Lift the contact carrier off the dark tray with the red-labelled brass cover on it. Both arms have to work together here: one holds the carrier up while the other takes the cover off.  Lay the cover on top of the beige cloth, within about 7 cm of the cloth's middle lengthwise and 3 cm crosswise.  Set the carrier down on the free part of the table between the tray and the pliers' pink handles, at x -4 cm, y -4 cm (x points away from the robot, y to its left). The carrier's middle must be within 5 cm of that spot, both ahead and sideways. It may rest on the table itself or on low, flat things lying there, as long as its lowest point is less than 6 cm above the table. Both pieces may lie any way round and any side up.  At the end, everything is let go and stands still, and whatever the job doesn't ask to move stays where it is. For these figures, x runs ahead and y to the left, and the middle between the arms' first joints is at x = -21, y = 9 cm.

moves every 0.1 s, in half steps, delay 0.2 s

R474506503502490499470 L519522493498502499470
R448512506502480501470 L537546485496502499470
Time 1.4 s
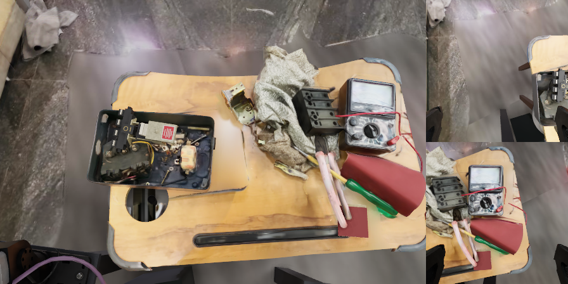C573 R591602286506587548599500487090 L415601307507587549599499487090

R443512506504480501484 L541548482496502499485
R440506507508478500500 L541546482498500499500
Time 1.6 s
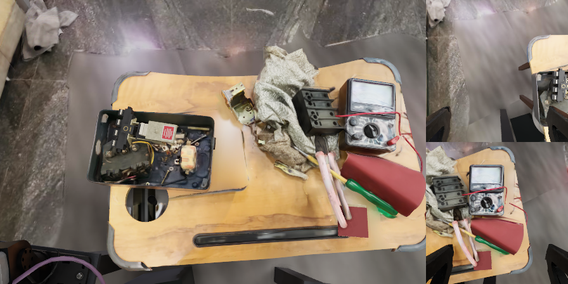C573 R589603287505588548599500490068 L417603306507588548599499486068

R436502508510478499500 L540544487499496498500
R424504509511474501500 L547556483
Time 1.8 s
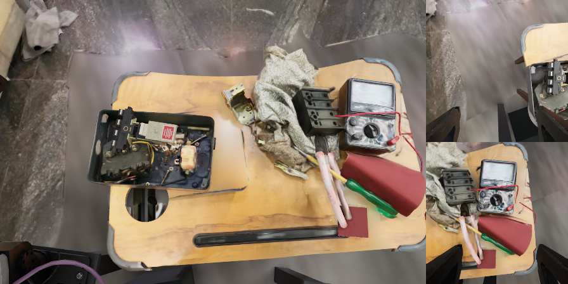C573 R584605287501588547600500497061 L421608304509589544599498484061

R448502508511482501500 L534540488499496498500
R448502508511482501500 L531538491501494498500
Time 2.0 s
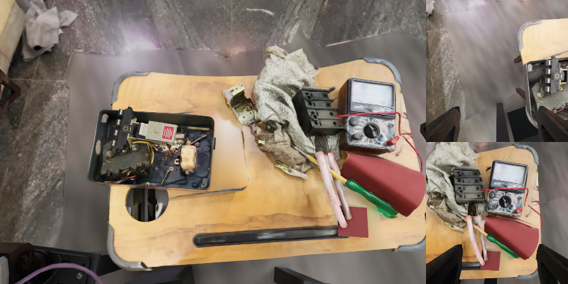C573 R578606287497587548600500505061 L425613302510590543598498482061

R443502510511480501500 L535542492501494498500
R427506512511474501500 L548558484498496499500
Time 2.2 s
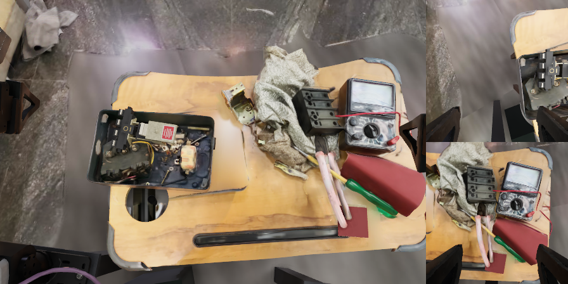C573 R573607288494587549599500511061 L428617301510590542598497482061

R444502509509482502500 L534540488
R447502511511484501500 L533538493499494498500
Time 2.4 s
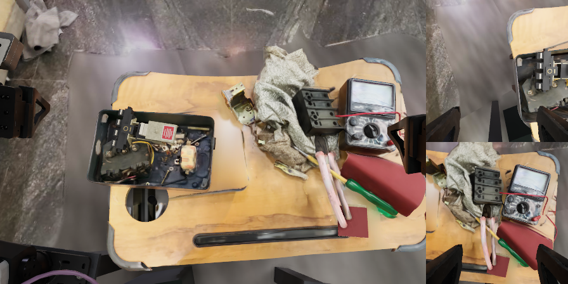C573 R568608288491586549598500518061 L432622300511591541598497481061

R441500512511482503500 L537542492501494498500
R427506512511476503500 L547558483497496497500
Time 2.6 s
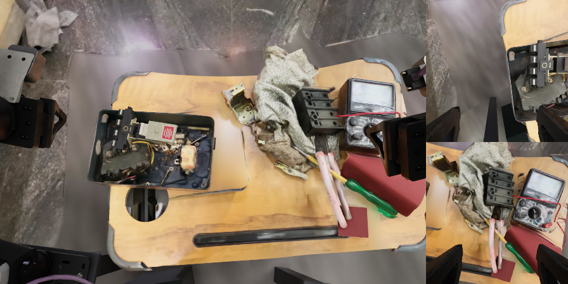C573 R563609289487586549597500524061 L435626298511592539598497480061

R447500511509482504500 L532542489
R447502513509482502500 L533540491499494498500
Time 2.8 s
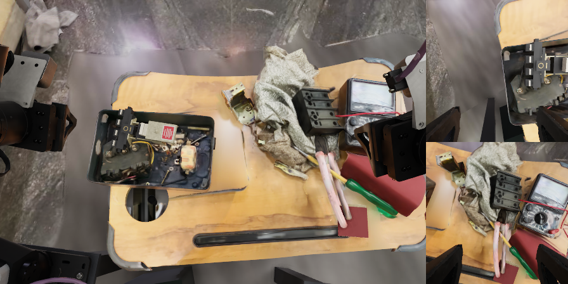C573 R558610289484585549595500531061 L439630297512592538598496479061

R444504514509480502500 L536542494501494498500
R433510513509478502500 L542552486498496499500
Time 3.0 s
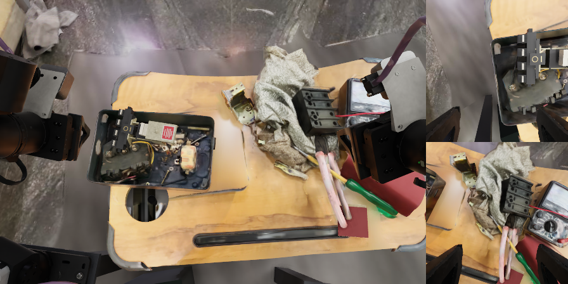C573 R553611290481585550593500536061 L442634295512593536598495479061

R441512512507480502500 L533548491498494499500
R452508516507484502500 L528538496498494499500
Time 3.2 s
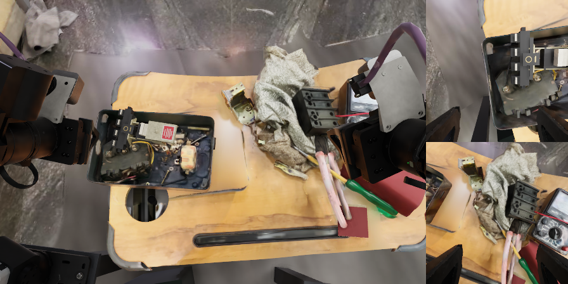C573 R548611290478584550591499542061 L446638294513593536597495478061

R463504515507488502500 L522532498499494498500
R466504512507488502500 L518528497
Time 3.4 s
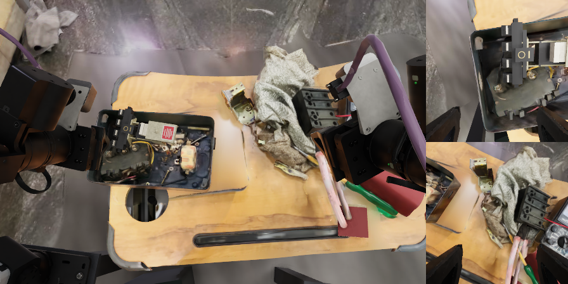C573 R544613290475583549588499547061 L448642293513593534597494478061

R471504508504490501500 L513524496
R476502509504492501500 L509520495499496502500
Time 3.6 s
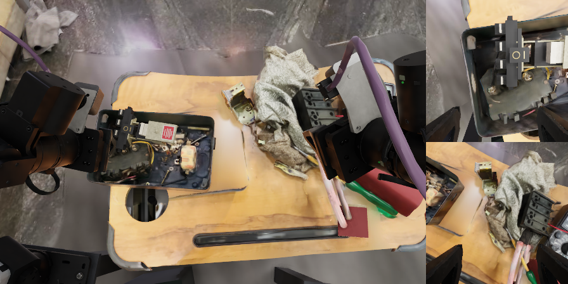C573 R541613291473583549587499549061 L451644292514593534597493479061

R477502508504492501500 L509520495
R477502508504492501500 L507520496
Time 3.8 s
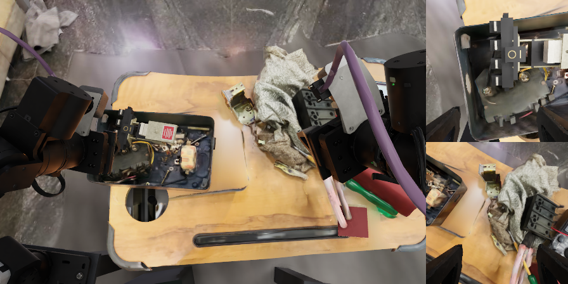C573 R539614291472582549586499551061 L452645292514593534597493479061

R479502506504492501500 L507522494497498503500
R479504506502492499500 L505520495
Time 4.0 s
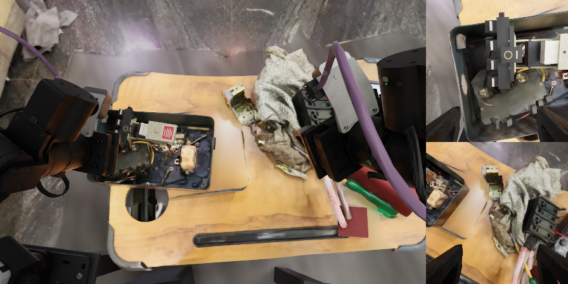C573 R538614292471582549585499552061 L453646292515593534597493479061

R485504504502494499500 L501514496
R489502505 L496510495
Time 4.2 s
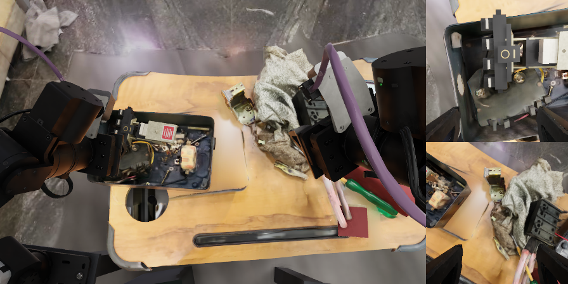C573 R537614292470582549584499554061 L454648291515593534597493479061

R493498504 L495508495
R495498504 L495508495
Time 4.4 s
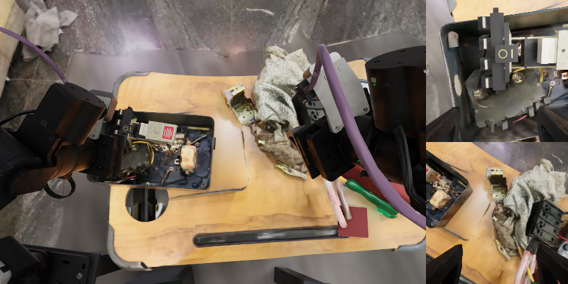C573 R536614292470582549584499554061 L455648291515593534597492479061

R495500504 L495508495
R495498504 L495508495
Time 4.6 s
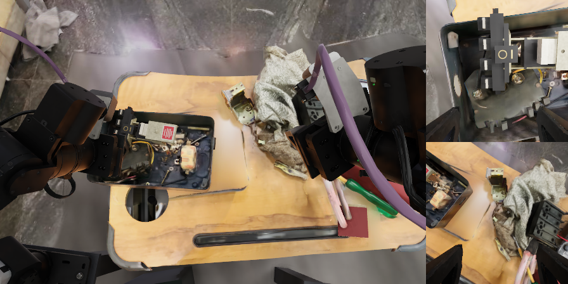C573 R536614292469582549584499554061 L455648291515593534597492479061

R495498504 L495508495
R495500504 L495508495
R495500504 L495508495
R495500504 L495506495
R495500504 L495504497
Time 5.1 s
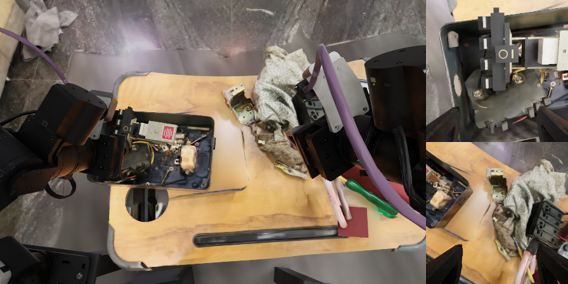C573 R536614292469582549584499554061 L455649291514593534598493479061

R495500504 L497502497
R496500501 L497500497
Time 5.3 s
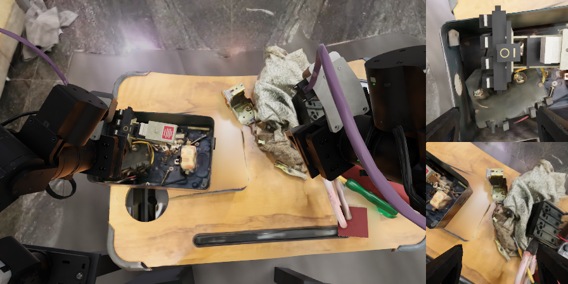C573 R536614292469582549584499554061 L454649291514593534598493480061

hold
hold
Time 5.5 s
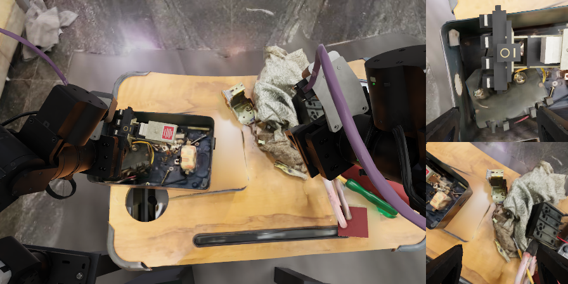C573 R535614292469581549584498555061 L454649291514593534598493480061

L497502497
L497502497
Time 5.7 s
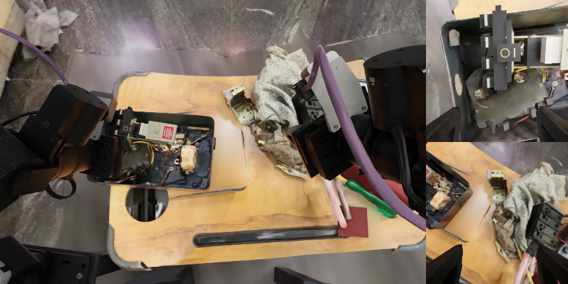C573 R535614292469581549583498555061 L454649291513593534598493480061

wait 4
L502518506500498500491
L504534515500498500491
L507532517502498499495
L511528524
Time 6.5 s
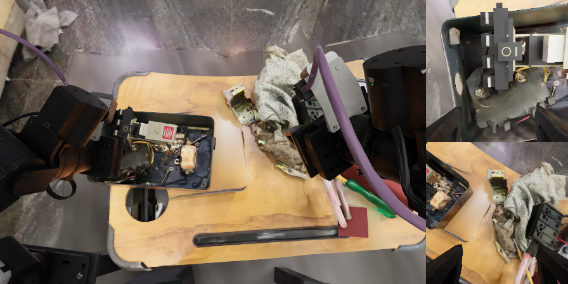C573 R535614292469581549583498555061 L454651291513594533598494480055

L514520527507500494500
L512520528507500494500
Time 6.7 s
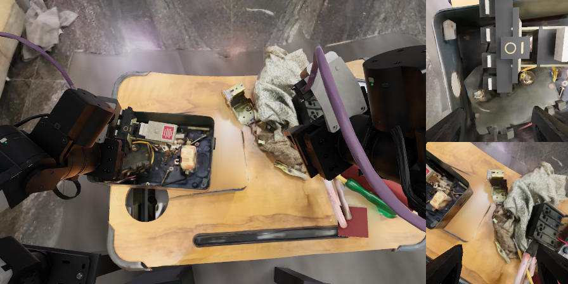C573 R535614292469581549583498555061 L454654291511594531598495480053

L508514523505500496500
L508510523505500496500
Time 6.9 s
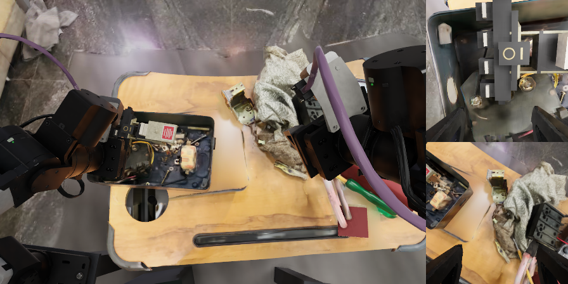C573 R535614292469581549583498556061 L455656292512594532598495480053

L508510521505500496500
L505514519
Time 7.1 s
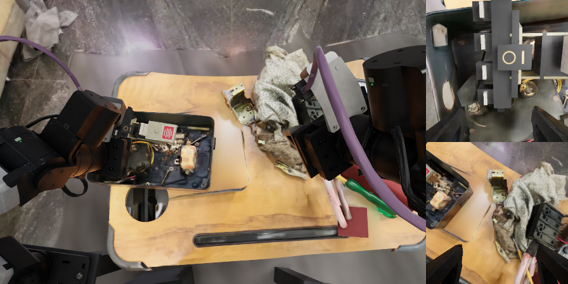C573 R535614292469581549583498556061 L455658293512594532598494480053

L503514518
L504514520
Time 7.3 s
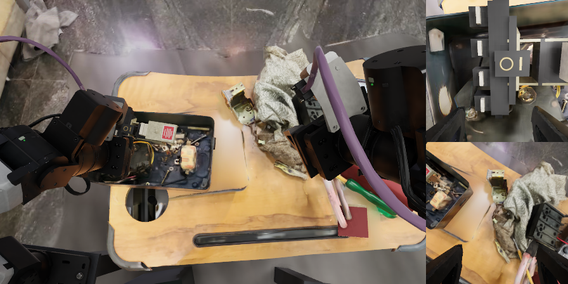C573 R535614292469581549583498556061 L456659294512594533598494480053

L503510518
L502504516
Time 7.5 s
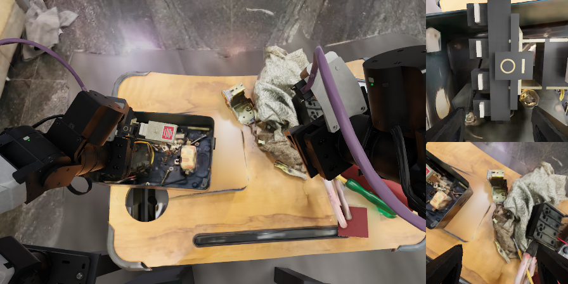C573 R535614292469581549583498556061 L456661294512594533598494480053

L502500514
L501498512
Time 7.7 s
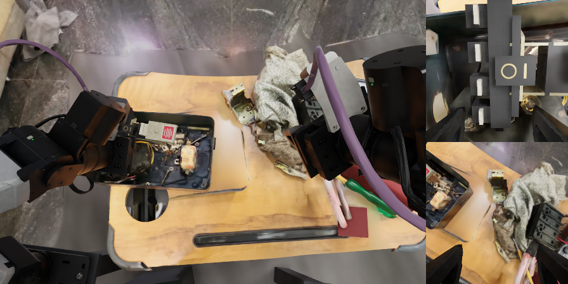C573 R535614292469581549583498556061 L456662294512594533598494481053

L501498510
L501498510
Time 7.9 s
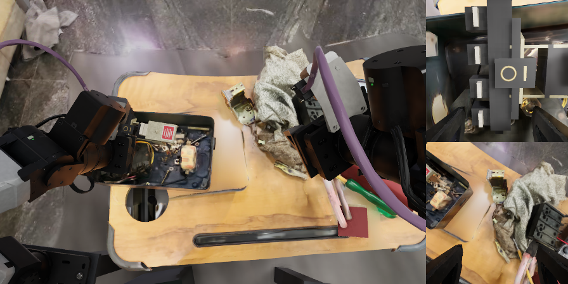C573 R535614292469581549583498556061 L456662295512594533598494481053

L500498508
L500500508
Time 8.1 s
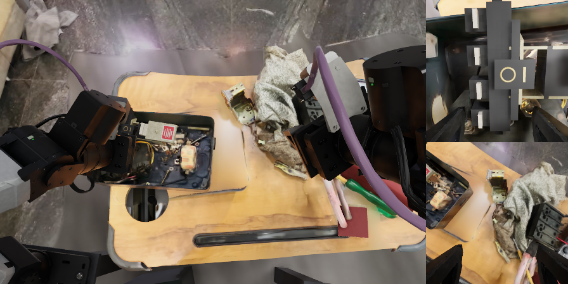C573 R535614292469581549583498556061 L456662295513593533598494480053

L500500508
L500498508
L500498508
L500498508
L500500508
L500500508
L500500508
L500498506
L500500506
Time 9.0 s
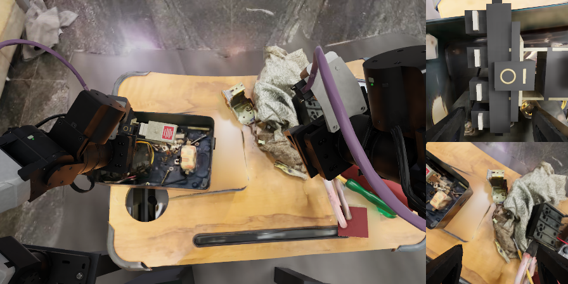C573 R535614292469581549583498556061 L456662295513593534598494480053

L500498506
L500498506
L500498506
L502500506
L502498506
L502498506
L501498504
L501498504
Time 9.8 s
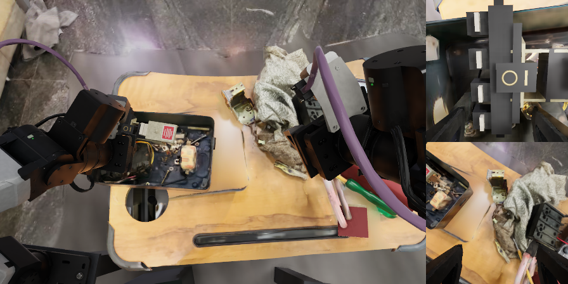C573 R535614292469581549583498556061 L456662296512593534598494480053

L501498504
R484502502500492500500 L501498504501500498495
R470506504502484501500 L503498503501500498495
R450510508504474501500 L503498503501500498490
R439516511504468501500 L502500501499500498490
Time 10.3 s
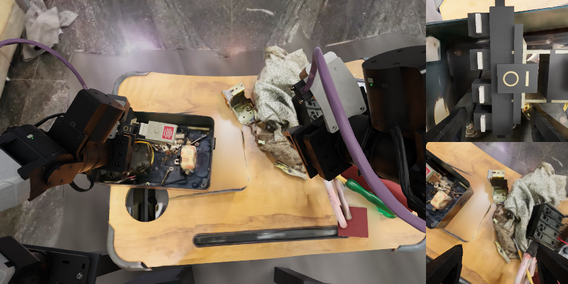C573 R534614292468581549582498557061 L456662296512593534598494480049

R431520513506466500500 L502500501499500498490
R429518514506464500500 L502500501499500498490
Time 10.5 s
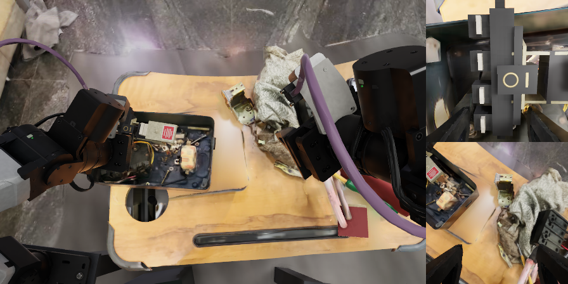C573 R531615292465580548578498562061 L456662296513593534598494481042

R429516514506464500500 L502500501499500498490
R430514516509462502500 L502500501499500498490
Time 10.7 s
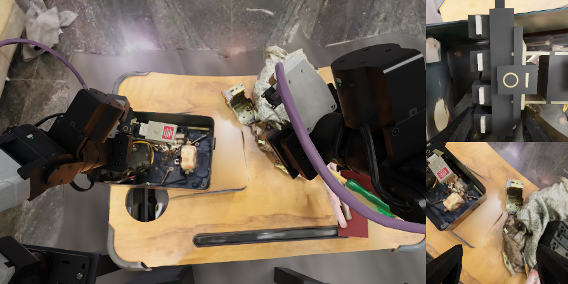C573 R525617293461580545573497569061 L456662296513593534598494480036

R428510516509462502500 L502492501499500498495
R426502517511462503500 L502484501499500498495
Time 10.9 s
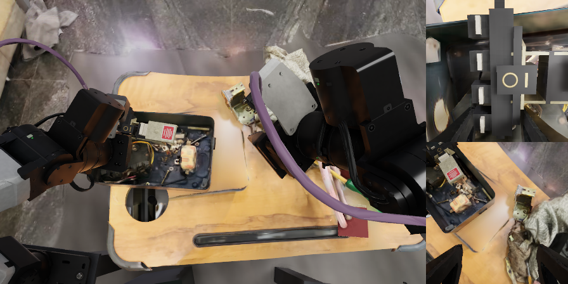C573 R520619293457580541566496575061 L456662296513593534598494480035

R424500517511462503500 L502464501499500498495
R422494518512462505500 L502446501499500498505
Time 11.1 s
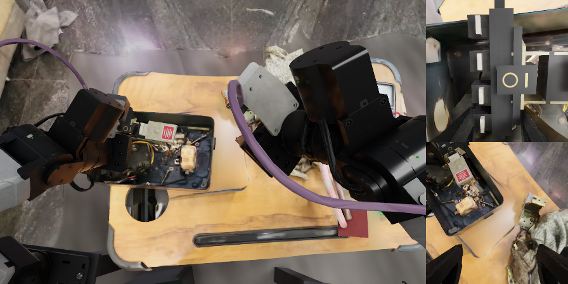C573 R515621294454580538559496581061 L456662296513593534598494480035

R422494518512462505500 L505426503
R426496517512462505500 L508412508505502495500
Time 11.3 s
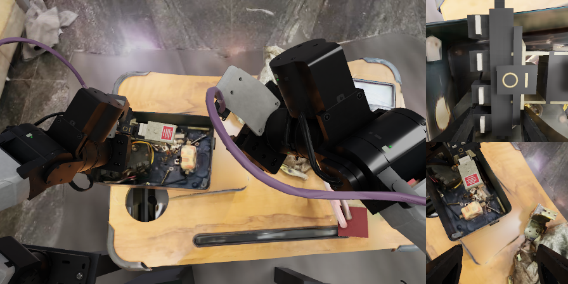C573 R510623294450580534551494586061 L455661295512594533598495481035

R446494513510472506500 L512418511509502493500
R451494512507474504500 L511426509509500493500
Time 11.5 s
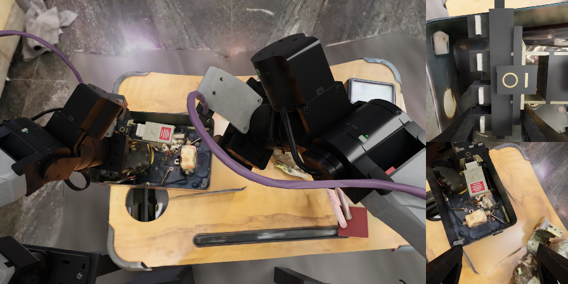C573 R504623295447579531543493590061 L455658295510595530598496481035

R455492511507478504500 L508436506507500494500
R453492511505478505500 L508440506507500494500
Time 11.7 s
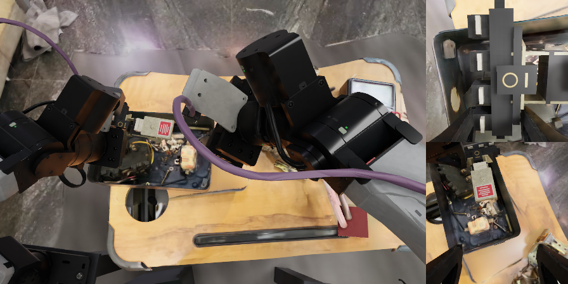C573 R500624295445578528536492593061 L455653295511594531598495481035

R461498509505480503500 L511438509510500491500
R473496508503486503500 L512446511510500491500
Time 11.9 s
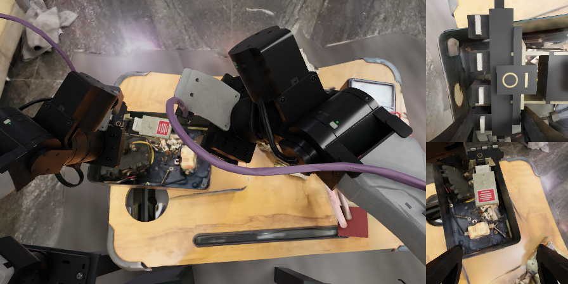C573 R497624296443577527531490595061 L455651295510595530598496481035

R477494508503488503500 L512450513510500491500
R475494507503488503500 L514454513510500491500
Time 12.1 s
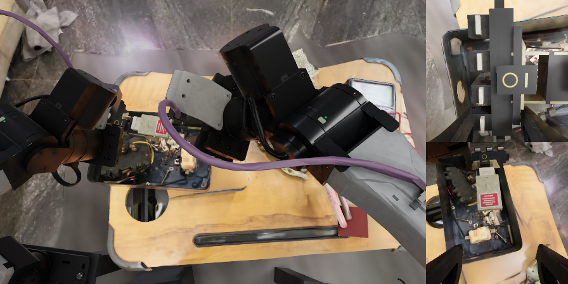C573 R495625296442577525527490596061 L455649295510595530598496481035

R471494508503488503500 L515452515510500491500
R471498506503488503500 L515452515512500490500
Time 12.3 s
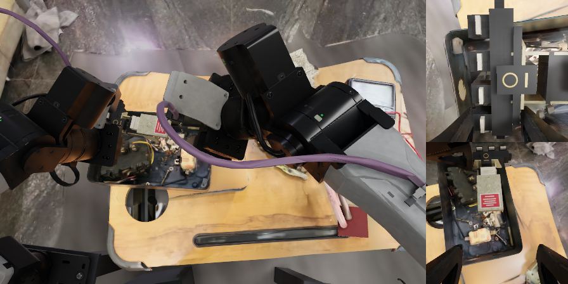C573 R494625296441577524525489596061 L455648294509595529598496481035

R471498508501488502500 L515450515512500490500
R479496508501490502500 L515456515512500490500
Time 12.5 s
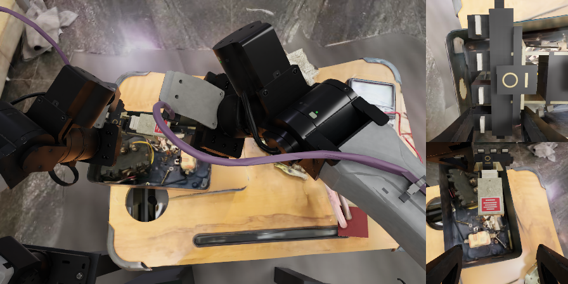C573 R493625297440577523522489597061 L454648294509595529598497481035

R483494507501494502500 L515458515512500490500
R490496501 L515460515512500490500
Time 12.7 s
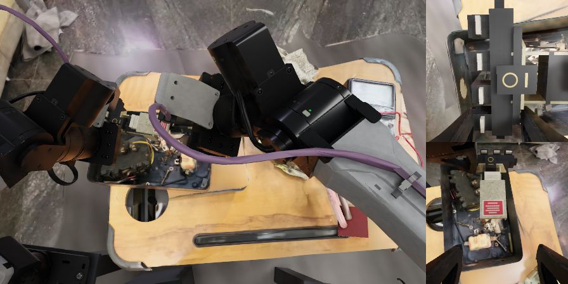C573 R491625297439577522520488597060 L455647294509595529598497481035

R492498500 L515460515512500490500
R492498502 L515460517512500490500
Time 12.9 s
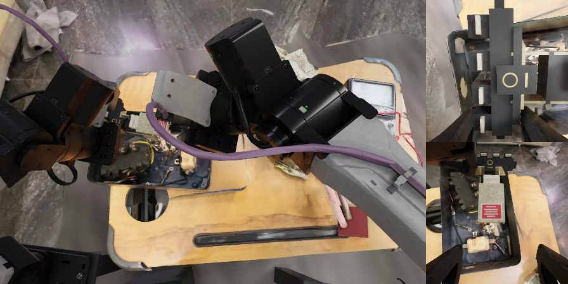C573 R490625297439576522519488597060 L454647294509595529598497481035

R495498504 L515458517514500490500
R495496504 L515460517514500490500
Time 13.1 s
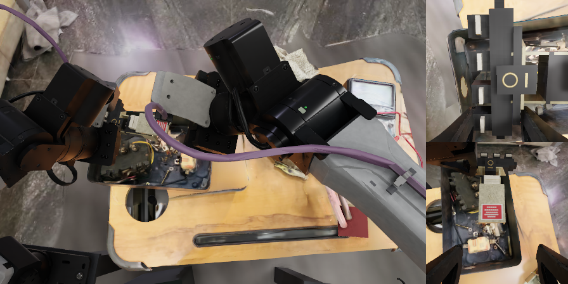C573 R490625297439576521519488597060 L454647294509595529598497481035

R495498504 L515460517514500490500
R495498504 L515460517514500490500
R495498504 L515460517514500490500
R495498504 L515460517514500490500
R495498504 L515460517514500490500
R495498504 L515464515512500490500
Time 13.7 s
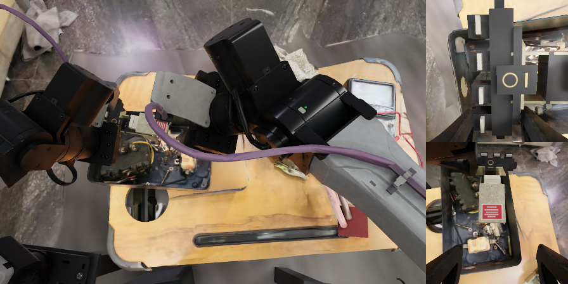C573 R490625297439576521519488597060 L454646294509595529598497481035

L512478511507500494500
L506492507
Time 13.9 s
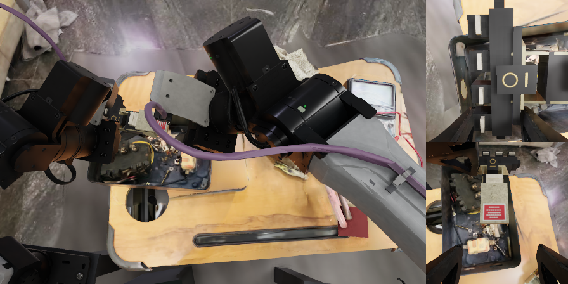C573 R490625297438576521518488598060 L455644295511594532598495481035

L505500503
L505500503
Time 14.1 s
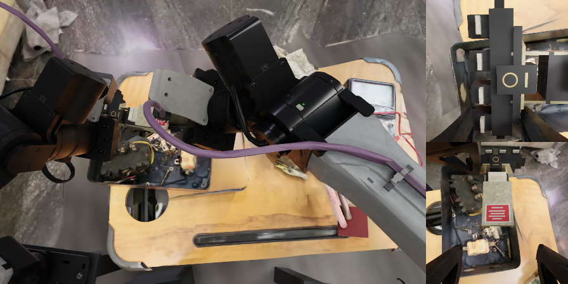C573 R489625298438576521518488598060 L456642296512593534598494480035

L505500503
L505500503
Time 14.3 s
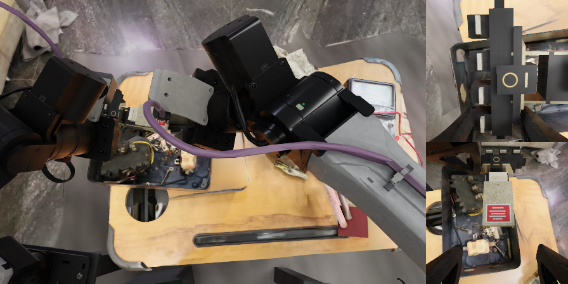C573 R489624298438576521518488598060 L456642296513593534598494480035

L504502501
L504502501
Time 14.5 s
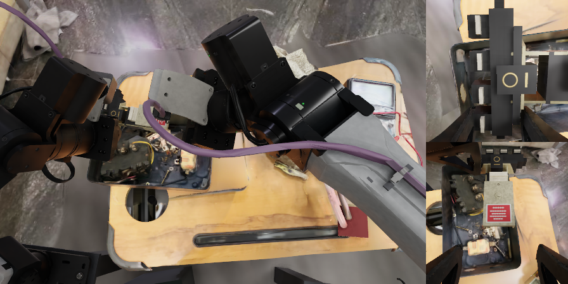C573 R489625297438576520518488598060 L456642296513593534598494480035

L504502501
L502502501
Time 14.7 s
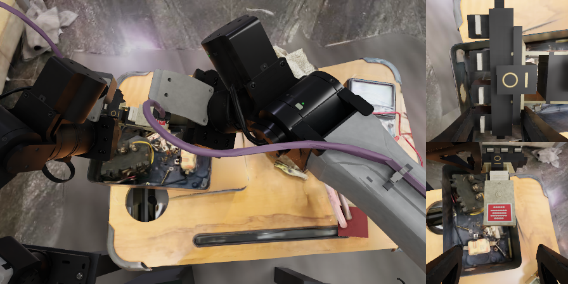C573 R489625297438576520518489598060 L456641296513593534598494480035

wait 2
R483514507499500498495 L504502501
R472528510499500496495 L504502501
R472528512
R474528510
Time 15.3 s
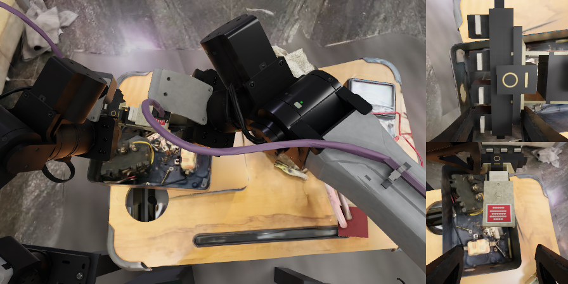C573 R489625298439576520518489598057 L456641296513593534598494480035

R477518515
R476512519504506501500
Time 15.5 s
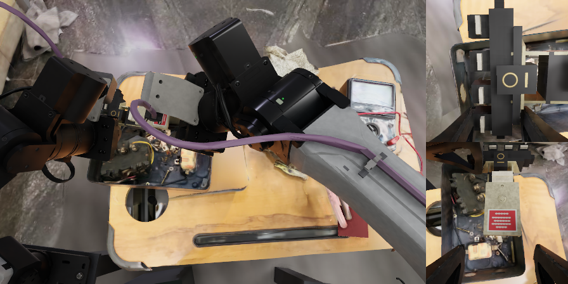C573 R486629298440578517516491598056 L456641296513593534598494480035

R482510516504506499500
R483510515504506499500
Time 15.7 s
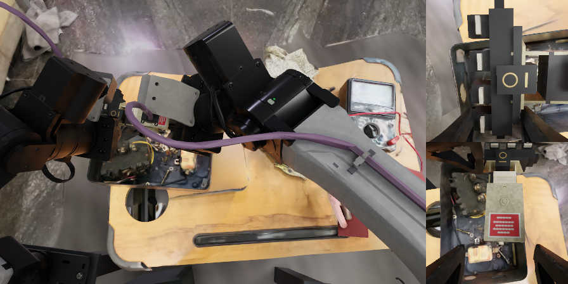C573 R485631298440578517515491598056 L456641296513593534598494480035

R487508512504506501500
R485508515504506501500
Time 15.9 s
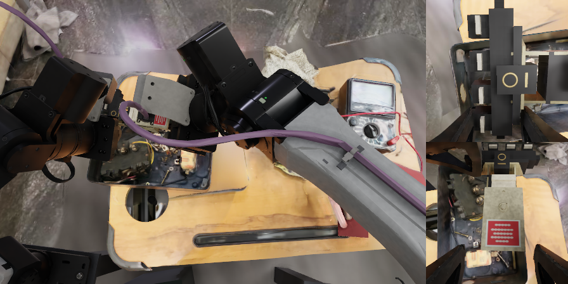C573 R483632299440578517515491598056 L456642296512593534598494481035

R485510513504506501500
R487514512504506499500
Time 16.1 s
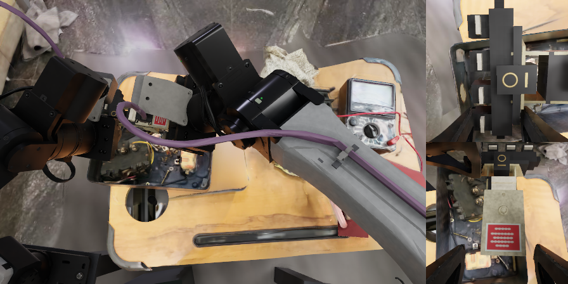C573 R483633299440578517515491598056 L456642296512593534598494481035

R489512512504506499500
R493506510504506499500
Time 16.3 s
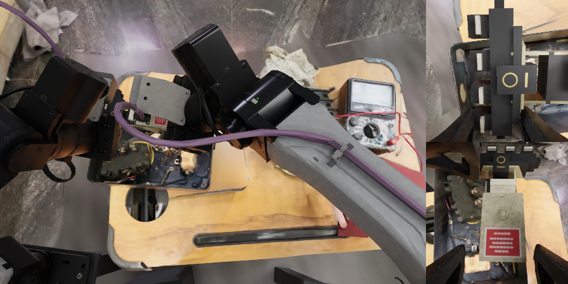C573 R482634299440578517515490598056 L456642296512593534598494481035

R494502510502506501500
R496500509502506501500
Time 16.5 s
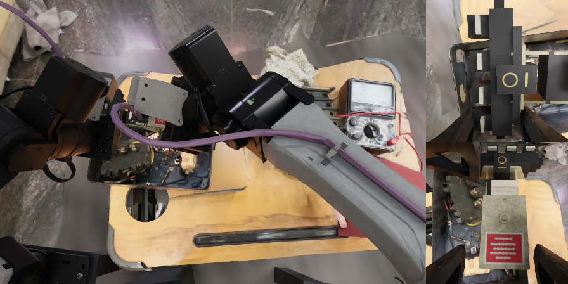C573 R481635300440578517515490598056 L456642296512593534598494481035

R496500507502506501500
R498500507
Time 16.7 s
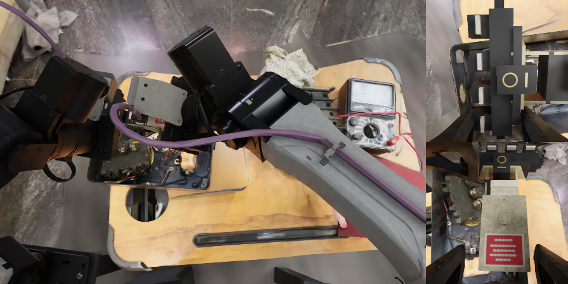C573 R481635300440578517516490598056 L456642296513593534598494481035

R498502507
R498502507
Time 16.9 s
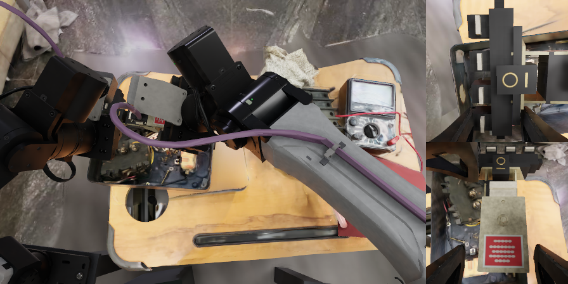C573 R481635300440578518516490598056 L456642296513593534598494481035

R500502506
R500502506
R500502506
R500502506
R500502506
R500502506
R499502504
R499504502
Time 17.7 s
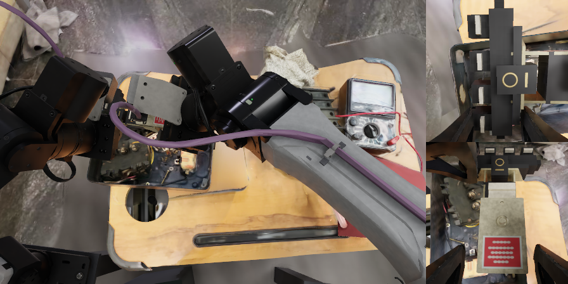C573 R480635300440578518516490598056 L456642296513593534598494481035

R500504500
R499504498
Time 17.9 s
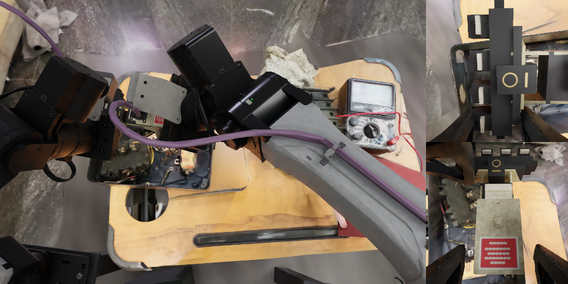C573 R480634301440578519518489598056 L456642296513593534598494481035

R501506498
R501506498
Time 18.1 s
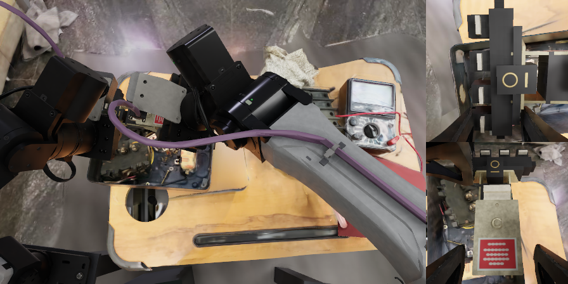C573 R480634301440577520518489598056 L456642296513593534598494481035

R501506498499500498460 L500500500500500500490
R501506498499500498460
R501506498499500498464
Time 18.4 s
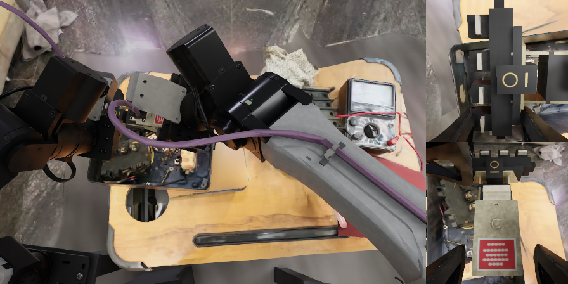C573 R480634301440577520518489598046 L456642296513593534598494481035

R501506498499500498466
R501506498499500498466
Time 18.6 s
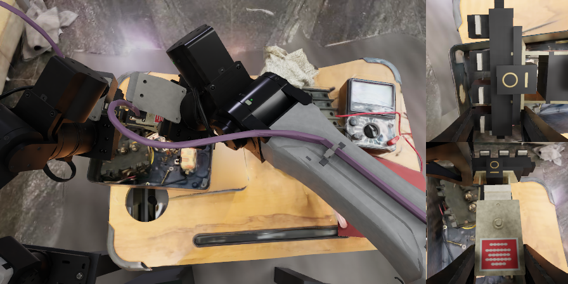C573 R480634301440577520518489598035 L456642296513593534598494481035

R501506498499500498466
R501506498
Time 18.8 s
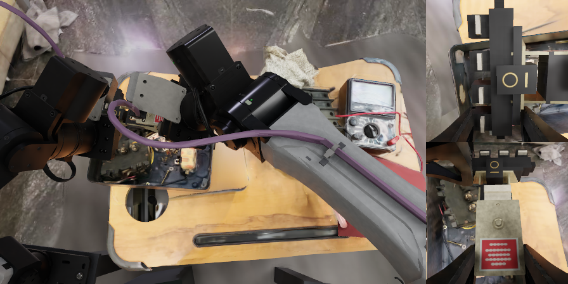C573 R480634301440577520518489598035 L456642296513593534598494481035

R501506498
R511484495499502498490
R519462493499506498490
R536454494498512501490
R551444498501518502490
R566452506502532506490
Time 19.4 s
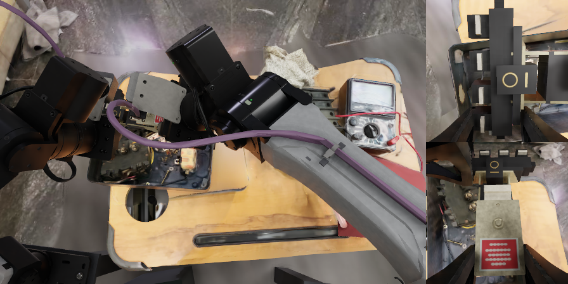C573 R481634301441578520519489598035 L456642296513593534598493481035

R575464516505544509490 L496502499
R578480526505550511490 L519506478497496497490
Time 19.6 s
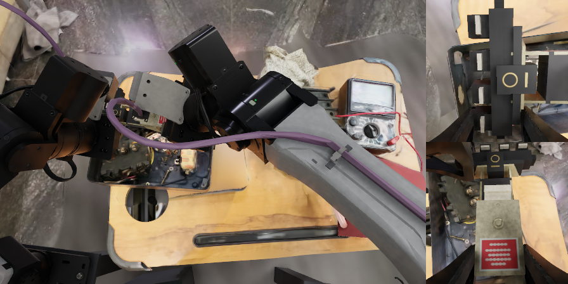C573 R483633300443579521522490597035 L457641297514593534598493481035

R572488536507552510490 L542510459495492491490
R560492535507544509490 L546510456495492489490
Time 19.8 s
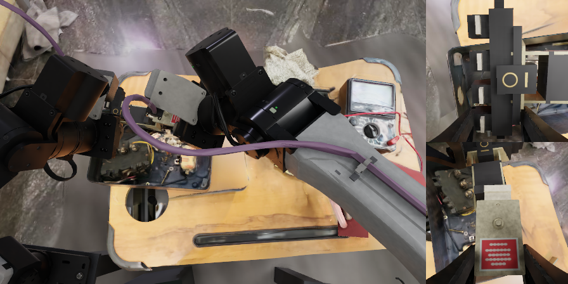C573 R489632300444579526532491594035 L457641297514593535598493481035

R556494536507540509490 L547512453494486487490
R551488533509538510490 L547516452494482487490
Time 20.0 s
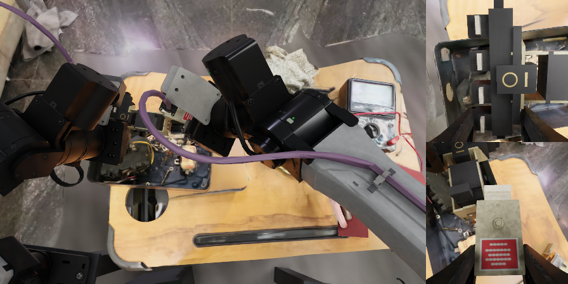C573 R494634302447578532543492590035 L462641293517593534597490480035

R549474534512538513490 L553520444492480486490
R536460531515528515490 L532522458493482491490
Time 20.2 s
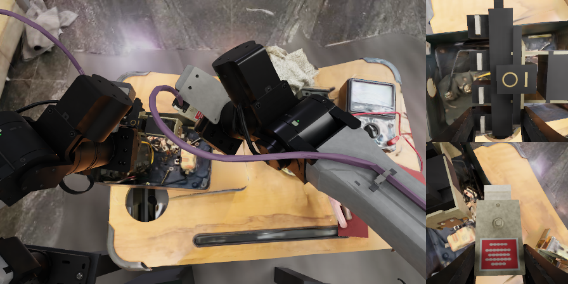C573 R499638303452580535551493586035 L467641290520592533597486481035

R536458533516530514490 L526524461494480493490
R538464533516532514490 L532526458494480493490
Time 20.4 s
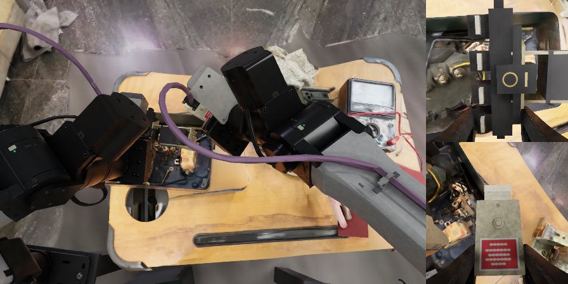C573 R503640304455580539558493581035 L473641286525591532596480483035

R549472532514536513490 L545530448493480491490
R537470529513528511490 L529530463493482496490
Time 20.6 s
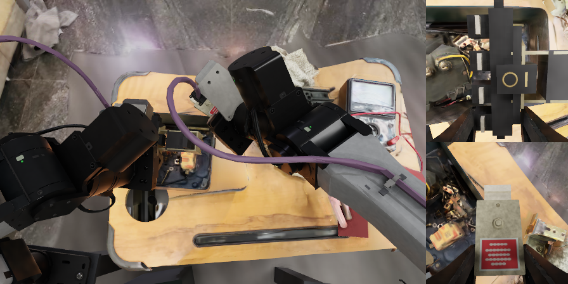C573 R505640306457579543563493577035 L476640283527591532596476486035

R538466533516530512490 L528532467493480496490
R540468532516532512490 L533530464495478495490
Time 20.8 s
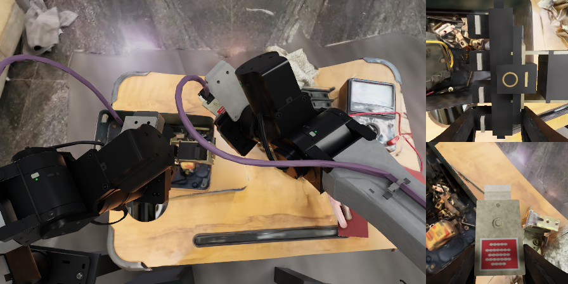C573 R508642307460579546569493572035 L482641278531590531595472488035

R551472533516536512490 L547530453496480493490
R540468530516530512490 L532524466496484495490
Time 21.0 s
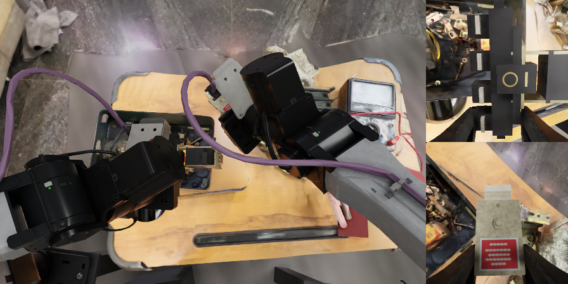C573 R511642308462579548573493568035 L485642275532590530595469492035

R540466532516530512490 L534520474498480492490
R543466534516532512490 L540516472500478492490
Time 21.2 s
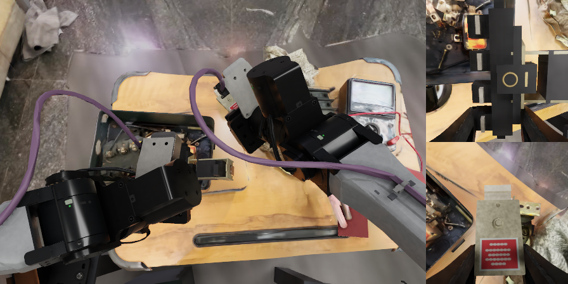C573 R514644309466579551578494562035 L490643270534590529594466494035

R550470536516536512490 L555518459499480490490
R542468532515530510490 L542512472500484492490
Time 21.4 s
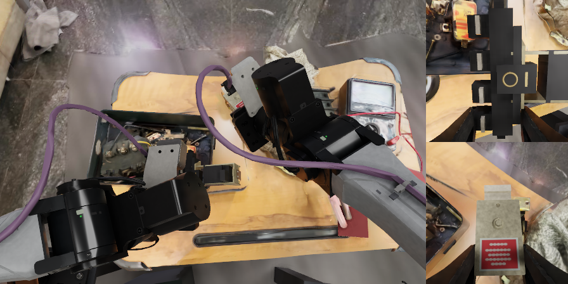C573 R517645310469579553582494557035 L493644267535589529593464498035

R542470532515530510490 L544512479499480488490
R547470533517534510490 L548516480500478485490
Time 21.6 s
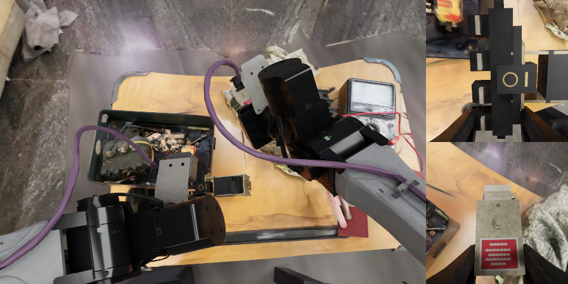C573 R521646312473578556586494550035 L498646262537589528592461501035

R553476535517538510490 L558522471499478484490
R557478534515542510490 L560540477501484489490
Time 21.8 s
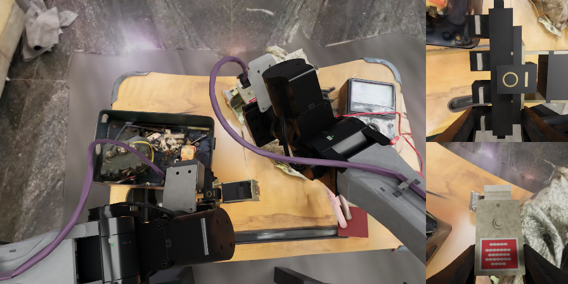C573 R523647313476578558589495544035 L502646260539588528591458505035

R555478534515546510490 L558552492502486493490
R547476533517542510490 L549552505505488496490
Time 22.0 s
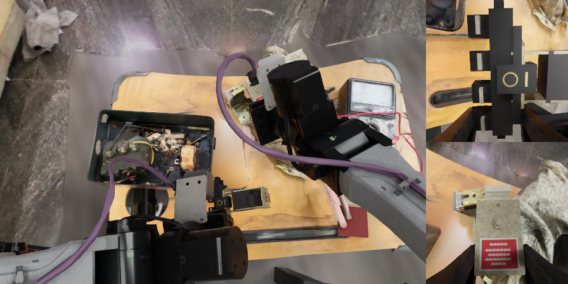C573 R527648314480578560593495537035 L507648256542587528589455508034

R547490533515540508490 L543562511506492498490
R553508533514538506490 L539566514506494500490
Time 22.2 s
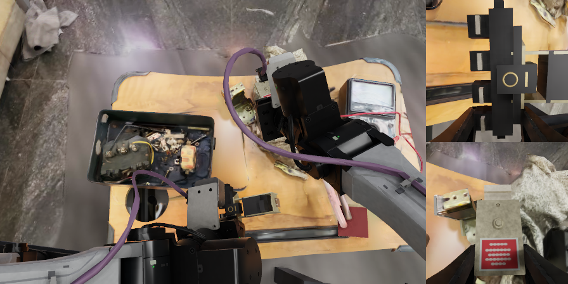C573 R530649316485577562596496527035 L512653255542586528588453510034

R550512531512534505490 L534560517506494500490
R539530526510530506490 L526554518506496500490
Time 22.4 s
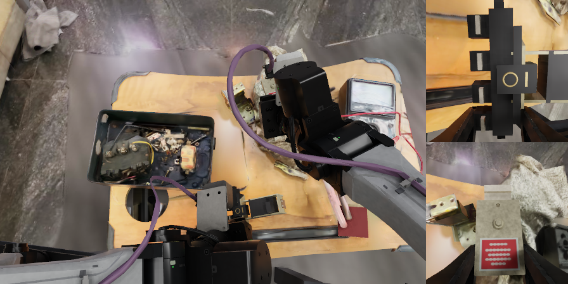C573 R533649317490576564598497519035 L516658255542586528588453512034

R523532523512524505490 L518542518508496500490
R514530521512522505490 L516536518508496500490
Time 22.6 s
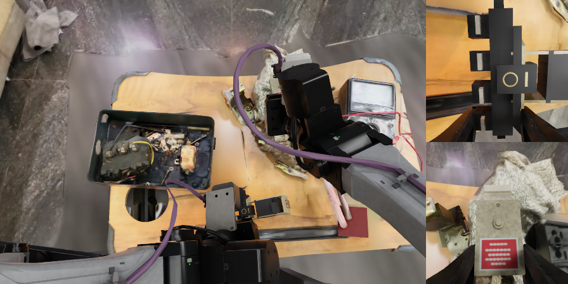C573 R536653318494576565599497512035 L519663255542586528588453512034

R512522520513518503490 L509534518507496502490
R508508523516514504490 L504534520507496504490
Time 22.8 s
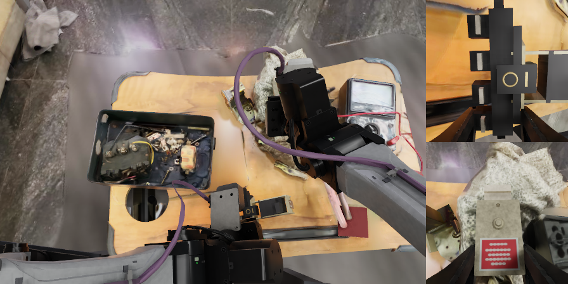C573 R538657318497576564600498507035 L521666255543586528587452512034

R508502521516510504490 L501530518507498504490
R505500519513508503490 L499528517505498505490
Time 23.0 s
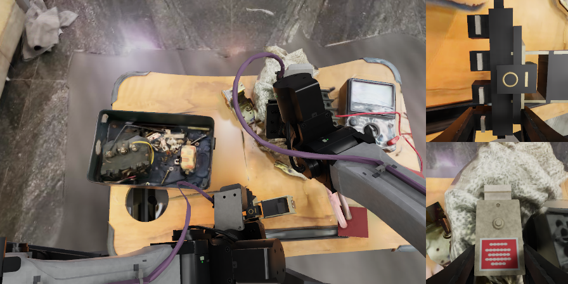C573 R539661318500577564600498503035 L522668255543585529587452512034

R505500517513506501490 L497528518505498505490
R504500515511506501490 L495528518505498505490
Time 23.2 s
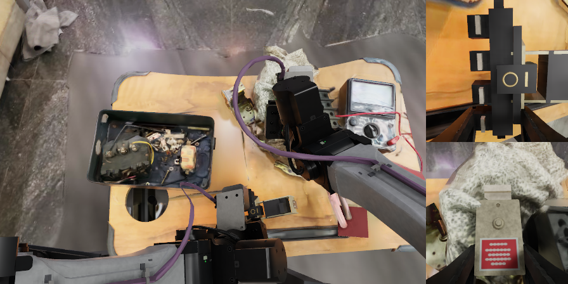C573 R539663319500576565600498502035 L523669255544585529586451512034

R506500513511506501490 L495530520506498507490
R505504511509504502490 L493530521506498507490
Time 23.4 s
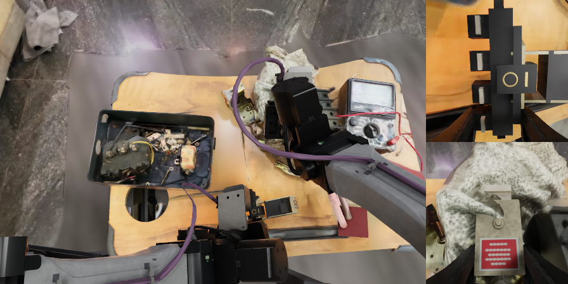C573 R539664319500575566600499501035 L524670255544585529586451512034

R505502509508504500490 L489526520507498509490
R506500507506504498490 L486520518506498507490
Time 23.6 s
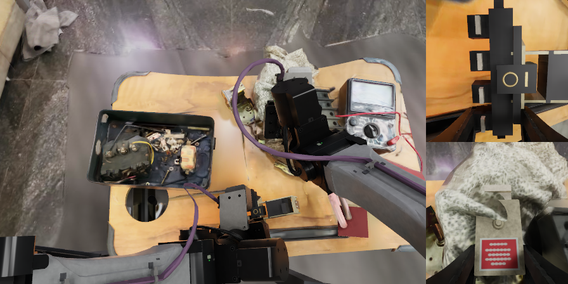C573 R539664320500574567600499501035 L525672256545585529586450512034

R507500504506504498490 L486516516506498507490
R507500504 L484516517506498507490
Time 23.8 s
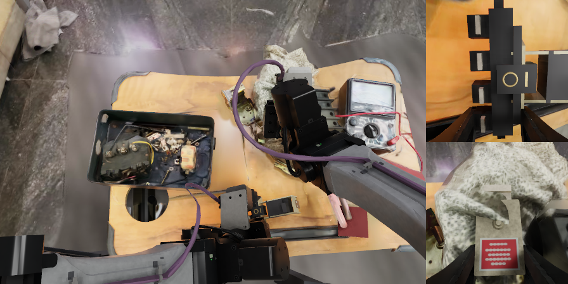C573 R539665320500574568600499501035 L525673256545585529586450512034

R507498502 L482516518507498509490
R507500502 L482518518505498509490
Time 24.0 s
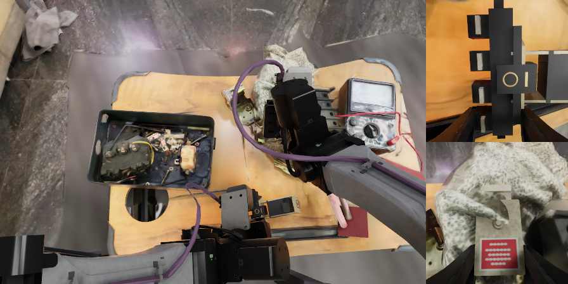C573 R539665320500573568600500501035 L526672256545584529586450512034

R507500502 L480518518505498511490
R507500502 L480518518505498511490
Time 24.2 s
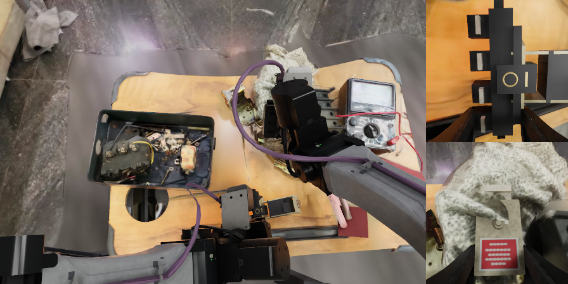C573 R539665321500573568600500501035 L526672256546584529585449512034

R507500502 L480518516505498511490
R507498502 L480520516505498511490
R507500502 L478520517505498511490
R507500502 L477520515505498511490
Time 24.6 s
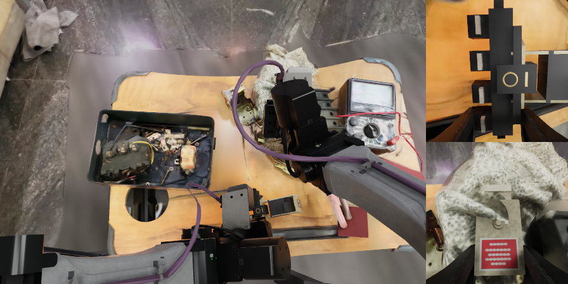C573 R539665321500573568600500501035 L526672256546584529585449512034

R506500500 L477520515505498511490
R506500500 L478520517505498511490
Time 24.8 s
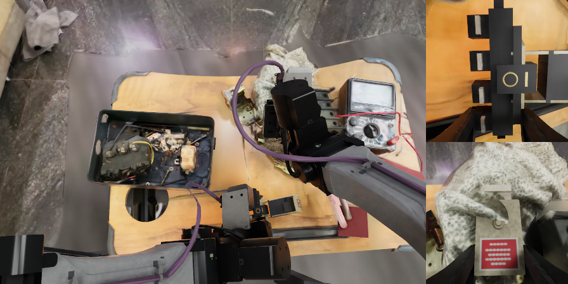C573 R539665321500573569600499500035 L526672256546584529585449512034

R506500500 L478520517505498511490
R506500500501502498514 L477520515505498511514
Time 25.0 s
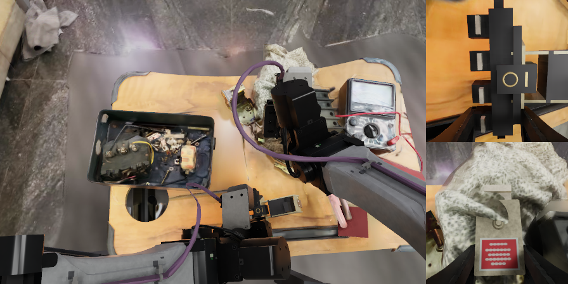C573 R539665321500573569600499500035 L526672256546584529585449512034

R506500500501502498509 L477520515505498511510
R506500500500502500508 L477520515505498511506
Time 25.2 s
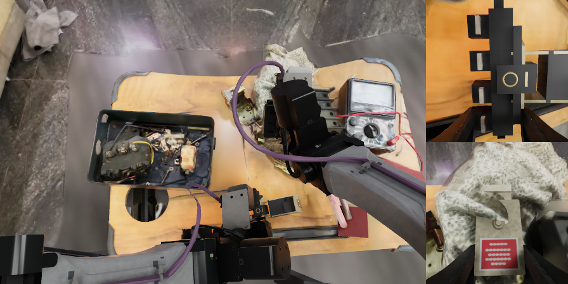C573 R539665321500573569600499500035 L526672256546584529585449512036

R508502498 L477522515505498511500
R508502498 L475522515506498513500
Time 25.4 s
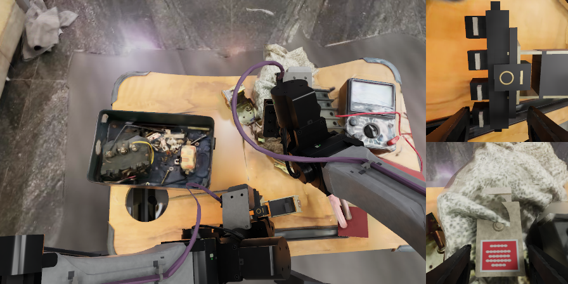C573 R539664321500572569600500500045 L526672256546584529585449512045

R506502498 L477522513505498511500
R505502496 L477522513503500512500
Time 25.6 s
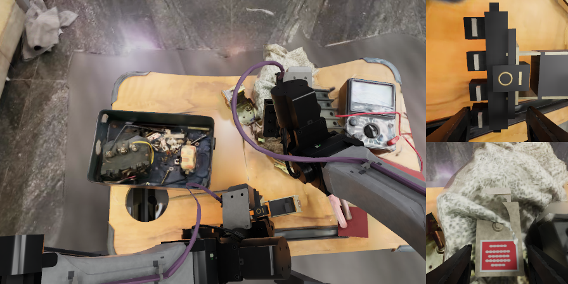C573 R539664321500572570600500500044 L526672256546584530585449512044

R504474491 L466494499503500512500
R504444484 L457466487503500512500
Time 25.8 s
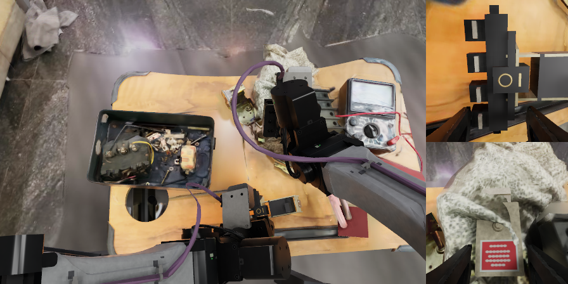C573 R539664321500572570600500500044 L526672257546583530585449512044

R504406476499502498506 L446432470503500512507
R499372475502502499506 L441400461504498507507
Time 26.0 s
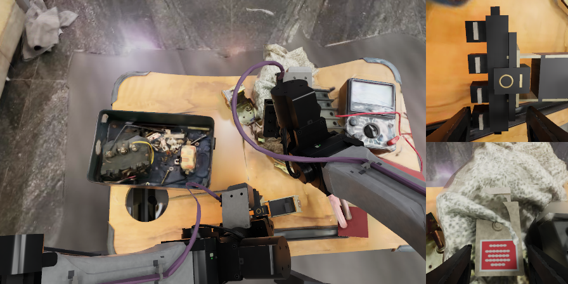C573 R539664321501572569600499500044 L526671257545584530585449512044

R496364478504502501540 L440398457503498510540
R502378477502502499540 L437412462503496512540
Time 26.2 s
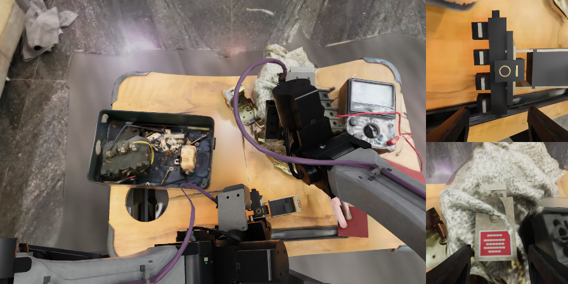C573 R539659319501573568600499500048 L524665255546584530585449512048

R510428476495502497522 L443456481502496516522
R512466478493502496500 L446494494503496518500
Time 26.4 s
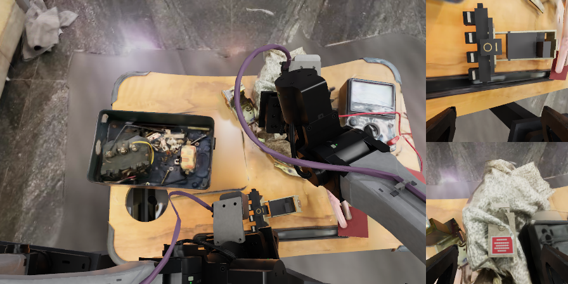C573 R537647318499571571600501500077 L522655250548582530584447511077

R510486485495502495500 L455514504503496518500
R507484490 L466514505502496516500
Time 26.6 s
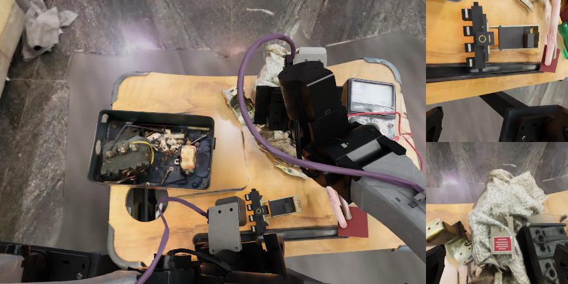C573 R537643317500571570600500500089 L520650248548582530584447511089

R505478496 L472512504503498512500
R504476499 L476510505503498510500
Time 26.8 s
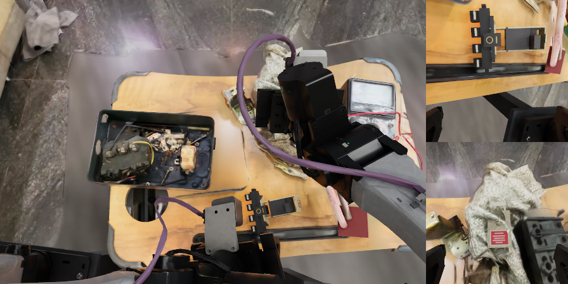C573 R538644316501573568600499500089 L519650248546584530585449512089

R502474499 L476508505503498510500
R502474499 L478508504503498510500
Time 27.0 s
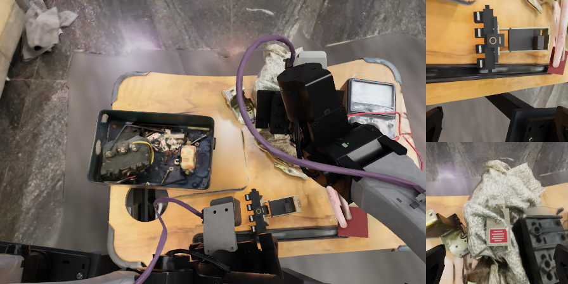C573 R538644316501573568600498500089 L518650248545584530586450512089

R502474499 L478508504503498510500
R502474501 L478508504504498507500
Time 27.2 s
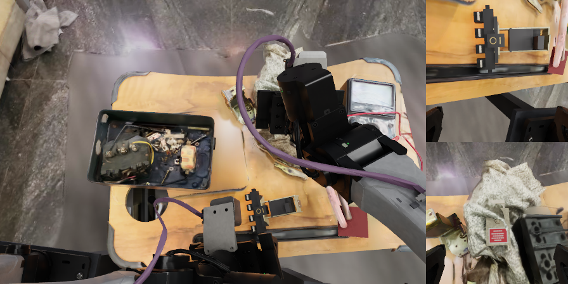C573 R538644316502574568600498500089 L518650248545584530586450512089

R502474501 L480508504504498507500
R501474502 L480508504504498507500
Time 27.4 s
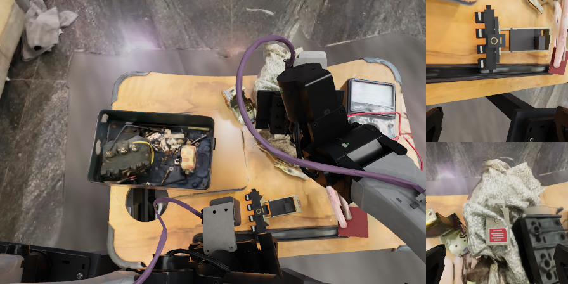C573 R538644315502574568600498499089 L518650248545584530586450512089

R501472502 L480508504502498508500
R501472502 L480508504502498508500
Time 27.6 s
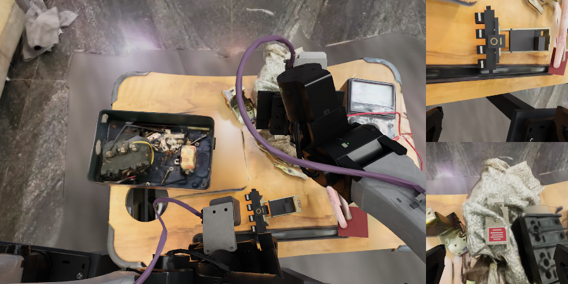C573 R539644315502574567600498499089 L518650248545584531586450512089

R499472502 L480508504502500508500
R499472504505500503500 L480508504502500508500
R499472504505500503500 L480508502502500508500
R499472504505500503500 L480508502502498508500
R499472504505500503500 L480508504502498508500
R499472504505500503500 L480508504502498508500
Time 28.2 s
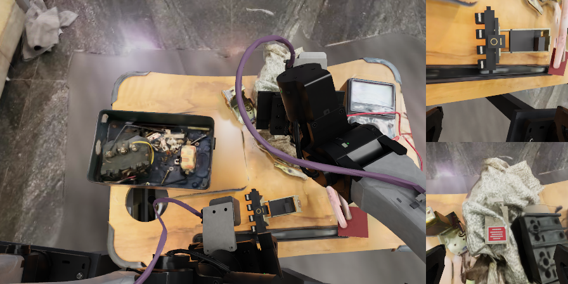C573 R539644315502574567600498499089 L518650248545584531586450512089

R501476502505500503500 L480508504502500508500
R501482502 L480508504502500508500
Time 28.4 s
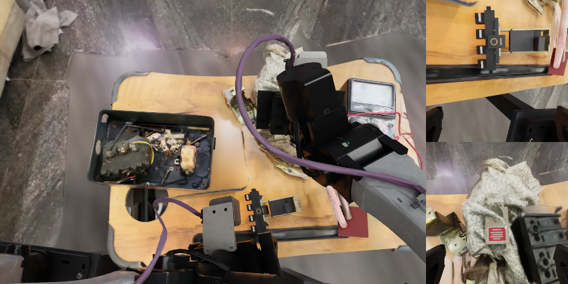C573 R539643315502574567600498499089 L518650248545584531586450512089

R500484500 L480508502502500508500
R501484502 L480508502502498508500
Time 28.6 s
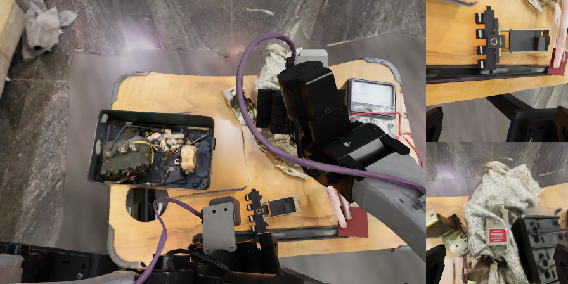C573 R538643316502573568600498499089 L518650248545584531586450512089

R501486502 L480508504502498508500
R501484502 L480508504502500508500
R501484502 L480508504502500508500
R501484502 L480508502502500508500
R501484502 L480508502502498508500
R501484502 L480508504502498508500
R501486502 L480508504502500508500
R501490502 L480508504502500508500
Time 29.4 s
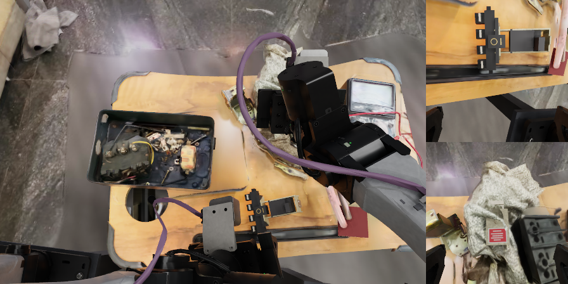C573 R538642315502573568600498499089 L518650248545584531586450512089

R500496500 L480508504502500508500
L480508502502500508500
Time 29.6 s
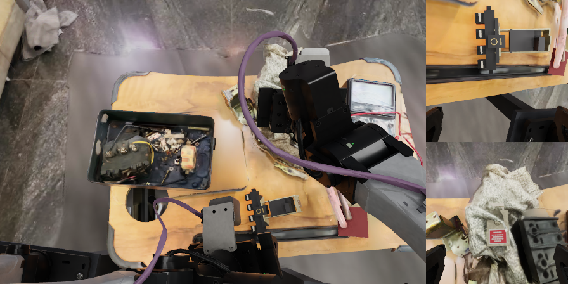C573 R538641316501573569600499499089 L518650248545584531586450512089

L480508504502498508500
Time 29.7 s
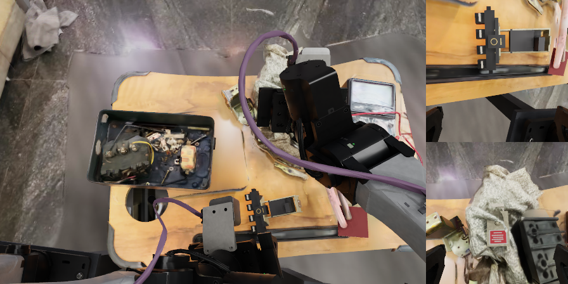C573 R538641316501573569600499499089 L518650248545584531586450512089

done
